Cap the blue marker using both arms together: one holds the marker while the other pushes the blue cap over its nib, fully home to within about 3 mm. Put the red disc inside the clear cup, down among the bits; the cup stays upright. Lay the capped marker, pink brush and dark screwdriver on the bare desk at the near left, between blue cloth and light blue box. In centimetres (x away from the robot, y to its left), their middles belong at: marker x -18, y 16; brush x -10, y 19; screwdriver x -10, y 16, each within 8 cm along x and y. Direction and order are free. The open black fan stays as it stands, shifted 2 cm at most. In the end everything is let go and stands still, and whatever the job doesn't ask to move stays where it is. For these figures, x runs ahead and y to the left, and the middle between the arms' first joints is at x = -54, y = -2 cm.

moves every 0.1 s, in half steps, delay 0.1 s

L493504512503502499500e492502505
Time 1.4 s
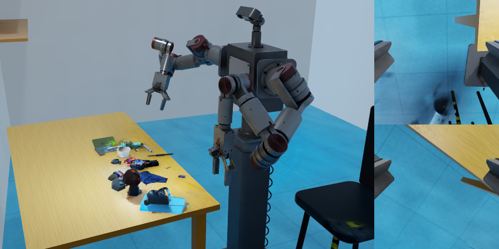C520 R451675801474596488414483549083e469630858 L532672580497600497462502593082e570626556

R496496500 L471518549508510496500e470508518
R494496500 L445534595515520493500e442512540
R496498499 L426546635518526492500e417516561
L417554665516530491500e401512582
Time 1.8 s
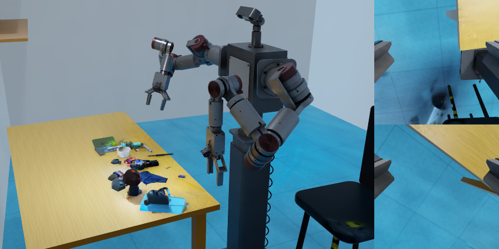C520 R452675801474596488414483548083e469630858 L520681601504600507474494596082e558628566

R497496501 L415558686512536492500e394504601
L417558691508538496500e396496619
L424556685502538501500e407488628
L432550669494538504500e418478632
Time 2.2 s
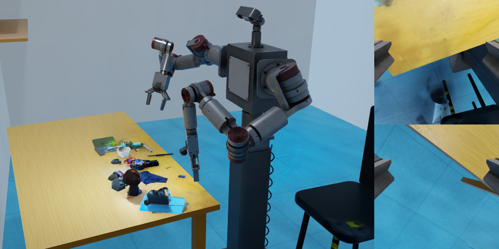C520 R451675801474596488414483549083e469630858 L505692633509599509496491600082e542627585

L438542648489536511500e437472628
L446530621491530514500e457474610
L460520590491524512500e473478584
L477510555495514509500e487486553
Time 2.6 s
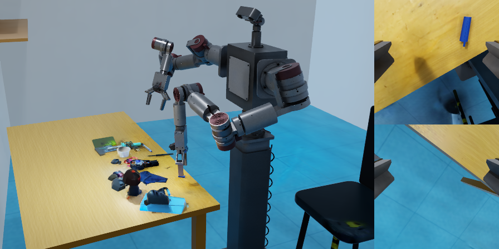C520 R451675801474596488414483549083e469630858 L494700656502600500516499599082e531623605

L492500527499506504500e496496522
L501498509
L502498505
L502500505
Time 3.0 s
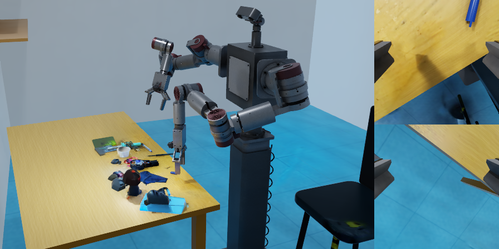C520 R451675801474596488414483549083e469630858 L493700659501600499518501598082e530622610

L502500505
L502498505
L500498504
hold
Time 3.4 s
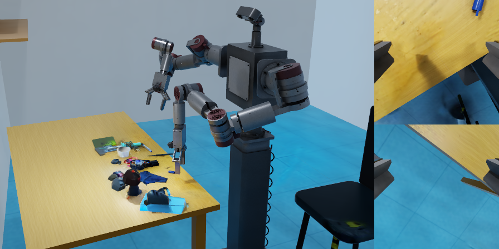C520 R451675801474596488414483549083e469630858 L493700659500600499519501598082e530622610

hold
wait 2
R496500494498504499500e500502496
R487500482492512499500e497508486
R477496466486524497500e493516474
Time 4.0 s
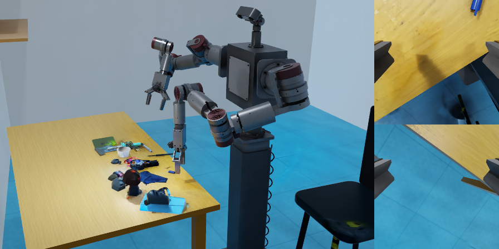C520 R449674799473595486418485556083e469632856 L493700659500600499519501598082e530622610

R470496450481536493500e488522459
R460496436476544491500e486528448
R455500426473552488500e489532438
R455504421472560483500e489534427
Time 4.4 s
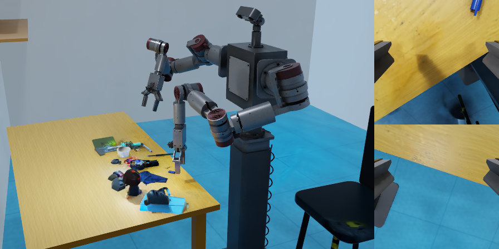C520 R442674788474595480439500579083e467636847 L493700659500600499519501598082e530622610

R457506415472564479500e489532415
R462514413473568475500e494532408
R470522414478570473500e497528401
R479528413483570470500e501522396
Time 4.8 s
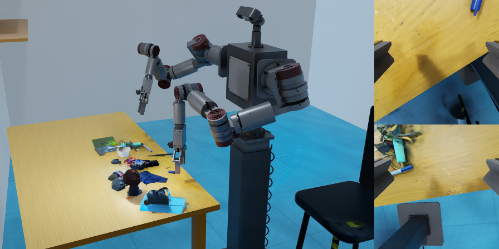C520 R433677772478594475490523597083e466642829 L493700659500600499519501598082e530622610

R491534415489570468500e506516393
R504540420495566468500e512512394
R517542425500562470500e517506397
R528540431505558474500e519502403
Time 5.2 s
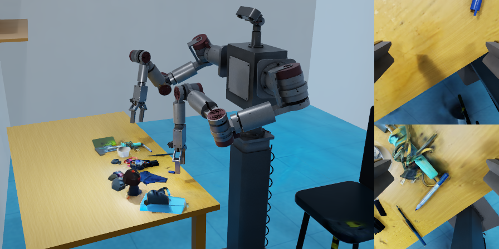C520 R432685756489597480546523586083e467645809 L493700659500600499519501598082e530622610

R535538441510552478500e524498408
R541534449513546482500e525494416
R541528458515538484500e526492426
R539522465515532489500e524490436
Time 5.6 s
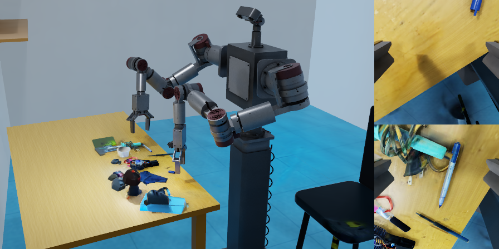C520 R441693746498600494578505562083e473644791 L493700659500600499519501598082e530622610

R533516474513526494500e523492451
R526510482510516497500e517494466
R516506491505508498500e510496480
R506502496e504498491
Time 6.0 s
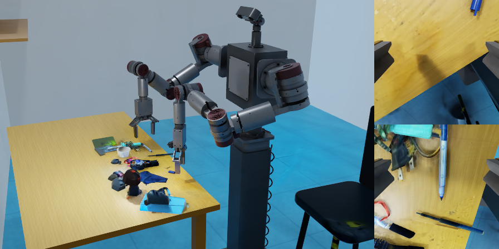C520 R445695743500600500585500553083e475643785 L493700659500600499519501598082e530622610

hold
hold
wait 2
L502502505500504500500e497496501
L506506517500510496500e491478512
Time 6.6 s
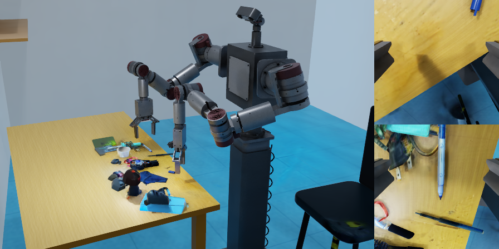C520 R445695743500600500585500553083e476643784 L493700660501600499521501598082e529619612

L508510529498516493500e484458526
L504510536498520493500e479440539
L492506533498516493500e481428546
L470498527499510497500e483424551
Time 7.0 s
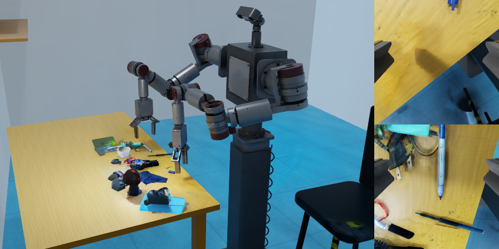C520 R445695743500600500585500553083e476643784 L494703666507600498533500595082e526611617

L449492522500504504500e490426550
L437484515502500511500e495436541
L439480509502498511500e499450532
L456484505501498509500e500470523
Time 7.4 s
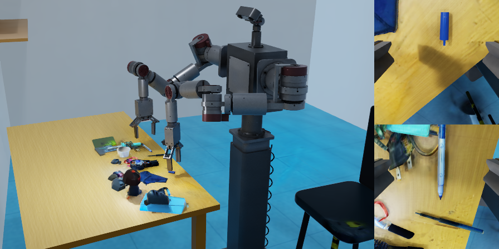C520 R445695743500600500585500553083e476643784 L483701669502600499535500594082e524599625

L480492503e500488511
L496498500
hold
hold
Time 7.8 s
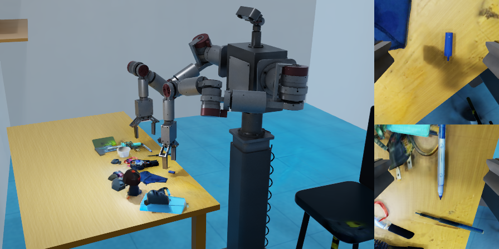C520 R445695743500600500585500553083e476643784 L480700670499600499534501594082e524596627

hold
R501504498500500500460
R503508499500500500460
R502508501500500500460 L501502503500500500460
R502508501500500500469 L500502504500500500460
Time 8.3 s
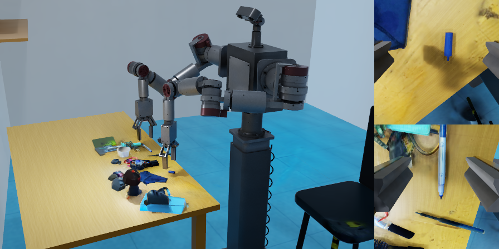C520 R445696743500600500585500553038e476644784 L480700670499600499534501594072e524596627

R502510501500500500483 L505506504500500500460
R502510501500502500494 L506510502500500500471
R502514501 L504508501500500500486
R502518501 L503506503500500500495
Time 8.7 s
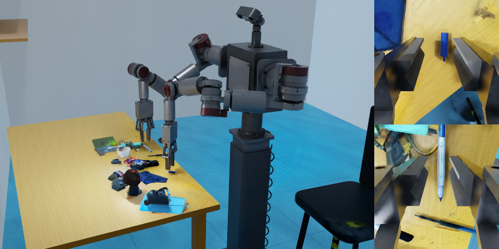C520 R445698743500600500585500553022e477645784 L481701671499600500534500594025e524597627

R503516503 L503504503
R503516503 L505508504
R502516501e513508494 L505512504
R501514503e513506494 L506512502
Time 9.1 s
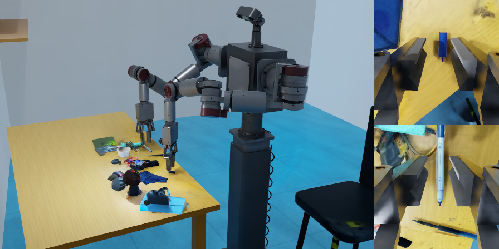C520 R445701743500600500585500552022e479646785 L481702671499600500534500594025e525597627

R504512501 L506508502
R502510501 L503508503
R502510501 L503508503
R502510501 L505508504
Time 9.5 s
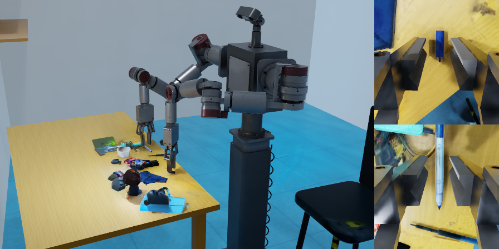C520 R446703743500600500585500552022e480648785 L482704672499600500534500594025e525598628

R501510503502502501500 L504508501
R501508503 L504508501
R502508501 L504506501501502498500
R502508501 L502504501
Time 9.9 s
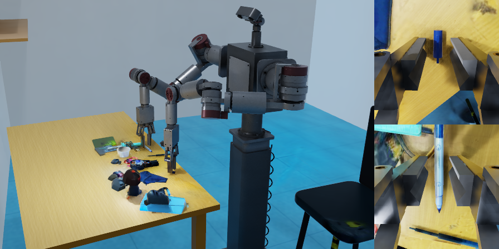C520 R446705743499600500586501552022e481648785 L482705672499600500535500594025e525599628

R500506500 L502506501
R500506500 L502506501
R502506501 L500506500
R502506501 L500504500
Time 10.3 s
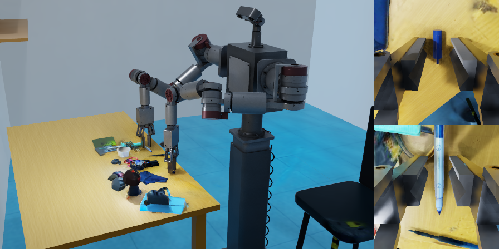C520 R446706744499600500586500552022e481649785 L483706672499600500535500594025e525600628

R500506500 L500504500
R500504500 L500504500
R502504501 L502506501
R500504500 L500506500
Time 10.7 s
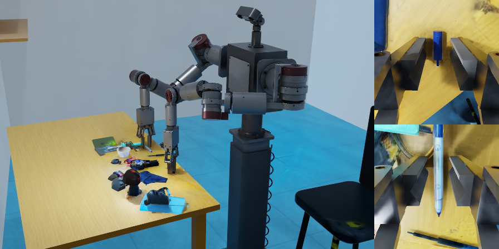C520 R446707743500600500586500552022e482649785 L483707672500600500535500594025e525600628

R500506500 L500506500
R500506500 L500504500
R501504503 L502504501
R500504500 L503504499
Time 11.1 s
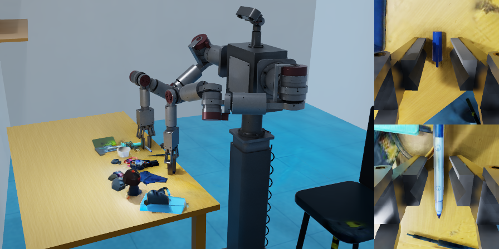C520 R446708744500600500586500552022e482649786 L483708672500600500535500594025e525601629

hold
hold
hold
hold
R501498503500500500479 L498500499500500500476
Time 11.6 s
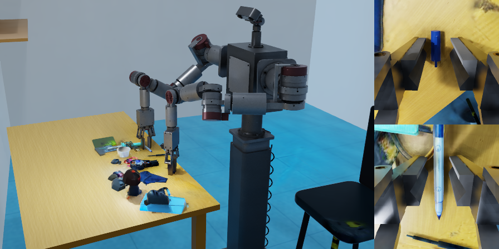C520 R446708744500600500586500552017e482650786 L483708673500600500535500594019e525601629

R501498503500500500479 L498498499500500500476
R498500499500500500489 L498498499499500502486
R497500501500502500493 L498500499499500502492
R497488501500500500493 L499488497500500500492
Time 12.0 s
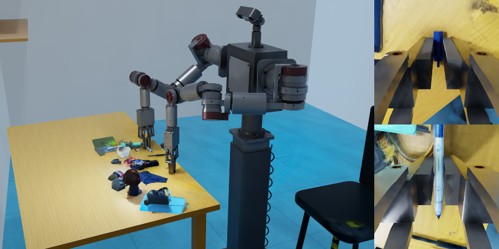C520 R446708744500600500586500552008e482649785 L483708673499600500535500594009e525600628

R496476499500500500493 L497478497500500500491
R496482499 L497484497
R496488499 L498490499
R497488501 L500494500
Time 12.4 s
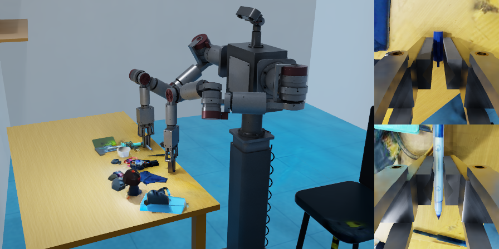C520 R446705743500600500585500552008e481648785 L482706672499600500535501594009e525599628

R498488499 L500494500
R500490500 L500496500
R499490502 L500496500
R497492501
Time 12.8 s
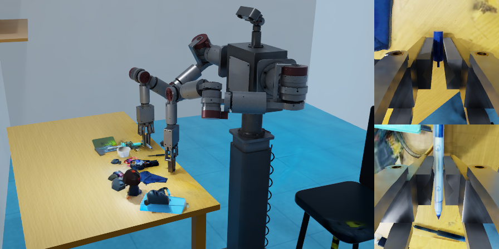C520 R446703743500600500585500552008e480647784 L482705672499600500535501594009e525599628

R498492499 L500496500
R500492500
R499494502
R497494501 L500498500
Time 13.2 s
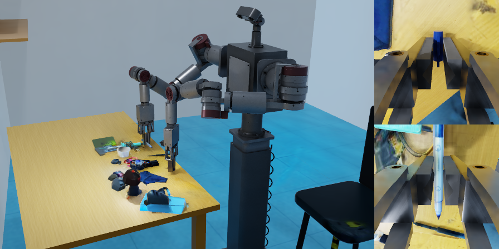C520 R446702743500600500585500552008e480647784 L482704672499600500535501594009e525598628

R497494501
R500494500e506498489 L500496500
R500494500e508498490
R501496498
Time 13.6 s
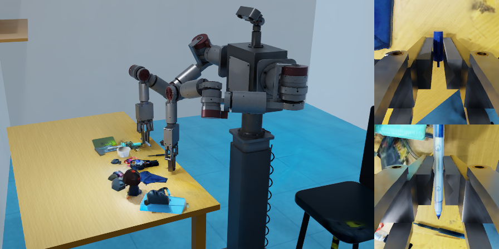C520 R445700744499600500586500551008e480646783 L482704672499600500535501594009e525598627

R500496500 L500498500
R500494500
R500494500 L500496500
R498494499
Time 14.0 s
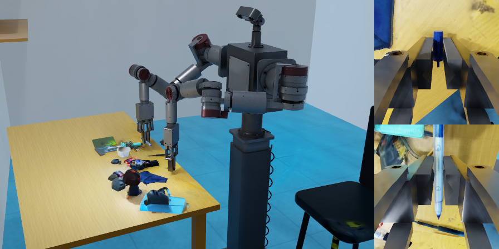C520 R446699744500600501586500552008e480646783 L483703672499600500535501594009e525598627

R498496499
R500498500
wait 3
R500488494497494501493 L501498509499512502491
R500480487495486502493 L503498516500522506491
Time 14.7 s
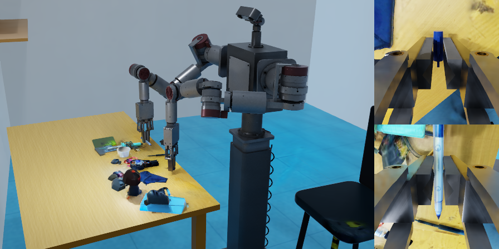C520 R446698744499600500585501553008e480646782 L483703672499600500538501593009e525597627

R500480487495488502493 L501500513500520506491
R502482484493486502493 L500500517499526508491
R503482480493482502493 L499498519500534511491
R501482479492480504493 L499498521500536511491
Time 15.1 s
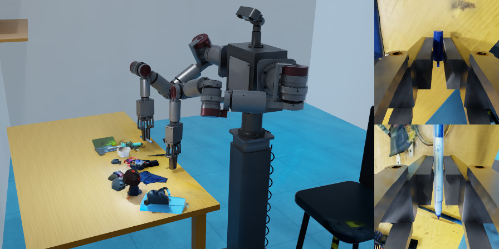C520 R446694740499600495578504563008e479645782 L484703677493600501556503583009e524596627

R501484479492480504493 L497498520500534513491
R503486480492482504493 L499498521500534513491
R502486477492480504493 L497498520500534511491
R502488477492480504493 L497498520500534511491
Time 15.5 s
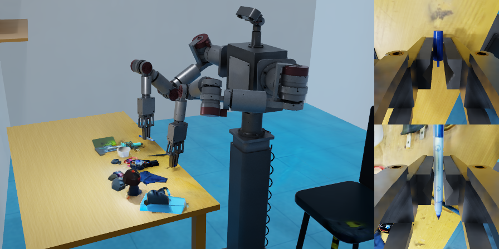C520 R447691734498599488566511575008e479644782 L483703682484599504577510563009e524595624

R501490479492482504493 L497498520500536511491
R503492480492482504493 L495498519500536511491
R503492480492480504493 L497498520500534511491
R501494479492480504493 L496498522500534511491
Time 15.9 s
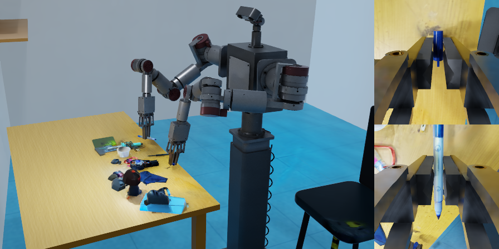C520 R448689730497598482555516582008e479644782 L483702686479597508589515544009e524595623

R501496479492480504493e507502494 L494498521500534513491
R503496480492480504493e507502494 L495498519500534513491
R506496479493482502493 L495498519500534511491
R504498478493482502493 L495498519500534511491
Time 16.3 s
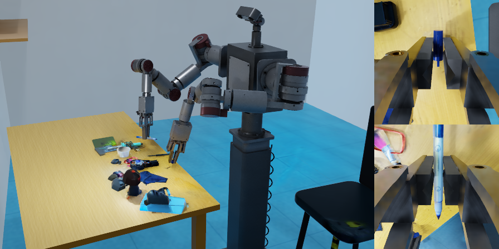C520 R448688726497597477542522588008e479645782 L481702690473595514595524520009e524594621

R502500477492482504493 L495500519500534511491
R504502478492480504493 L495500519500534511491
R503502480492480504493 L495500519500534511491
R503504480493480502493 L495498519500534511491
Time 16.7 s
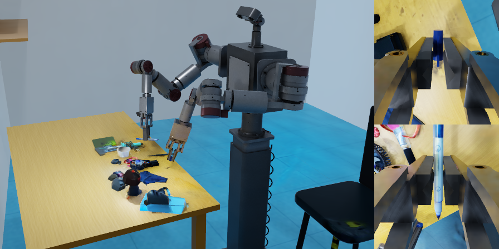C520 R449688721499596471527529592008e479645783 L480701695470593522595532494009e524595619

R503504480493482502493 L493498519500534511491
R503506480492482504493 L493500519500534511491
R503508480492480504493 L494500517500532511491
R503508480493480502493 L494500517500532511491
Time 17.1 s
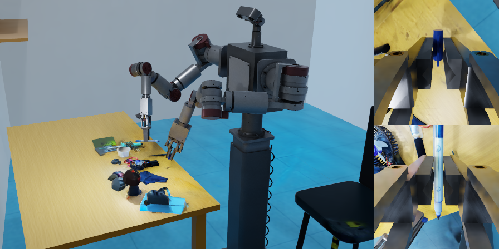C520 R450689717502594465513534593008e480646784 L478700699469590529587540471009e524595617

R503508480492482504493 L493498519500534511491
R503510480492482504493 L493498519501534509491
R503512480495480502493 L491500518501532509491
R503512480495482502493 L491500518501530509491
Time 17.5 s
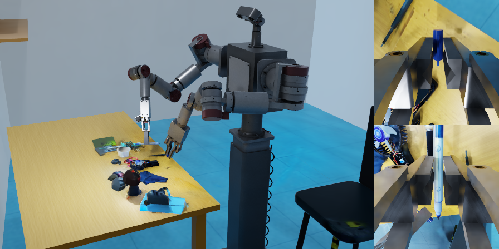C520 R451691712506592461498539592008e480647785 L477700703470588537572546449009e524596615

R503512482492484504493 L491498518501530509491
R502508490495490502493 L494500511500518506491
R503510493497490501493 L495500509500514504491
R502510488496488500493 L494500511500522506491
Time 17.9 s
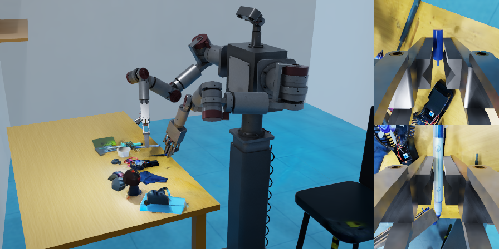C520 R451693709508591458488542590008e480647785 L475700705472587542559550436009e524596615

R501510485496488500493 L496500511500520504491
R501506492497494501493 L499500508501510503491
R500506494497494501493 L497500507501508503491
R501508492497492501493 L495500507500514504491
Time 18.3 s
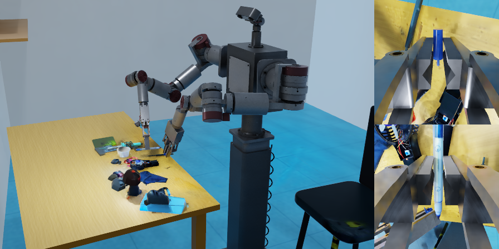C520 R451694707510589456481545587008e480647785 L474700707474586545550551430009e524598615

R501508492497492501493 L497500507500514504491
R500508494497494501493 L497500507501512503491
R500508494497494501493 L497500507501510503491
R501504496 L498500506
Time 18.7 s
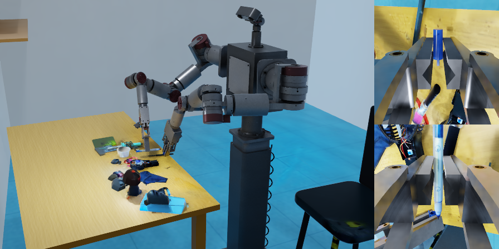C520 R451696705511589455476546585008e480648785 L473700709476585548541553426009e524599615

R501504496498498499493e507502492 L499500504499506502491
R501506496498496499493e509502493 L499500504499508502491
R503506497
R501506496500498500493 L499502502500504500491
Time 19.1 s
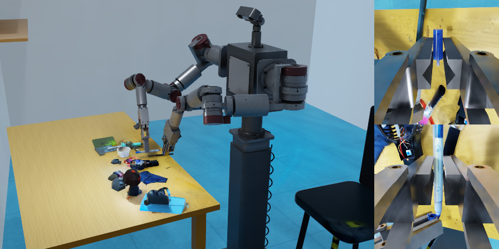C520 R451697705512588455474547585008e480648785 L473699709477585548537553424009e524600616

R501506496499496502493 L499500504499506502491
R501504496 L499500504499504502491
R501504498 L499500502499504502491
R501504498498498499493 L499502502502504501491
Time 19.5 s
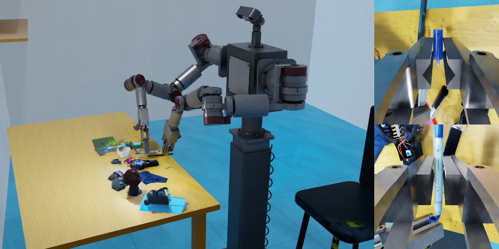C520 R451698705512588455473547584008e480648785 L472699709478585549534553423009e524601616

R501504498 L499502502502504501491
R501504498500498500493 L499502502500504500491
R501504498499496502493 L499500504499504502491
R501504496 L499500504499506502491
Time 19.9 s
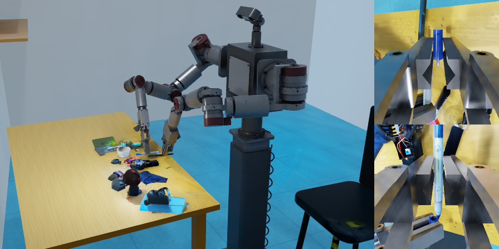C520 R451699704513588454471548583008e481648785 L472700710479584549531554422009e524602616

R501504496498498499493 L497500501499506502491
R501506498
R500504500 L499500502502504501491
hold
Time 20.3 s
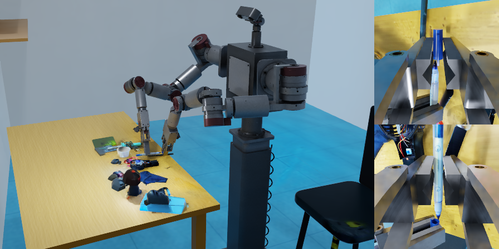C520 R452700703514588454470548582008e481648785 L472699710479584550528554421009e524603617

hold
hold
hold
L503502503499504502491
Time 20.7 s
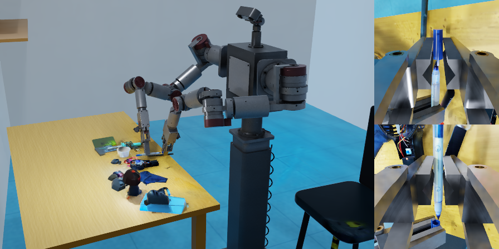C520 R452700703514588454470548582008e481648785 L472699711480584550528554421009e524603617

L508504507
L501502503
L492500499
L486498497
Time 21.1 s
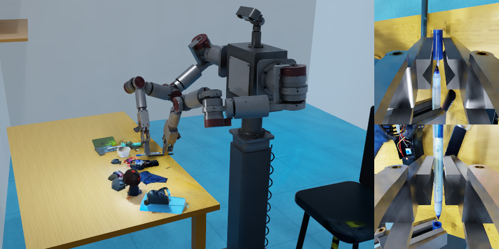C520 R452700703514588454470548582008e481648785 L471700711480584550527554420009e525604617

L489500496
L489500496
L487500495
L487500495
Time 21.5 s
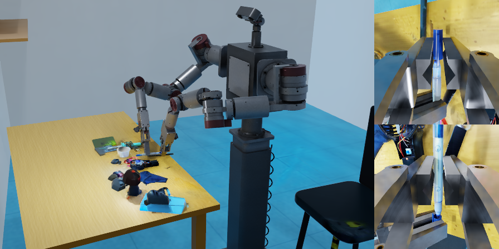C520 R452700703514587453470548582008e481648785 L469700710480584550527554420009e525605618

L487502495
L492500499
L494500500
L493500497
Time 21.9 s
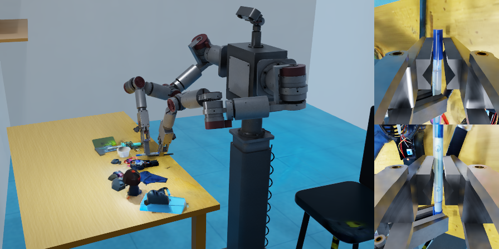C520 R452699703514587453470549582008e481648785 L467700709480584550527554420009e525606619

L491502496
L494500498
L496500499
L494500498
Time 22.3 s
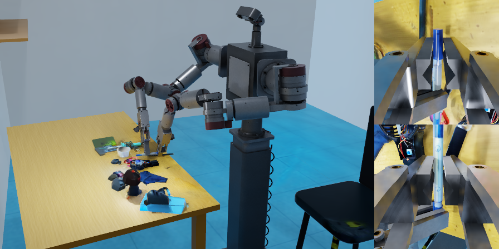C520 R452700703514587453470549582008e481648785 L465700708480584550527554420009e525606619

L493500497
L494500498
L496500499
L496500499
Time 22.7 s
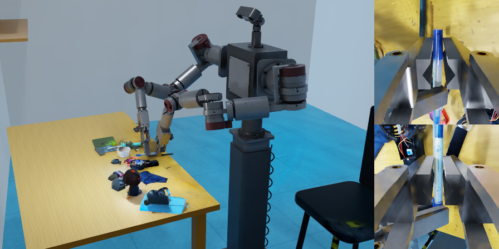C520 R452699703514587453470549582008e481648785 L464700708480584550527554421009e525607620

L494500498
L494500498
L496500499
L496500500
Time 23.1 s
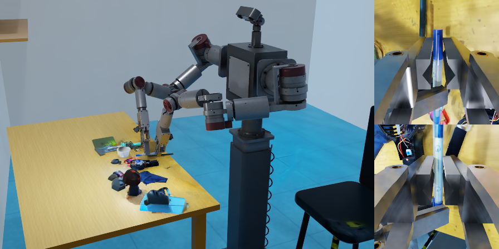C520 R451700703513587453470548582008e481648785 L464700708480584550527554420009e525607621

L496500499
L496500499
L494500498
L498500499
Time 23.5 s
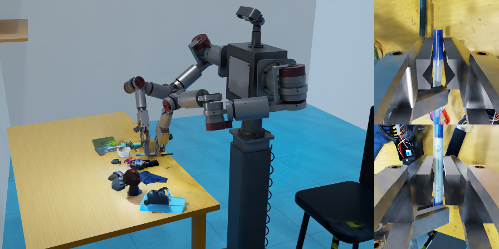C520 R451700703513587453470548582008e481648785 L464700708481584551527554421009e525608621

L502502501
L502500501
hold
hold
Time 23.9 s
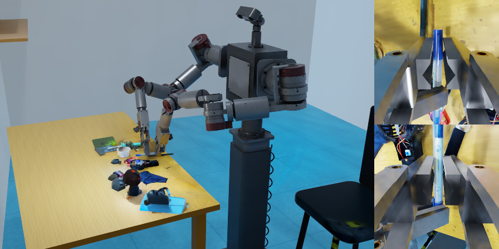C520 R451700703513588454470548582008e481648785 L464700709481584551528554421009e525608621

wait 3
R501500498500498500519
R499500497500498500519
R500502500500500500515
hold
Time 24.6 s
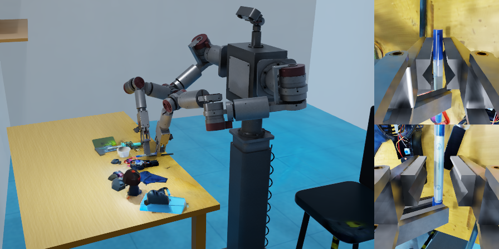C520 R452700703514587454470548582025e481648785 L464700708481584551527554421009e525608621

hold
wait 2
R498490506
R496478511
R496482509
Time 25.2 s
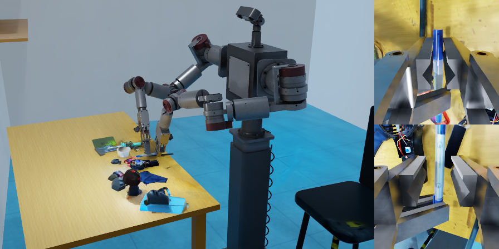C520 R452698704514588454469548582025e480648785 L464700708481584551527554421009e525608621

R495480509500500500509 L502496494
R496476509500500500509 L504492489
R496476509499500502506 L505492487
R497478507 L502490488
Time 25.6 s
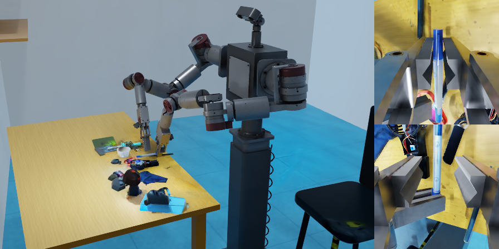C520 R451694706514587454469548582033e479647785 L465699707481584551528554421009e525607619

R495480507 L502492490
R497488503 L498496493
R497490501 L502490488
R499486502 L506484483
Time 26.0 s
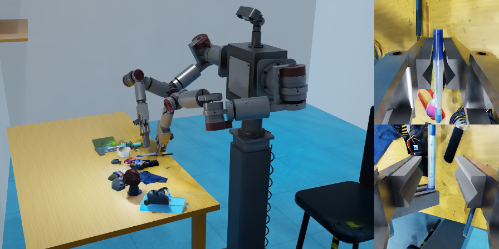C520 R451691707514588454469548582033e478646785 L466698705481584551528554421009e525605615

R499482502 L505482476
R499480502 L505482476
R497480501 L503482475
R498482499 L502482477
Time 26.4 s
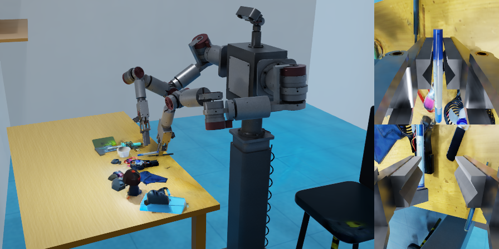C520 R451687707514588454469548582033e477645785 L467694700481584551527554420009e525603610

R498490499 L500490487
L500496496
hold
hold
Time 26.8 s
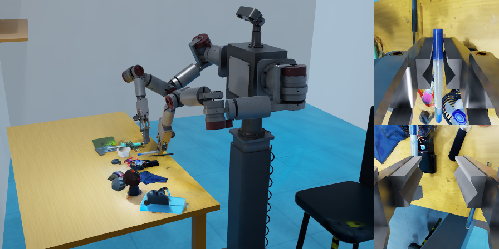C520 R451686707514588454469548582033e476644784 L467693699481584551527554420009e525601608

hold
L503500499e500498500
L506498496500496496491e500492500
L512496490497490490491e498482499
L522496482496484488491e500472496
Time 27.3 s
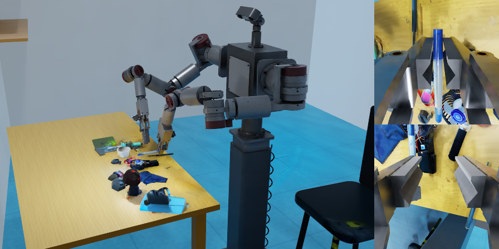C520 R451686707514588454469548582033e476644784 L468693698482585549532553421009e525599607

L527496474495482485491e499462491
L529496464494478483491e501454492
L531496456492472482491e502450490
L535498447491468479491e504446489
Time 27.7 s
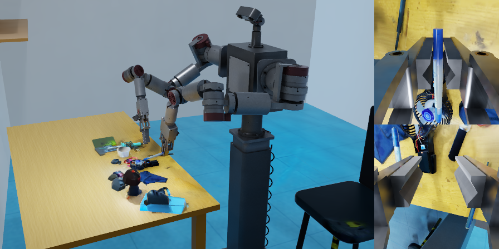C520 R451686707514588454469548582033e476644784 L475693691485589542553543427009e525591606

L538500438489464479491e506442489
L543500431487458478491e509442488
L545498425487458478491e511442487
L544498423488458481491e514444486
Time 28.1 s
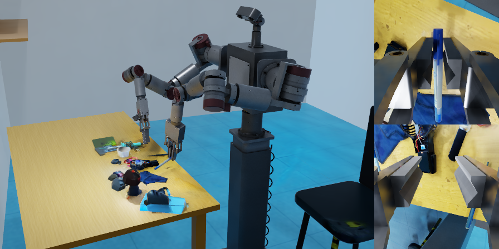C520 R451686707514588454469548582033e476644784 L485693677490595531579526445009e527580604

L541498424488456481491e516446487
L541496426487456482491e515452489
L538494433489458485491e517456489
L535494441492466488491e514462490
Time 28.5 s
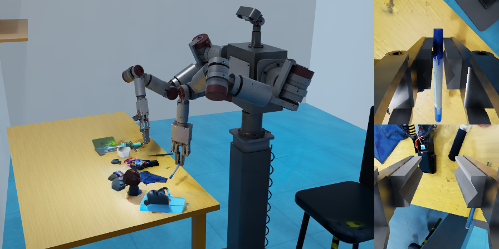C520 R451686707514588454469548582033e476644784 L495693661496598519596509475009e530570602

L531494452493472491491e514468492
L522494463494478493491e510478495
L512496479498486495491e506488496
L505500491e503494499
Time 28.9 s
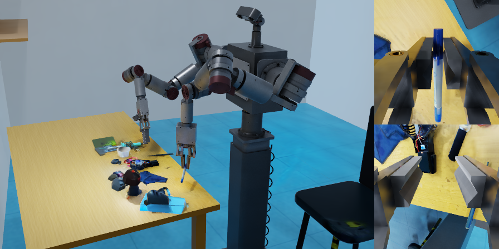C520 R451686707514588454469548582033e476644784 L499692655498599516599504488009e531566601

hold
hold
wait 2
L499512502496492500491
L498522506492484499491
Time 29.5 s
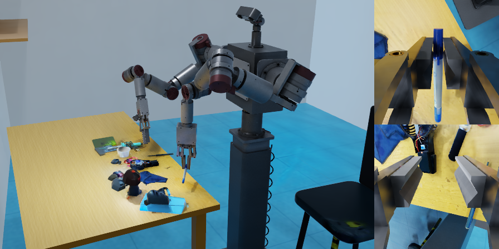C520 R451686707514588454469548582033e476644784 L499693654498599515600504493009e531565602

L500522506493488497491
L500522506493486497491
L502526507491482496491
L502524505492486499491
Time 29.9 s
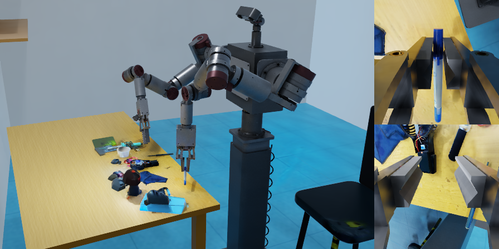C520 R451686707514588454469548582033e476644784 L498697656497600509600502505009e530566610

L502524507492486499491
L500526506493484497491
L500524506493486497491
L502522505493488497491
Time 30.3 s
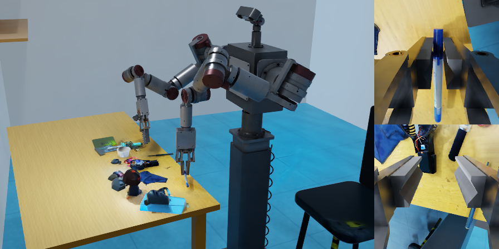C520 R451686707514588454469548582033e476644784 L497703657498600503599502517009e528569619

L502520505493488497491
L502520505494488498491
L503518503494490498491
L502516501496494499491
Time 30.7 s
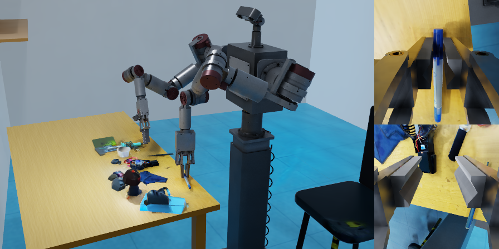C520 R451686707514588454469548582033e476644784 L497706658499600499597501524009e527571624

L502514501
L502508501500500500516
L500502500500500500515
L500500500500500500512
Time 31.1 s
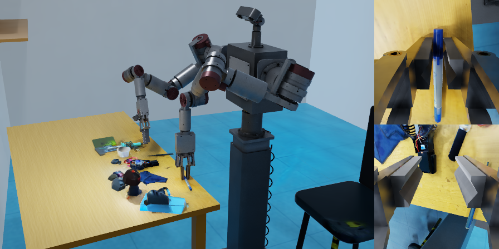C520 R451686707514588454469548582033e476644784 L498707658499600498597501525021e527573626

hold
hold
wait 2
L500490500
L500480500
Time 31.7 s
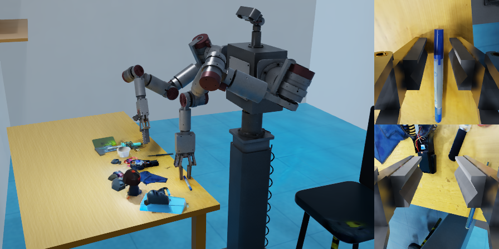C520 R451686707514588454469548582033e476644784 L498707658500600498597501525023e527572625

L500474500
L498472499
L498474499
L498486499
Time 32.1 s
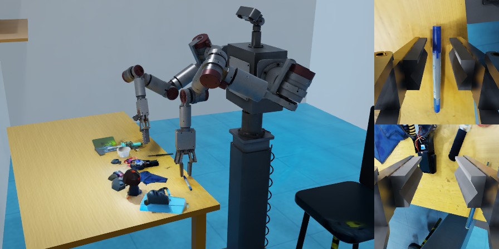C520 R451686707514588454469548582033e476644784 L498702658500600498597501525023e528570625

L500496500
hold
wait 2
L499494480497500501500e502492490
L502478426491500501500e509472471
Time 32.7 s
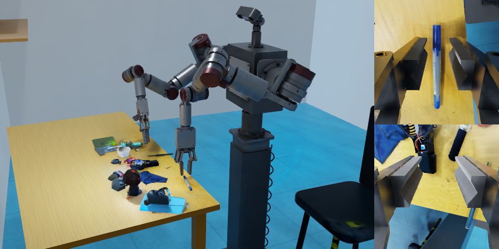C520 R451686707514588454469548582033e476644784 L499701657500600498597501525023e529567622

L509458367483500500500e520448448
L524440327479498499500e534430427
L549432324482498497500e547424415
L570434343485498494500e556426412
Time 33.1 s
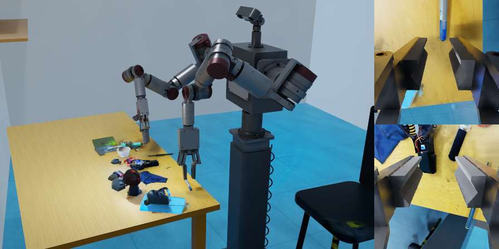C520 R451686707514588454469548582033e476644784 L506691624502599484597502525023e535556611

L580442378492498493500e557440421
L573456419498498495500e552454436
L548474458500498496500e534474460
L516490487e513492483
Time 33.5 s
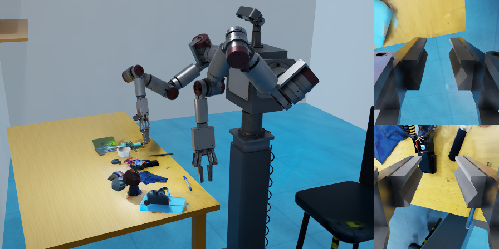C520 R451686707514588454469548582033e476644784 L521683605507598480597498526023e543547598

hold
hold
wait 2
R503506503504500501500e501500498
R509518510511502504500e505504498
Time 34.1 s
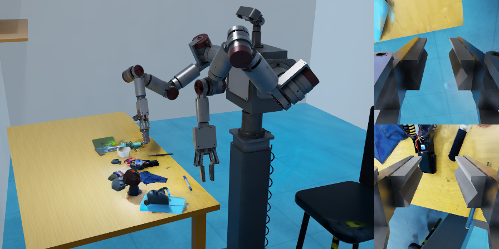C520 R451687708513589455469546583033e477644784 L521682605507598480597498526023e544546597

R515532518520506510500e510510495
R520544527526508516500e517514494
R525550531531508525500e522518491
R526550533532510529500e524520492
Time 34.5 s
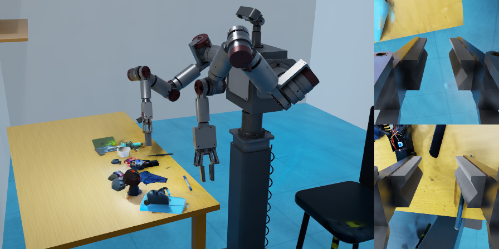C520 R454694713500596471471528592033e479646784 L521682605507598480597498526023e544546597

R527542531530510535500e526522493
R527534531526510540500e528522493
R529522526518508543500e529522496
R532512518511504545500e529522498
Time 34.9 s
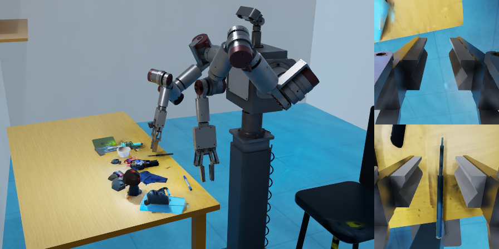C520 R458701720471595489476504597033e484651782 L521682605507598480597498526023e544546597

R534504511503502542500e527520497
R535498504499500538500e522516498
R534494500494498532500e520512499
R531492497493496525500e515510499
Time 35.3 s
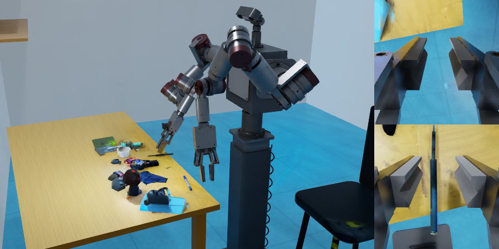C520 R465701721445583490478498598033e489654782 L521682605507598480597498526023e544546597

R526494499493496519500e511508500
R518496498496498511500e506504500
R507500498e504502500
hold
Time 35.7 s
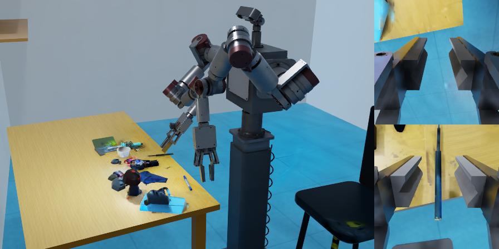C520 R468700721438578486477499597033e491655782 L521682605507598480597498526023e544546597

hold
hold
hold
R498504499500500500487
R496510500498500499487
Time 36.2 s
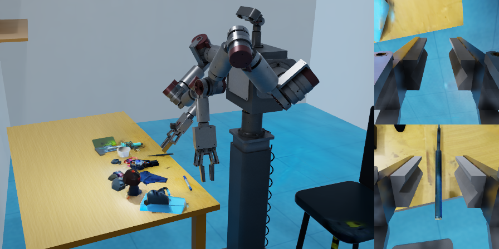C520 R468701721438578486477499597030e491655782 L521682605507598480597498526023e544546597

R495512502500500500491
R497508503
R497508501e512510507
R497508501e514512509
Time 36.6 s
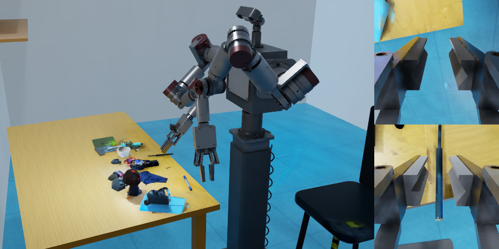C520 R468702721438577486477499597021e491656783 L521682605507598480597498526023e544546597

R499510502
R497508501
R497506501
R497506501
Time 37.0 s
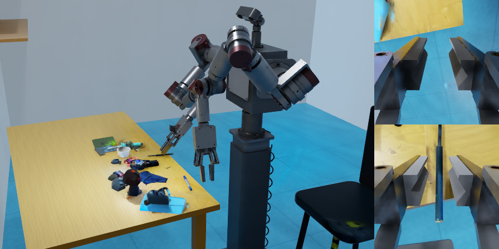C520 R468704721439578486477500597021e493658784 L521682605507598480597498526023e544546597

R500506500
R500506500
R500506500
R499506502
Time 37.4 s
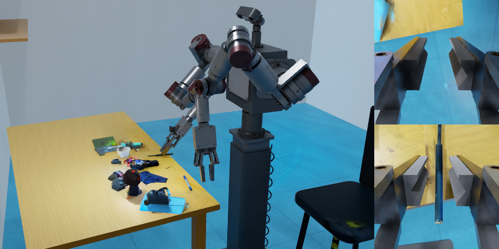C520 R468705721439578486477499597021e493658785 L521682605507598480597498526023e544546597

R499506502
hold
R500504500
R500504500
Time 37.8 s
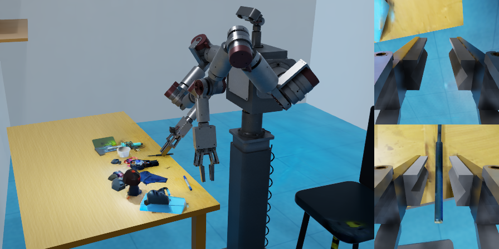C520 R468706721439578486477500597021e493658785 L521682605507598480597498526023e544546597

R500504500
R499504502
R499504502
R500506500
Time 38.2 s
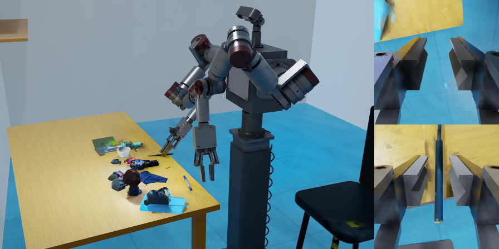C520 R468706721439578486477500597021e493658785 L521682605507598480597498526023e544546597

hold
R500500500
R500500500500500500500
R504494500
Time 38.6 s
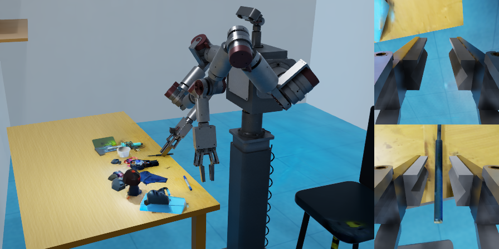C520 R468706721439578486477499597021e493658786 L521682605507598480597498526023e544546597

R503498499
R495502502500502500486
R490504503500504500486
R493502502500502500493
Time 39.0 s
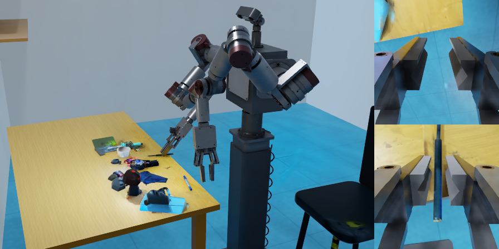C520 R468706721438578486477499597008e493658785 L521682605507598480597498526023e544546597

hold
R501488498
R502478494
R502482494
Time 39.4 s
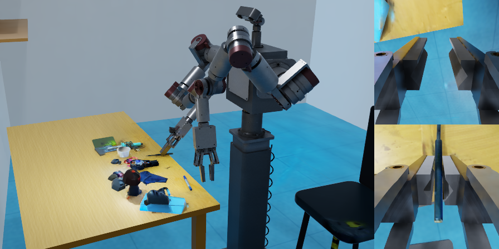C520 R467704721438578487478499598008e493658784 L521682605507598480597498526023e544546597

R501480496
R501474498
R501470498
R503470499501498498500
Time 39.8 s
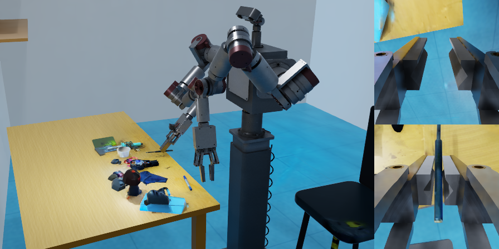C520 R468700721438578487478499598008e493656782 L521682605507598480597498526023e544546597

R503470499e508498490
R501470498e512500492
R504474500
R503472499
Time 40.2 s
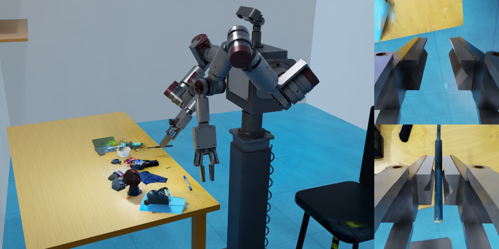C520 R468694721439578487477499597008e493655780 L521682605507598480597498526023e544546597

R501470498
R501470498
R501470498e509496486
R501472498501498498500e513498488
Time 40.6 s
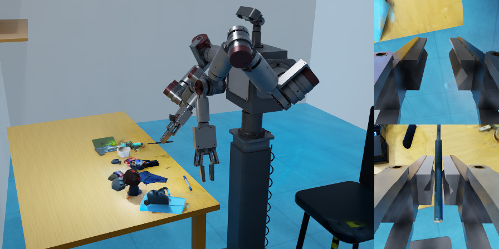C520 R468688721439578487476498597008e493653777 L521682605507598480597498526023e544546597

R503484499
R503496499
hold
hold
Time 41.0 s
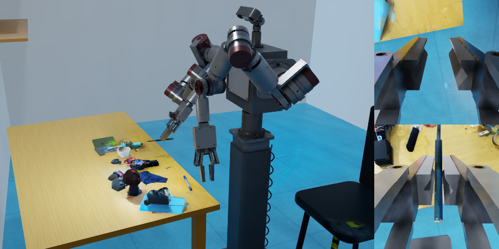C520 R468686721440579486476499597008e494652776 L521682605507598480597498526023e544546597

hold
R499500497e500500500
R499502487503494499500e501498498
R501506475507484498500e500496496
R502512460510478497500e498494493
R502514449511472493500e499492491
R504516439512466492500e498490489
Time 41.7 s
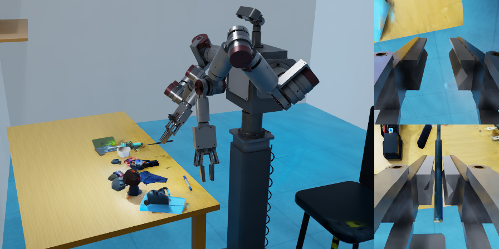C520 R469689711446582482457492590008e494651774 L521682605507598480597498526023e544546597

R507520430512464492500e499488487
R510522423512460492500e500486483
R516522418510456491500e500486483
R520520413506454489500e499484485
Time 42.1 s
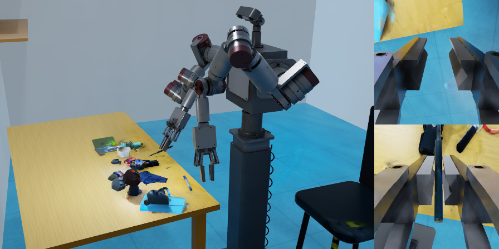C520 R472694695458587474430488571008e494648771 L521682605507598480597498526023e544546597

R523520410504452491500e497484484
R525518411502452490500e498482482
R527514412497454490500e500482483
R529510412493458491500e500482483
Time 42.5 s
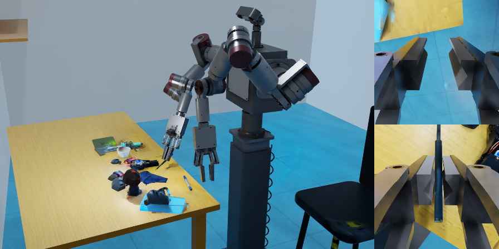C520 R476697679474589464411492545008e494645768 L521682605507598480597498526023e544546597

R530506415490460492500e500482483
R527500418489464494500e503482482
R522498425487468495500e503482482
R520494430487472495500e501484485
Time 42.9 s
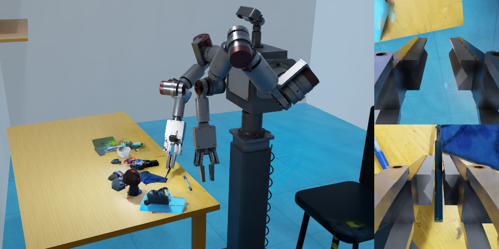C520 R482698662490587452402498518008e494642765 L521682605507598480597498526023e544546597

R514494439486476497500e501484485
R510490444485480499500e500486487
R506492455488486498500e502488490
R504492465492490499500e502488490
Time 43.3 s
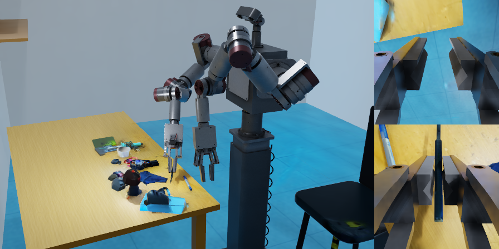C520 R484697650499582443400500502008e494640763 L521682605507598480597498526023e544546597

R504494474494492500500e500492494
R502494484496496500500e499496497
R500498494e500500500
hold
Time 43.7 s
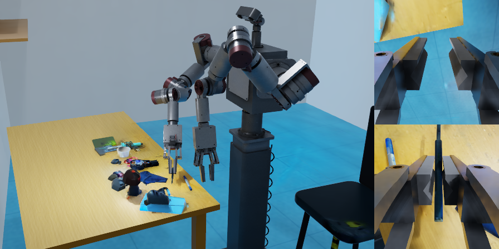C520 R484696647501580440400500499008e495638762 L521682605507598480597498526023e544546597

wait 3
R501512498
R499524497
R501518498
R501520498
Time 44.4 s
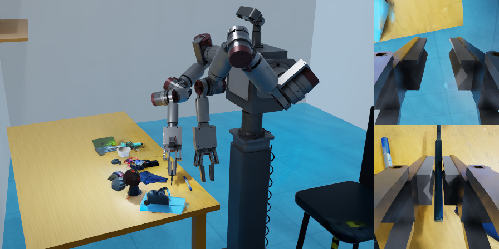C520 R484699646501580440400500499008e495639762 L521682605507598480597498526023e544546597

R501524498497498501500
R501518498
R502522501
R501526498
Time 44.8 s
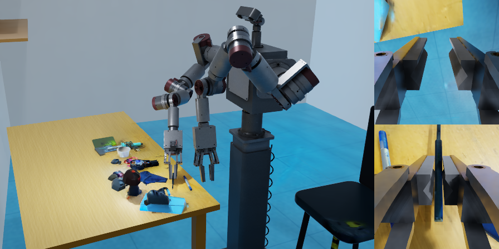C520 R484702645501579439400500498008e496640762 L521682605507598480597498526023e544546597

R500520500
R502512501
R500510500
R500508500500500500511
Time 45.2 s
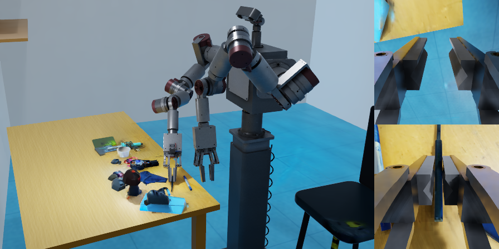C520 R484706646501579439400500498009e497640762 L521682605507598480597498526023e544546597

R502502501500500500511
R500500500500500500508
hold
hold
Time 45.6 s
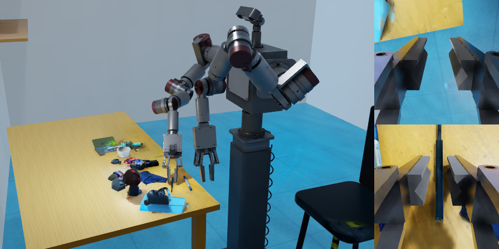C520 R484706646501579439400500498017e497641762 L521682605507598480597498526023e544546597

hold
R502490501
R500480500
R500474500
R498472499
R498472499
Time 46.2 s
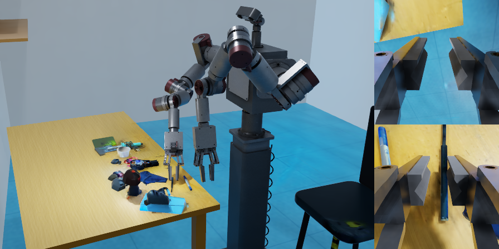C520 R486702646502579439400500498017e496640762 L521682605507598480597498526023e544546597

R498470499
R498476499
R498476499e505494493
R498472499e505492493
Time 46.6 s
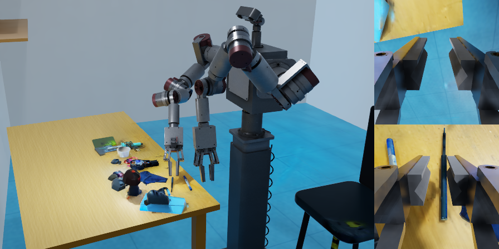C520 R484696646501579439400500498017e495638761 L521682605507598480597498526023e544546597

R500470500
R502472501
R500476500
R498488499
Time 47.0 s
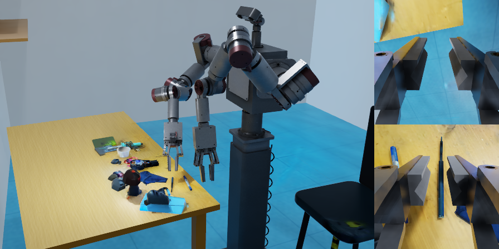C520 R485691646501580439400500498017e495637761 L521682605507598480597498526023e544546597

R498496499
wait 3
R499502502e501498498
R495504507503506499500e500498500
R490510515508512496500e501498498
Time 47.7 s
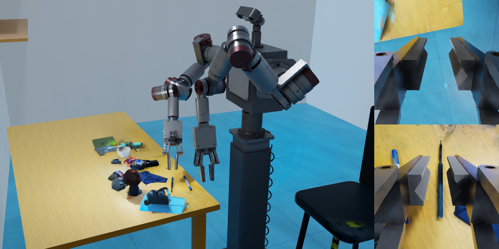C520 R485690646500580440400501500017e495637760 L521682605507598480597498526023e544546597

R484514526510514497500e501498498
R479518533511520498500e499502502
R475518538513526499500e499502502
R470520546513530499500e499502502
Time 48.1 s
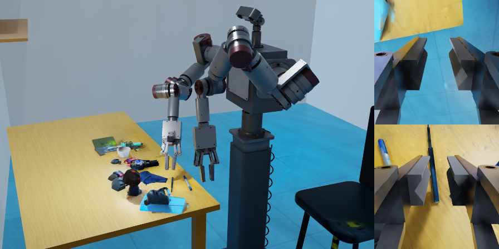C520 R479695654492585448402503519017e495637761 L521682605507598480597498526023e544546597

R463518552513534499500e499504502
R457518558515540499500e500502500
R454514560513544500500e500500500
R451506563511546504500e499502502
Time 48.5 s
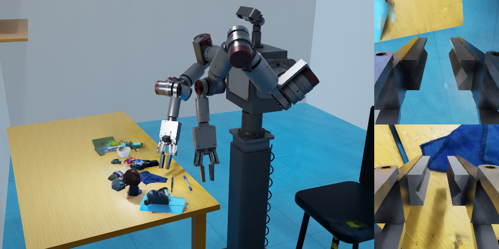C520 R471698666479590461413501549017e495638761 L521682605507598480597498526023e544546597

R449502566509550505500e499502502
R447496568506552507500e499504502
R447492568504552508500e501504503
R449488568501552509500e499504502
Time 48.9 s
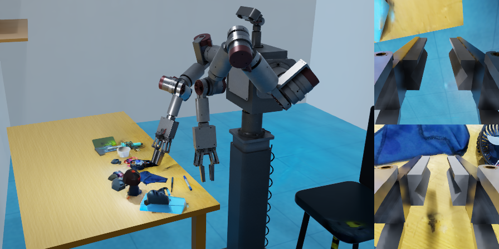C520 R461697678464590475435496576017e495638761 L521682605507598480597498526023e544546597

R454484566498550510500e499504502
R457480563496550511500e499502502
R460478560496548511500e500502500
R466478556496542511500e500502500
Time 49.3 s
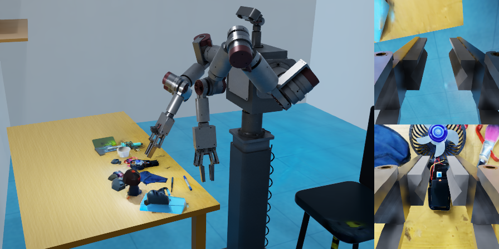C520 R451693692451586489469495595017e495639762 L521682605507598480597498526023e544546597

R474478548494538511500e499502502
R478480541492532510500e499504502
R482482532495526509500e499504502
R487488523495518507500e500502500
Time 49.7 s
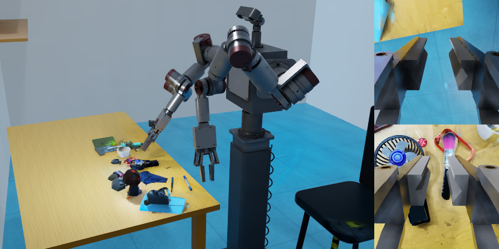C520 R446689701443582498494499600017e495639762 L521682605507598480597498526023e544546597

R493494512497510503500e499502502
R498498506e500500500
hold
hold
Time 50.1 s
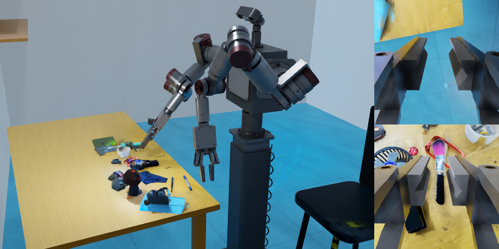C520 R446688702442581499498500600017e495639762 L521682605507598480597498526023e544546597

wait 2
R497510501500500500506
R495522502500500500506
R497526503
R499528502
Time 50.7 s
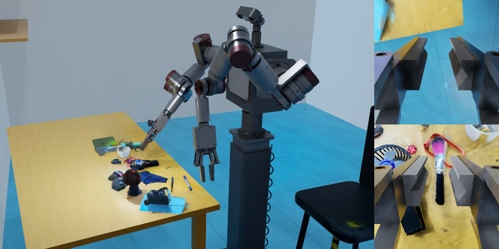C520 R445691703442581499498500600022e495641763 L521682605507598480597498526023e544546597

R499528502
R501526503
R501516503
R500514500
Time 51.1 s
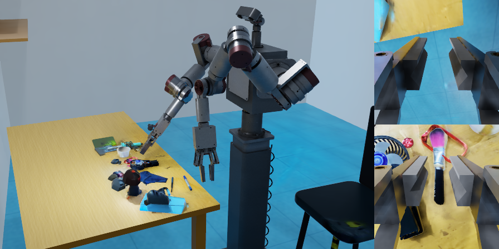C520 R445696703442581499498500600022e496643764 L521682605507598480597498526023e544546597

R498518499
R500518500e515508501
R502516501e515508501
R502516501
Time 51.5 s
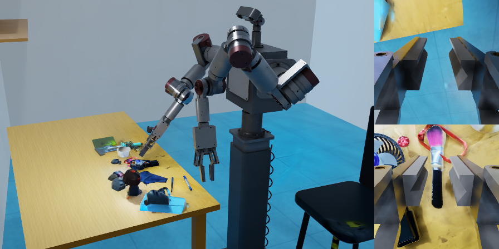C520 R444699703441581499499500600022e497644765 L521682605507598480597498526023e544546597

R500514500
R500512500
R502512501
R502510501
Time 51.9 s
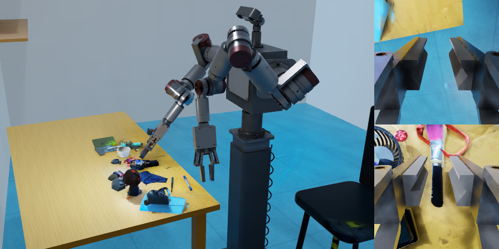C520 R444702703442581499499500600022e498645765 L521682605507598480597498526023e544546597

R500510500
R500508500
R500508500
R500508500
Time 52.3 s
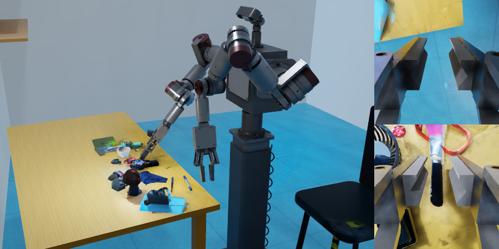C520 R444703703442581499499500600022e499645766 L521682605507598480597498526023e544546597

R500506500
R502504501
R500504500
R500506500
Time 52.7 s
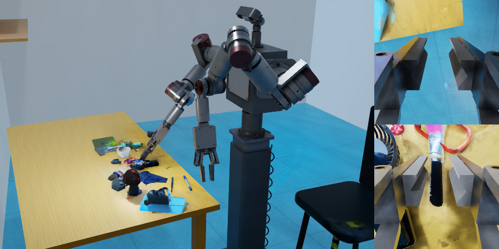C520 R444704703442581499499500600022e499646766 L521682605507598480597498526023e544546597

R500506500
R500506500
R500504500
R502504501
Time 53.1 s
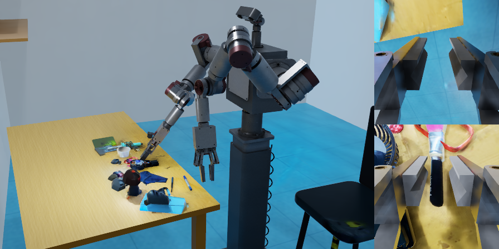C520 R444706703442581499499500600022e499646766 L521682605507598480597498526023e544546597

R500504500
R500504500
R500504500
R500504500
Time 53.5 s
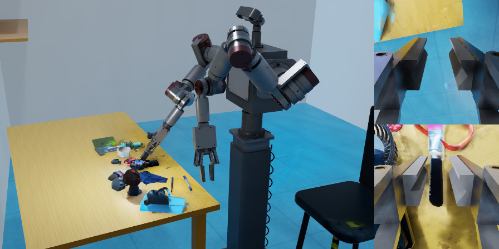C520 R444706703442581499499500600022e499646766 L521682605507598480597498526023e544546597

R500504500
R500504500
hold
hold
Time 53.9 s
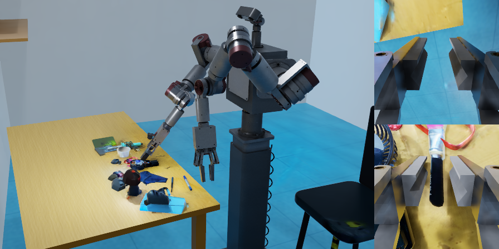C520 R444707703442581499499500600023e499646766 L521682605507598480597498526023e544546597

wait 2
R503500497500500500484
R506498496500500500484
R505498498500502500490
R504496500
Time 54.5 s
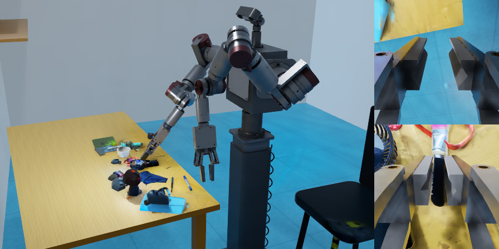C520 R445706703441581500499500600011e499646766 L521682605507598480597498526023e544546597

R501486498
R499476497
R497482497
R498480499
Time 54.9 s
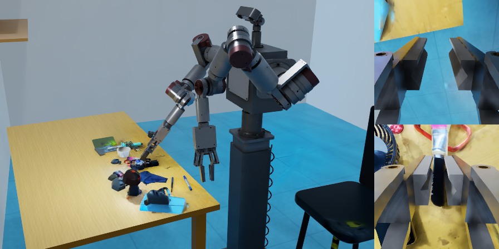C520 R445704703442581500500500600011e499645765 L521682605507598480597498526023e544546597

R499474502
R497470501
R497470501
R498470499
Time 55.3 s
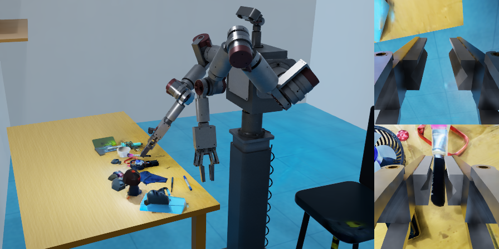C520 R445698703442581500499500600011e498644764 L521682605507598480597498526023e544546597

R497472501
R498482499
R500482500
R500474500
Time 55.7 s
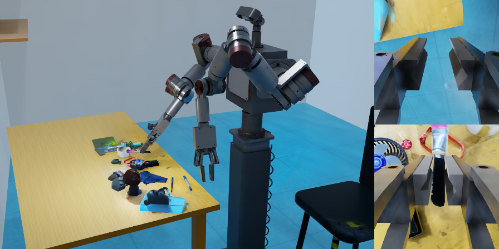C520 R445694703442581500499500600011e497642763 L521682605507598480597498526023e544546597

R500470500
R500470500
R500470500
R501470498
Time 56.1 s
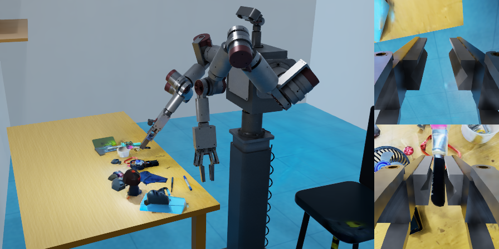C520 R445687704442581500499500600011e496640762 L521682605507598480597498526023e544546597

R499482497
R498492499
hold
hold
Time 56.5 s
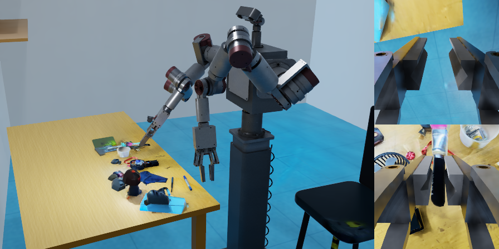C520 R445685704442581500499500600011e495639762 L521682605507598480597498526023e544546597

hold
hold
R503502493503496499490e501498498
R510510478503484497490e500500500
R521516456504468495504e499502502
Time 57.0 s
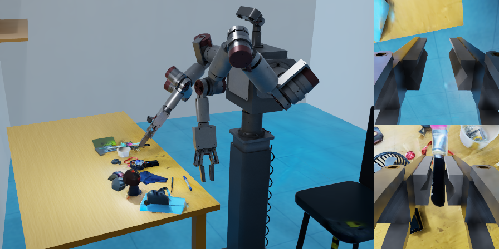C520 R446686702443582498494498600011e495639761 L521682605507598480597498526023e544546597

R531524439507454492500e497502501
R545530425508446490500e497500501
R558532415507438492500e497500501
R569530408505432491500e497502503
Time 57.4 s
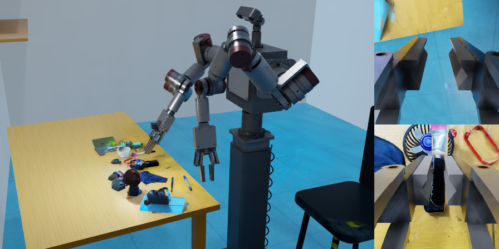C520 R456692686452586481454494589011e495639762 L521682605507598480597498526023e544546597

R579528408501430492500e497502503
R588522409498430493500e494502504
R589516416496432494500e495500502
R586506424493438497500e497502503
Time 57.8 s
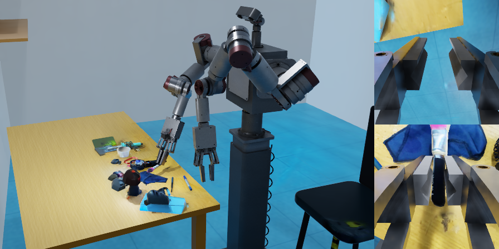C520 R474696667472587460415497552011e494639762 L521682605507598480597498526023e544546597

R580500434490446498500e497502501
R572496444490454498500e497500501
R557494455490464498500e497500501
R542494467492474499500e497500501
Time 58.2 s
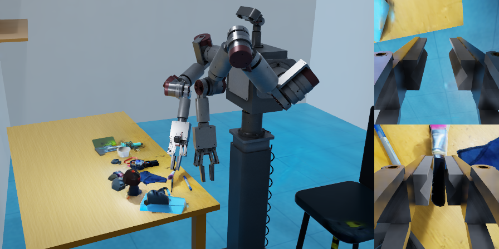C520 R489696654490584447402500519011e494639763 L521682605507598480597498526023e544546597

R524496481494486498500e499500502
R508498495e500500500
hold
hold
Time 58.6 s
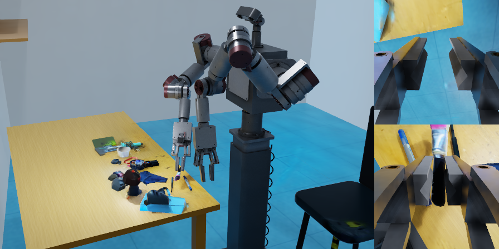C520 R492695652493583445401501513011e493640763 L521682605507598480597498526023e544546597

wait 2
R502512494498498499500
R504522491497498497500
R503522493498498495500
R503522493498498495500
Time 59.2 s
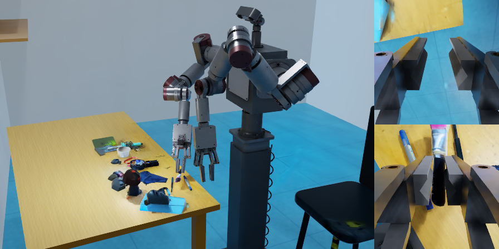C520 R492698651496582443401503511011e494641763 L521682605507598480597498526023e544546597

R504524491498498495500
R503522493498498495500e517510500
R503522493498496495500e517510500
R505526491498496495500
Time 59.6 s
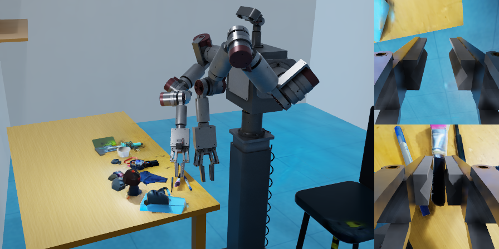C520 R492703649500581441401506509011e495642764 L521682605507598480597498526023e544546597

R505522491498498495500
R504516495
R503512499
R502506501500500500514
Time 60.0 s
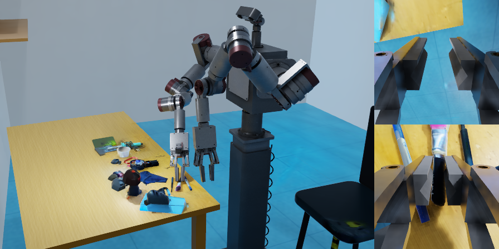C520 R492706648502580441401508508011e497643764 L521682605507598480597498526023e544546597

R500502500500500500513
R500500500500500500509
hold
hold
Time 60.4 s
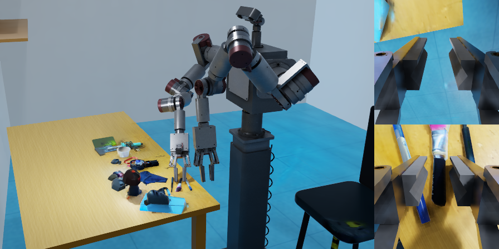C520 R492706648502580440401508508023e497643764 L521682605507598480597498526023e544546597

hold
R500490500
R500480500
R500474500
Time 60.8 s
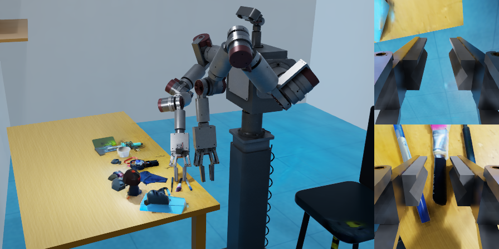C520 R493705648502581441401508508023e497643764 L521682605507598480597498526023e544546597

R501472498
R501470498
R498470499
R498470499
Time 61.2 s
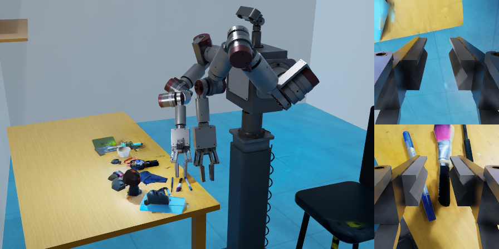C520 R494699648502580441401509508023e496641763 L521682605507598480597498526023e544546597

R498472499e507494494
R500484500e508498495
R500496500
hold
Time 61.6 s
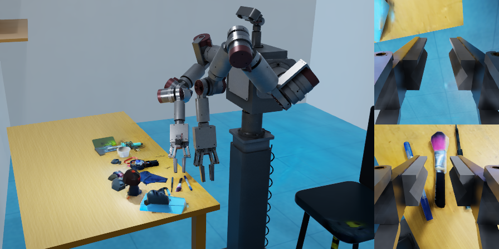C520 R492695648501580440401508508023e496640763 L521682605507598480597498526023e544546597

hold
R498498499501502498500e500500500
R490498503501508496500e498498499
R478498507501516492500e497500503
R464498510502524490500e495500502
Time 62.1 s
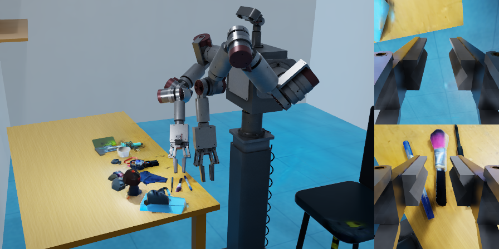C520 R491695648501581441402511514023e496640763 L521682605507598480597498526023e544546597

R453498512503530486500e493498502
R444496518502536484500e491496501
R437496521503544480500e490498503
R429496525503548480500e489494502
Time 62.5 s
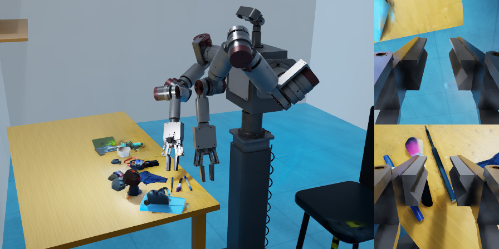C520 R480694652495582443411523540023e494640763 L521682605507598480597498526023e544546597

R425496529502552477500e488496504
R421496534500554477500e487496506
R421498539500556477500e487496506
R421500545501560475500e487494506
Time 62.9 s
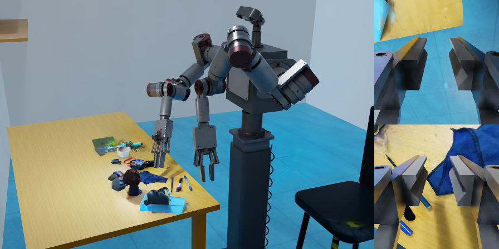C520 R464693658488584447440536572023e492638764 L521682605507598480597498526023e544546597

R420500547501560475500e485492505
R424498548498560476500e485492505
R427498552498560476500e487494506
R431500553498558478500e487494506
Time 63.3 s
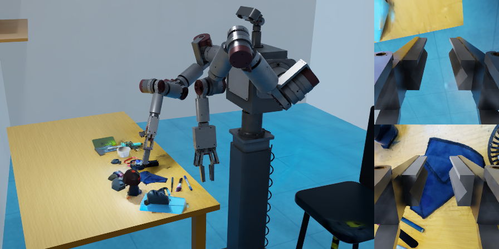C520 R449693668481587454486544589023e489637765 L521682605507598480597498526023e544546597

R438502551499556480500e487494506
R443502549499552480500e488494504
R450502547498548482500e490494505
R458502544497542486500e489498507
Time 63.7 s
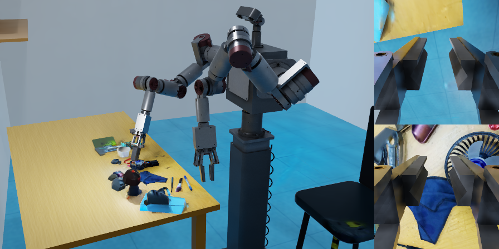C520 R437694679477589461528544585023e487636766 L521682605507598480597498526023e544546597

R464502538498536489500e492498505
R471502532500530489500e492496504
R481500523499520491500e495496502
R489500513500512496500e497500501
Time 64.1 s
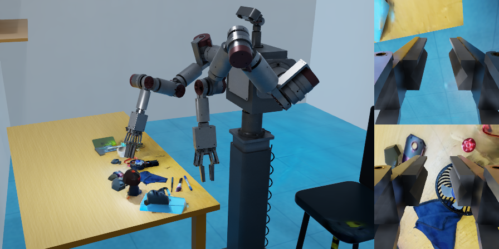C520 R431694685476591465550542575023e485635766 L521682605507598480597498526023e544546597

R495502507e499502502
hold
hold
hold
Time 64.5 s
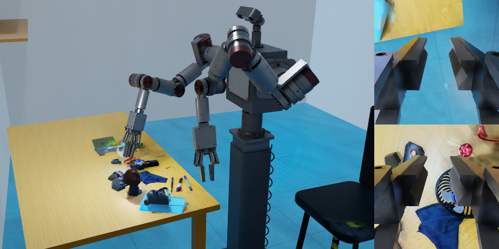C520 R431694686476591465551542575023e485635766 L521682605507598480597498526023e544546597

hold
R492504499500500500478
R486508497500502500478
R486514497500504500489
R489516496
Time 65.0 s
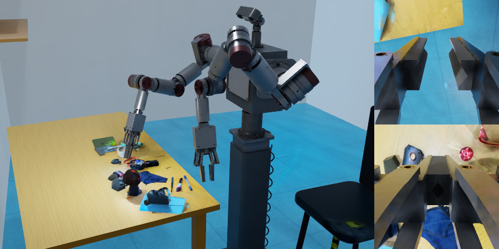C520 R429696685476591466552542574000e484634766 L521682605507598480597498526023e544546597

R489518496
R489518496500502500500
R490518498500504500500
R490518498
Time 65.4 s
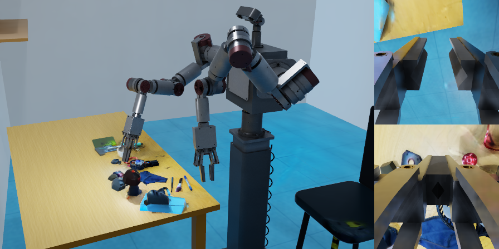C520 R427700685475591466554542573000e484634766 L521682605507598480597498526023e544546597

R496522500
R501526503
R504526501
R502524501
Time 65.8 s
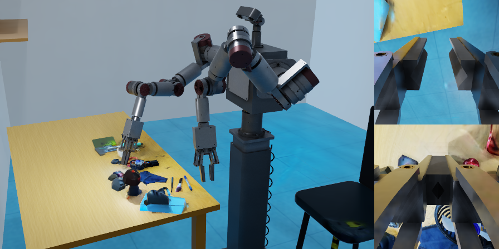C520 R426705685475591466554542573000e484634767 L521682605507598480597498526023e544546597

R500514500
R500508500
R500506500
R502504501
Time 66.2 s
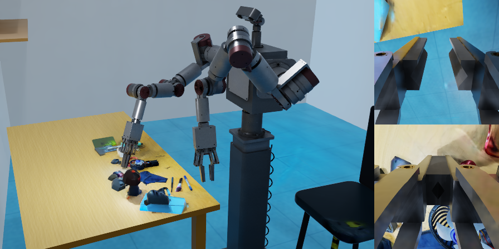C520 R426707685475591466554542573000e485636767 L521682605507598480597498526023e544546597

R510502508500502500500
R520504516500506500500
R525508518
R518508513
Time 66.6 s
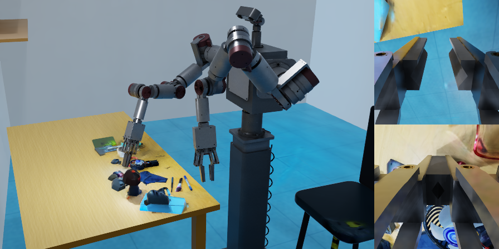C520 R428707687473590467556543571000e487640769 L521682605507598480597498526023e544546597

R517506517500506500500
R518504520500510500500
R521508523501508498500
R519504522501506498500
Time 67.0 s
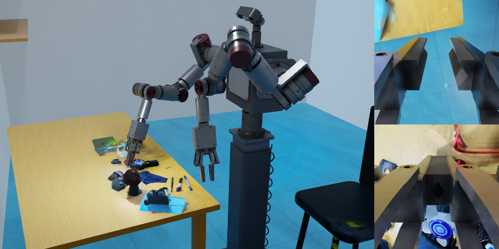C520 R431707691471590467560543568000e490644771 L521682605507598480597498526023e544546597

R521504523500506500500
R523504524500506500500
R518506515
R516504515503504499500
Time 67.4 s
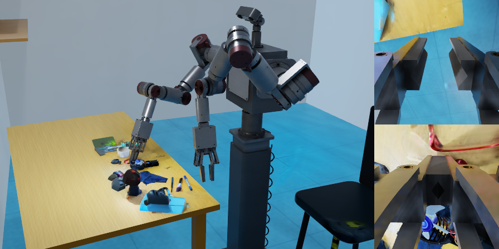C520 R434707694470590468562544565000e494648773 L521682605507598480597498526023e544546597

R520504520
R522502521500504500500e505520521
R519504518e500518522
R516504521502502501500
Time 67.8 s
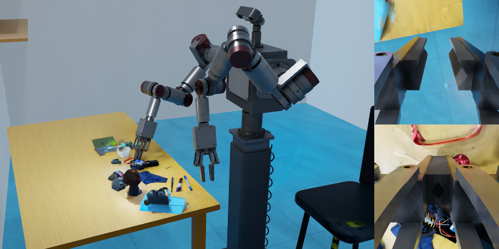C520 R439707697470590469564543564000e496651775 L521682605507598480597498526023e544546597

R519504522500504500500
R522504521501504498500
R522504521501504498500
R522502521
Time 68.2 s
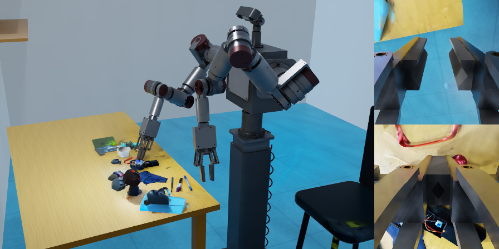C520 R442707702469590470566543562000e498654779 L521682605507598480597498526023e544546597

R524504522500502500500e500516523
R524504522500504500500e497514525
R519504522
R515504516
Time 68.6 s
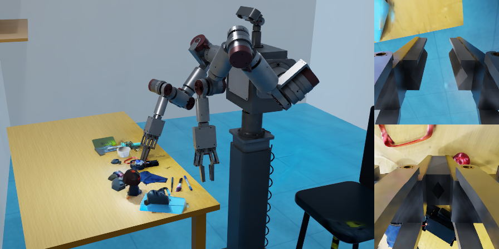C520 R447707706468590470567544560000e499657782 L521682605507598480597498526023e544546597

R516504515503502499500
R518502515
R518502515
R508492507e488500508
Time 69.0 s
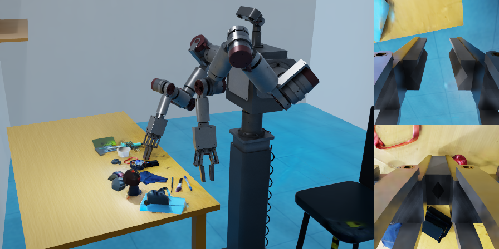C520 R450707708468590471567543560000e499658783 L521682605507598480597498526023e544546597

R498482499e478492500
R496486499
R503488499507500492500
R509490504515500482500
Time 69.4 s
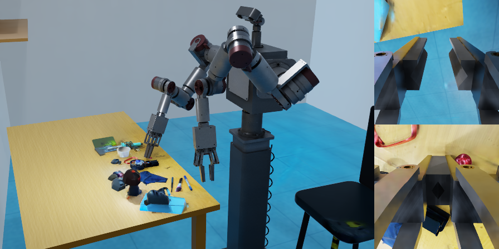C520 R450705710472593477570536562000e495654780 L521682605507598480597498526023e544546597

R509484499517500478500
R510482497517500478500
R510482497519498479500
R510482497519498479500
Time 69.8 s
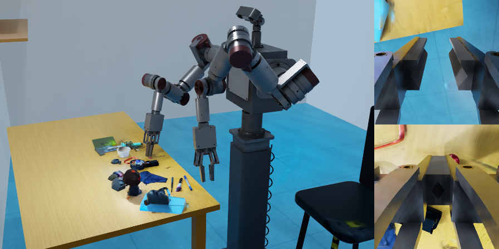C520 R453704711486598489574518565000e489645772 L521682605507598480597498526023e544546597

R510480497517500478525
R509482499517500478525
R503486497511498487520
R498490495
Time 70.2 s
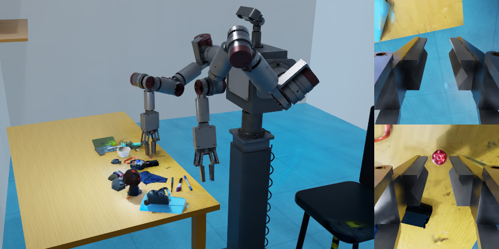C520 R455701711501600500575499567024e484633765 L521682605507598480597498526023e544546597

R499496497
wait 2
R499506502
R498512506
R497512507
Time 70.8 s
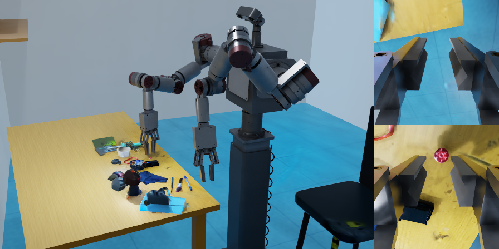C520 R455702711501600500574499567025e484631764 L521682605507598480597498526023e544546597

R498510506
R498510506497500501500
R498510506
R500512506
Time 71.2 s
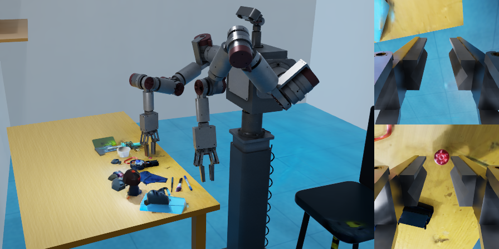C520 R454704712500600499574501567025e484633765 L521682605507598480597498526023e544546597

R499510504
R499508504
R499506504
R500506504
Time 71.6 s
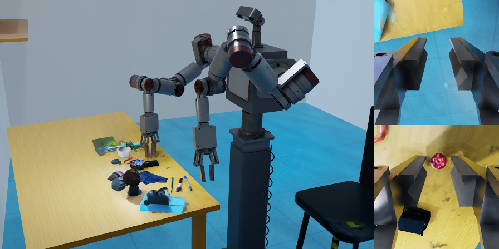C520 R454705713500600499574501567025e484634766 L521682605507598480597498526023e544546597

R501506503
R500506500
R500506500
R500506500
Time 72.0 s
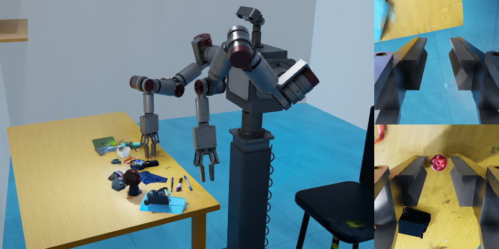C520 R454706713500600499574501567025e485635766 L521682605507598480597498526023e544546597

R499506502
R499506502
R500506500
R500504500
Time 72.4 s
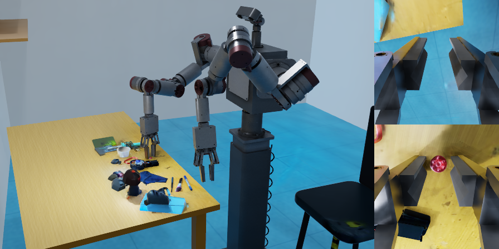C520 R454707713500600499574501567025e485635767 L521682605507598480597498526023e544546597

R500504500
R502504501
R502504501
R499506502
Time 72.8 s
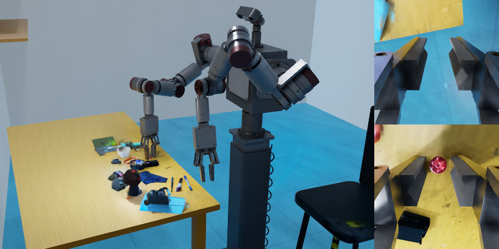C520 R454708713500600499574501567025e485636767 L521682605507598480597498526023e544546597

hold
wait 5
R500502500
R500502500500500500491
R500502500500500500491
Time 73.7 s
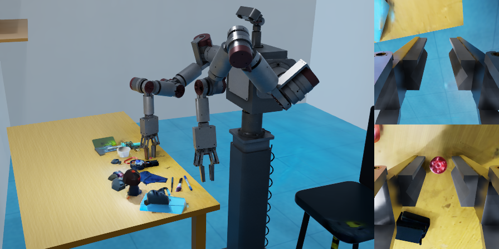C520 R454708713500600499574501567025e485636767 L521682605507598480597498526023e544546597

R501500503500500500492
R496504505
R499502504
hold
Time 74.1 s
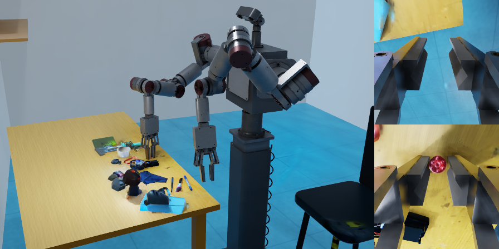C520 R454708713500600498574501567018e485636767 L521682605507598480597498526023e544546597

hold
R499500502500500500493
R499500502501500498493
R500500500501500498495
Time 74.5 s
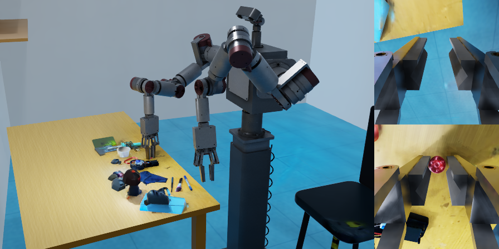C520 R455708713501600499574500567014e485636767 L521682605507598480597498526023e544546597

hold
hold
hold
R497488497
R495476496
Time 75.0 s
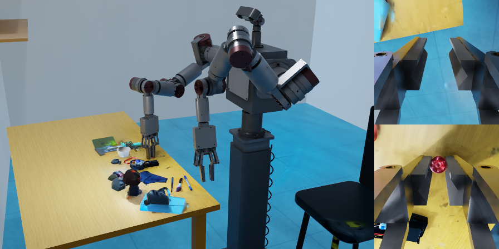C520 R455708713501600499574500567013e484635767 L521682605507598480597498526023e544546597

R497482497
R498482499
R500474500
R500470500
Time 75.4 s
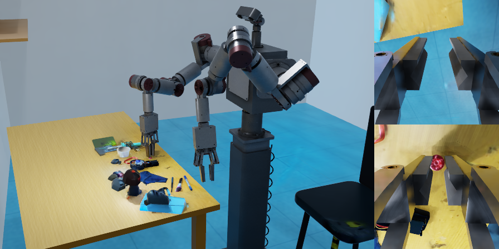C520 R454703713501600499574500567012e484633766 L521682605507598480597498526023e544546597

R498482499
R498494499
hold
hold
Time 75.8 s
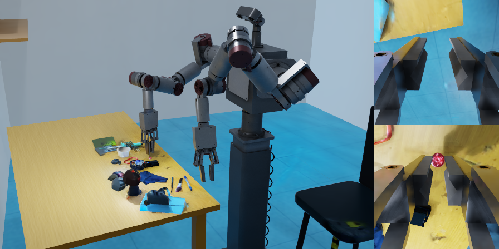C520 R454701713501600499574500567012e483633766 L521682605507598480597498526023e544546597

hold
R500500500500500500514
R500500500500500500514
R500500500500500500509
hold
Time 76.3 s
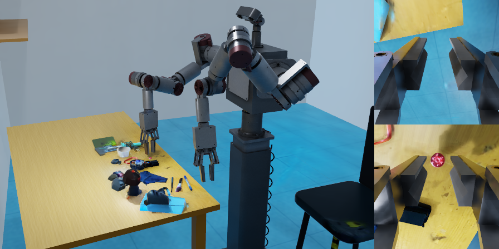C520 R454701713501600499574500567024e483633766 L521682605507598480597498526023e544546597

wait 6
R499506497
R499512497502502501500
R499512497
R501510496
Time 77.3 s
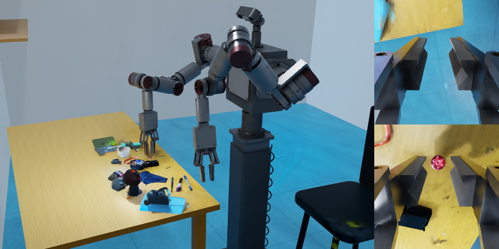C520 R453703713501600500575500566024e483632765 L521682605507598480597498526023e544546597

R503510497501498498500
R503510499
R503508499
R503508499
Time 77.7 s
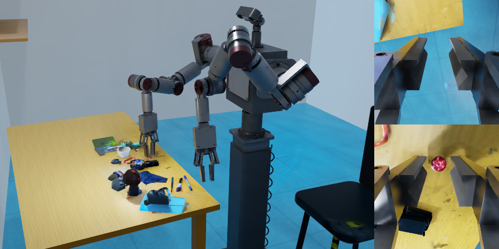C520 R453704713501600500574499567024e483632765 L521682605507598480597498526023e544546597

R503506499
R502506501
R502506501e507498494
R502506501e507498494
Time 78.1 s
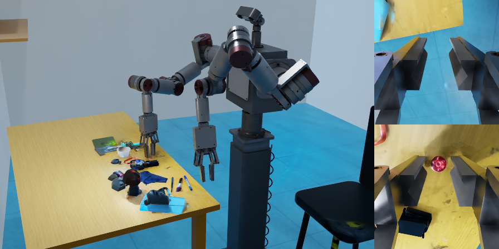C520 R454706713501600500574499567024e484633765 L521682605507598480597498526023e544546597

R503506499
R503506499
R502506501
R502506501
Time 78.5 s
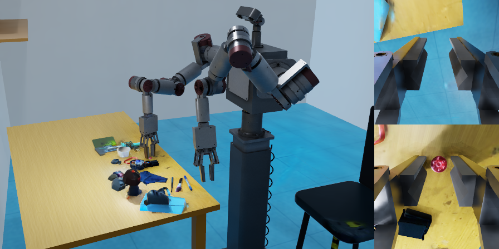C520 R454707713501600500574499567024e485633765 L521682605507598480597498526023e544546597

R502506501
hold
R500504500
R500504500
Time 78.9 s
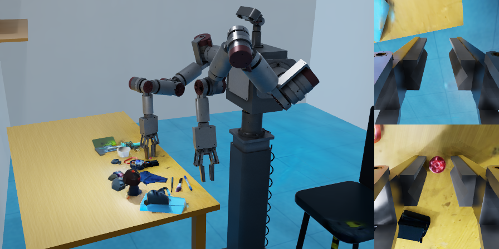C520 R454708713501600500574499567024e485634765 L521682605507598480597498526023e544546597

R502506501
R502504501
R500504500
R500504500
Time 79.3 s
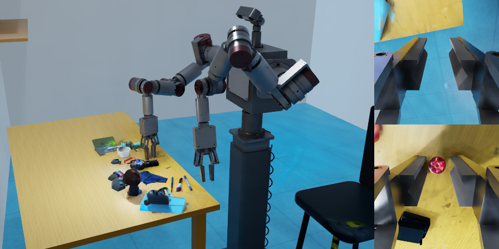C520 R454708713501600500574499567024e485634765 L521682605507598480597498526023e544546597

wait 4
R500502500
R501504498
R501504498502500501493
R500502500502500501493
R500502500500500500495
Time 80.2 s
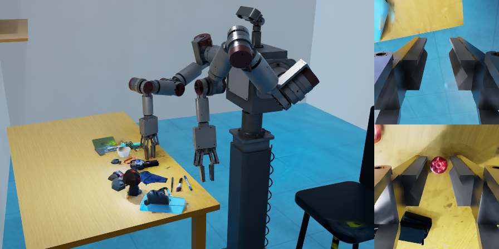C520 R454708712501600500575499567019e485633765 L521682605507598480597498526023e544546597

R501500503
hold
hold
R500502500500500500493
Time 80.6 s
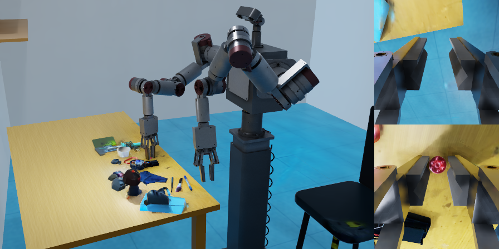C520 R454708713501600500575499566018e485634765 L521682605507598480597498526023e544546597

R500502500500500500493
R500500500500500500495
hold
hold
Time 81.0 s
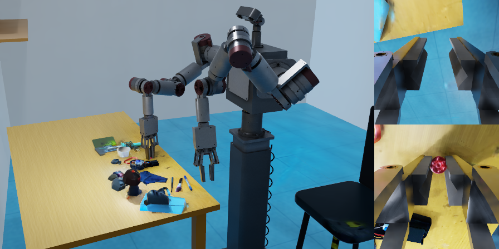C520 R454708713501600500575499567012e485633765 L521682605507598480597498526023e544546597

hold
R499488497
R497476497
R499482497
R499482497
R500474500
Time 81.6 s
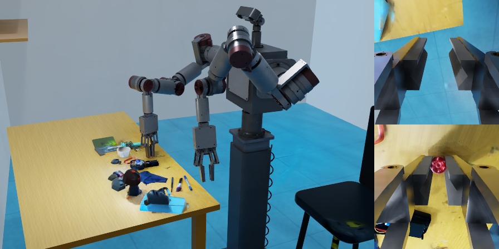C520 R454705713501600501575498567012e484632764 L521682605507598480597498526023e544546597

R498470499
R498482499
R499494497
hold
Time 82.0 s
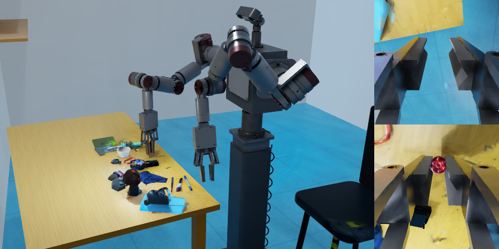C520 R454701713501600501575499567012e484631764 L521682605507598480597498526023e544546597

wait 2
R485494499497500501500e497496501
R447486499492498505500e492496505
R402478506485498511500e485496511
R371476526484502515500e480498518
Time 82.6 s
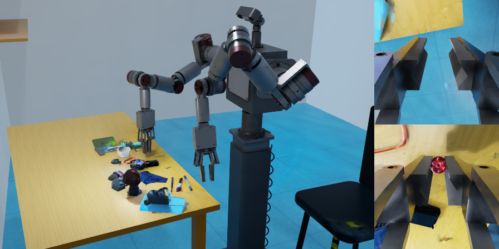C520 R444698712497600494572506569012e482630765 L521682605507598480597498526023e544546597

R366480550488504515500e480498520
R384488559493506512500e482498519
R425496547496506509500e489500513
R471500521e496502505
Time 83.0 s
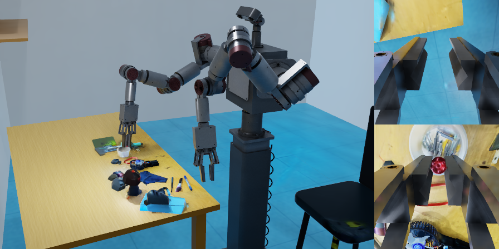C520 R420695722487598489573517566012e479629768 L521682605507598480597498526023e544546597

R496502505
hold
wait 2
R503512499
R508522496
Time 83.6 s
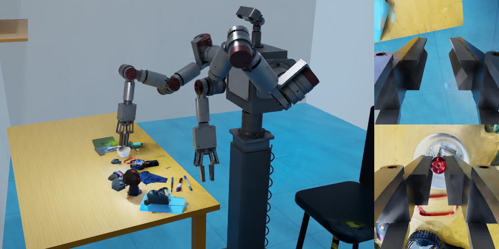C520 R420696722487598489573518566012e479630768 L521682605507598480597498526023e544546597

R508518496
R503518497
R499522497
R499518497
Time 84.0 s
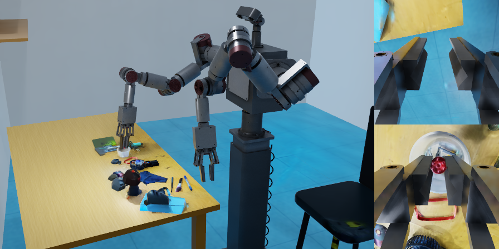C520 R420700722486598488573518566012e480632769 L521682605507598480597498526023e544546597

R499516497
R499518497
R498516499
R500508500499500497507
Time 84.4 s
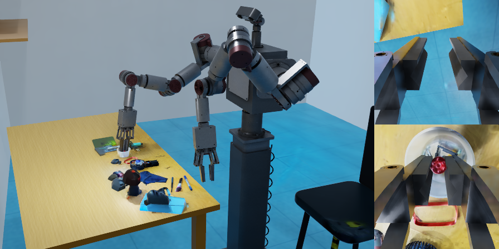C520 R420703721486598488573518566012e480632769 L521682605507598480597498526023e544546597

R500500500499500497507
R497500501500500500506
R500500500
hold
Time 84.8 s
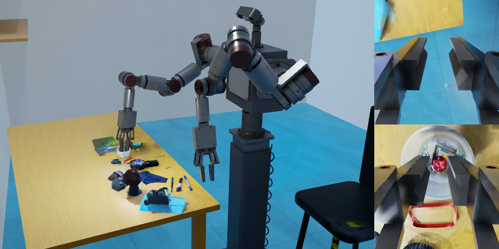C520 R420704721487598488573517566018e480632769 L521682605507598480597498526023e544546597

hold
R500488500
R504476501
R502482501
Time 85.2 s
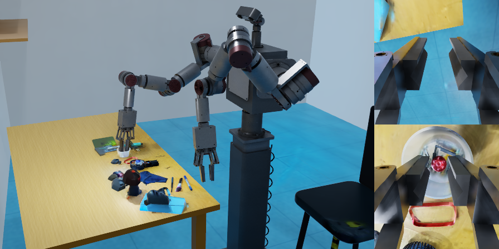C520 R420702722488599488574517565018e480632769 L521682605507598480597498526023e544546597

R501484503
R503480503
R502474501
R500472500
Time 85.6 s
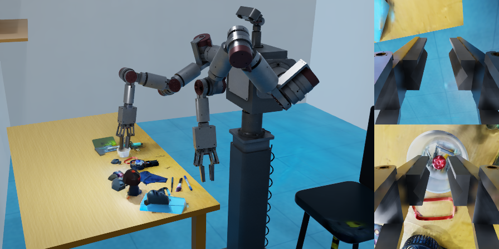C520 R421698722488599488574517565018e480631769 L521682605507598480597498526023e544546597

R498482499
R499494497
hold
hold
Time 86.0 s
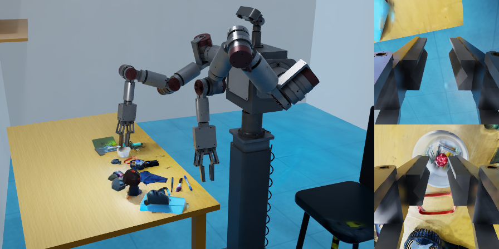C520 R421695722488598488574517565018e479630768 L521682605507598480597498526023e544546597

hold
R502496505e502504501
R507486515e506510502
R515474527e509514504
R526466538502502501500e513520505
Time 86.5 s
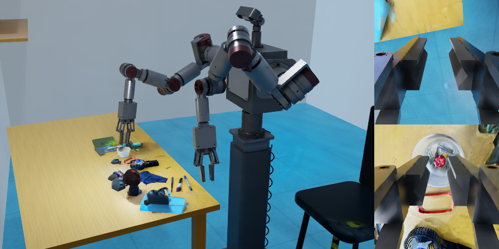C520 R422692725487598488573518566018e480631769 L521682605507598480597498526023e544546597

R538462542e515524506
R546460543e515524506
R553464541e515524506
R551470534e515522506
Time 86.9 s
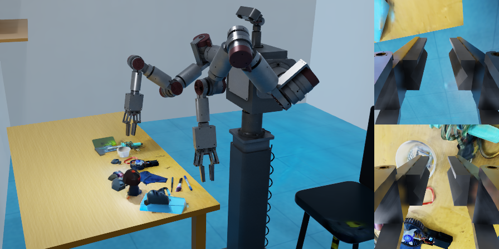C520 R430683734486598489574518565018e483636770 L521682605507598480597498526023e544546597

R544478525498498499500e511516504
R529486515e507510503
R513496505e504504501
hold
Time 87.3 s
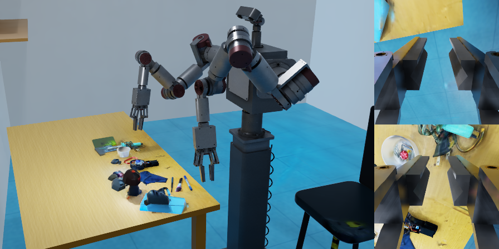C520 R437680737487598488573518566018e485638771 L521682605507598480597498526023e544546597

hold
hold
hold
hold
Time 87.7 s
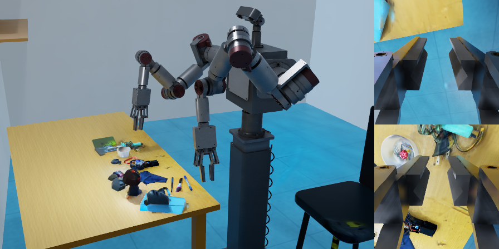C520 R437680737487598488573518566018e485639771 L521682605507598480597498526023e544546597

hold
hold
hold
hold
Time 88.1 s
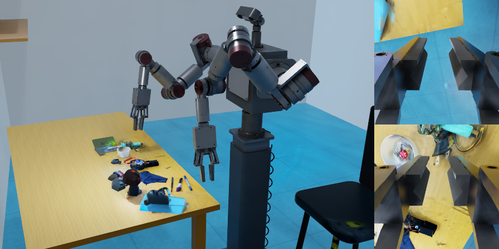C520 R437680737487598488573518566018e485639771 L521682605507598480597498526023e544546597

hold
hold
hold
hold
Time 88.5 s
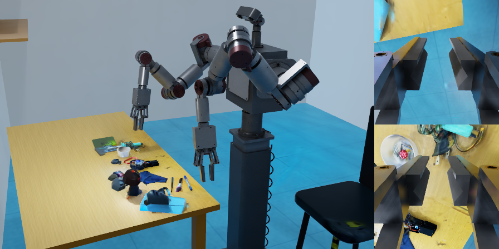C520 R437680737487598488573518566018e485639771 L521682605507598480597498526023e544546597

done
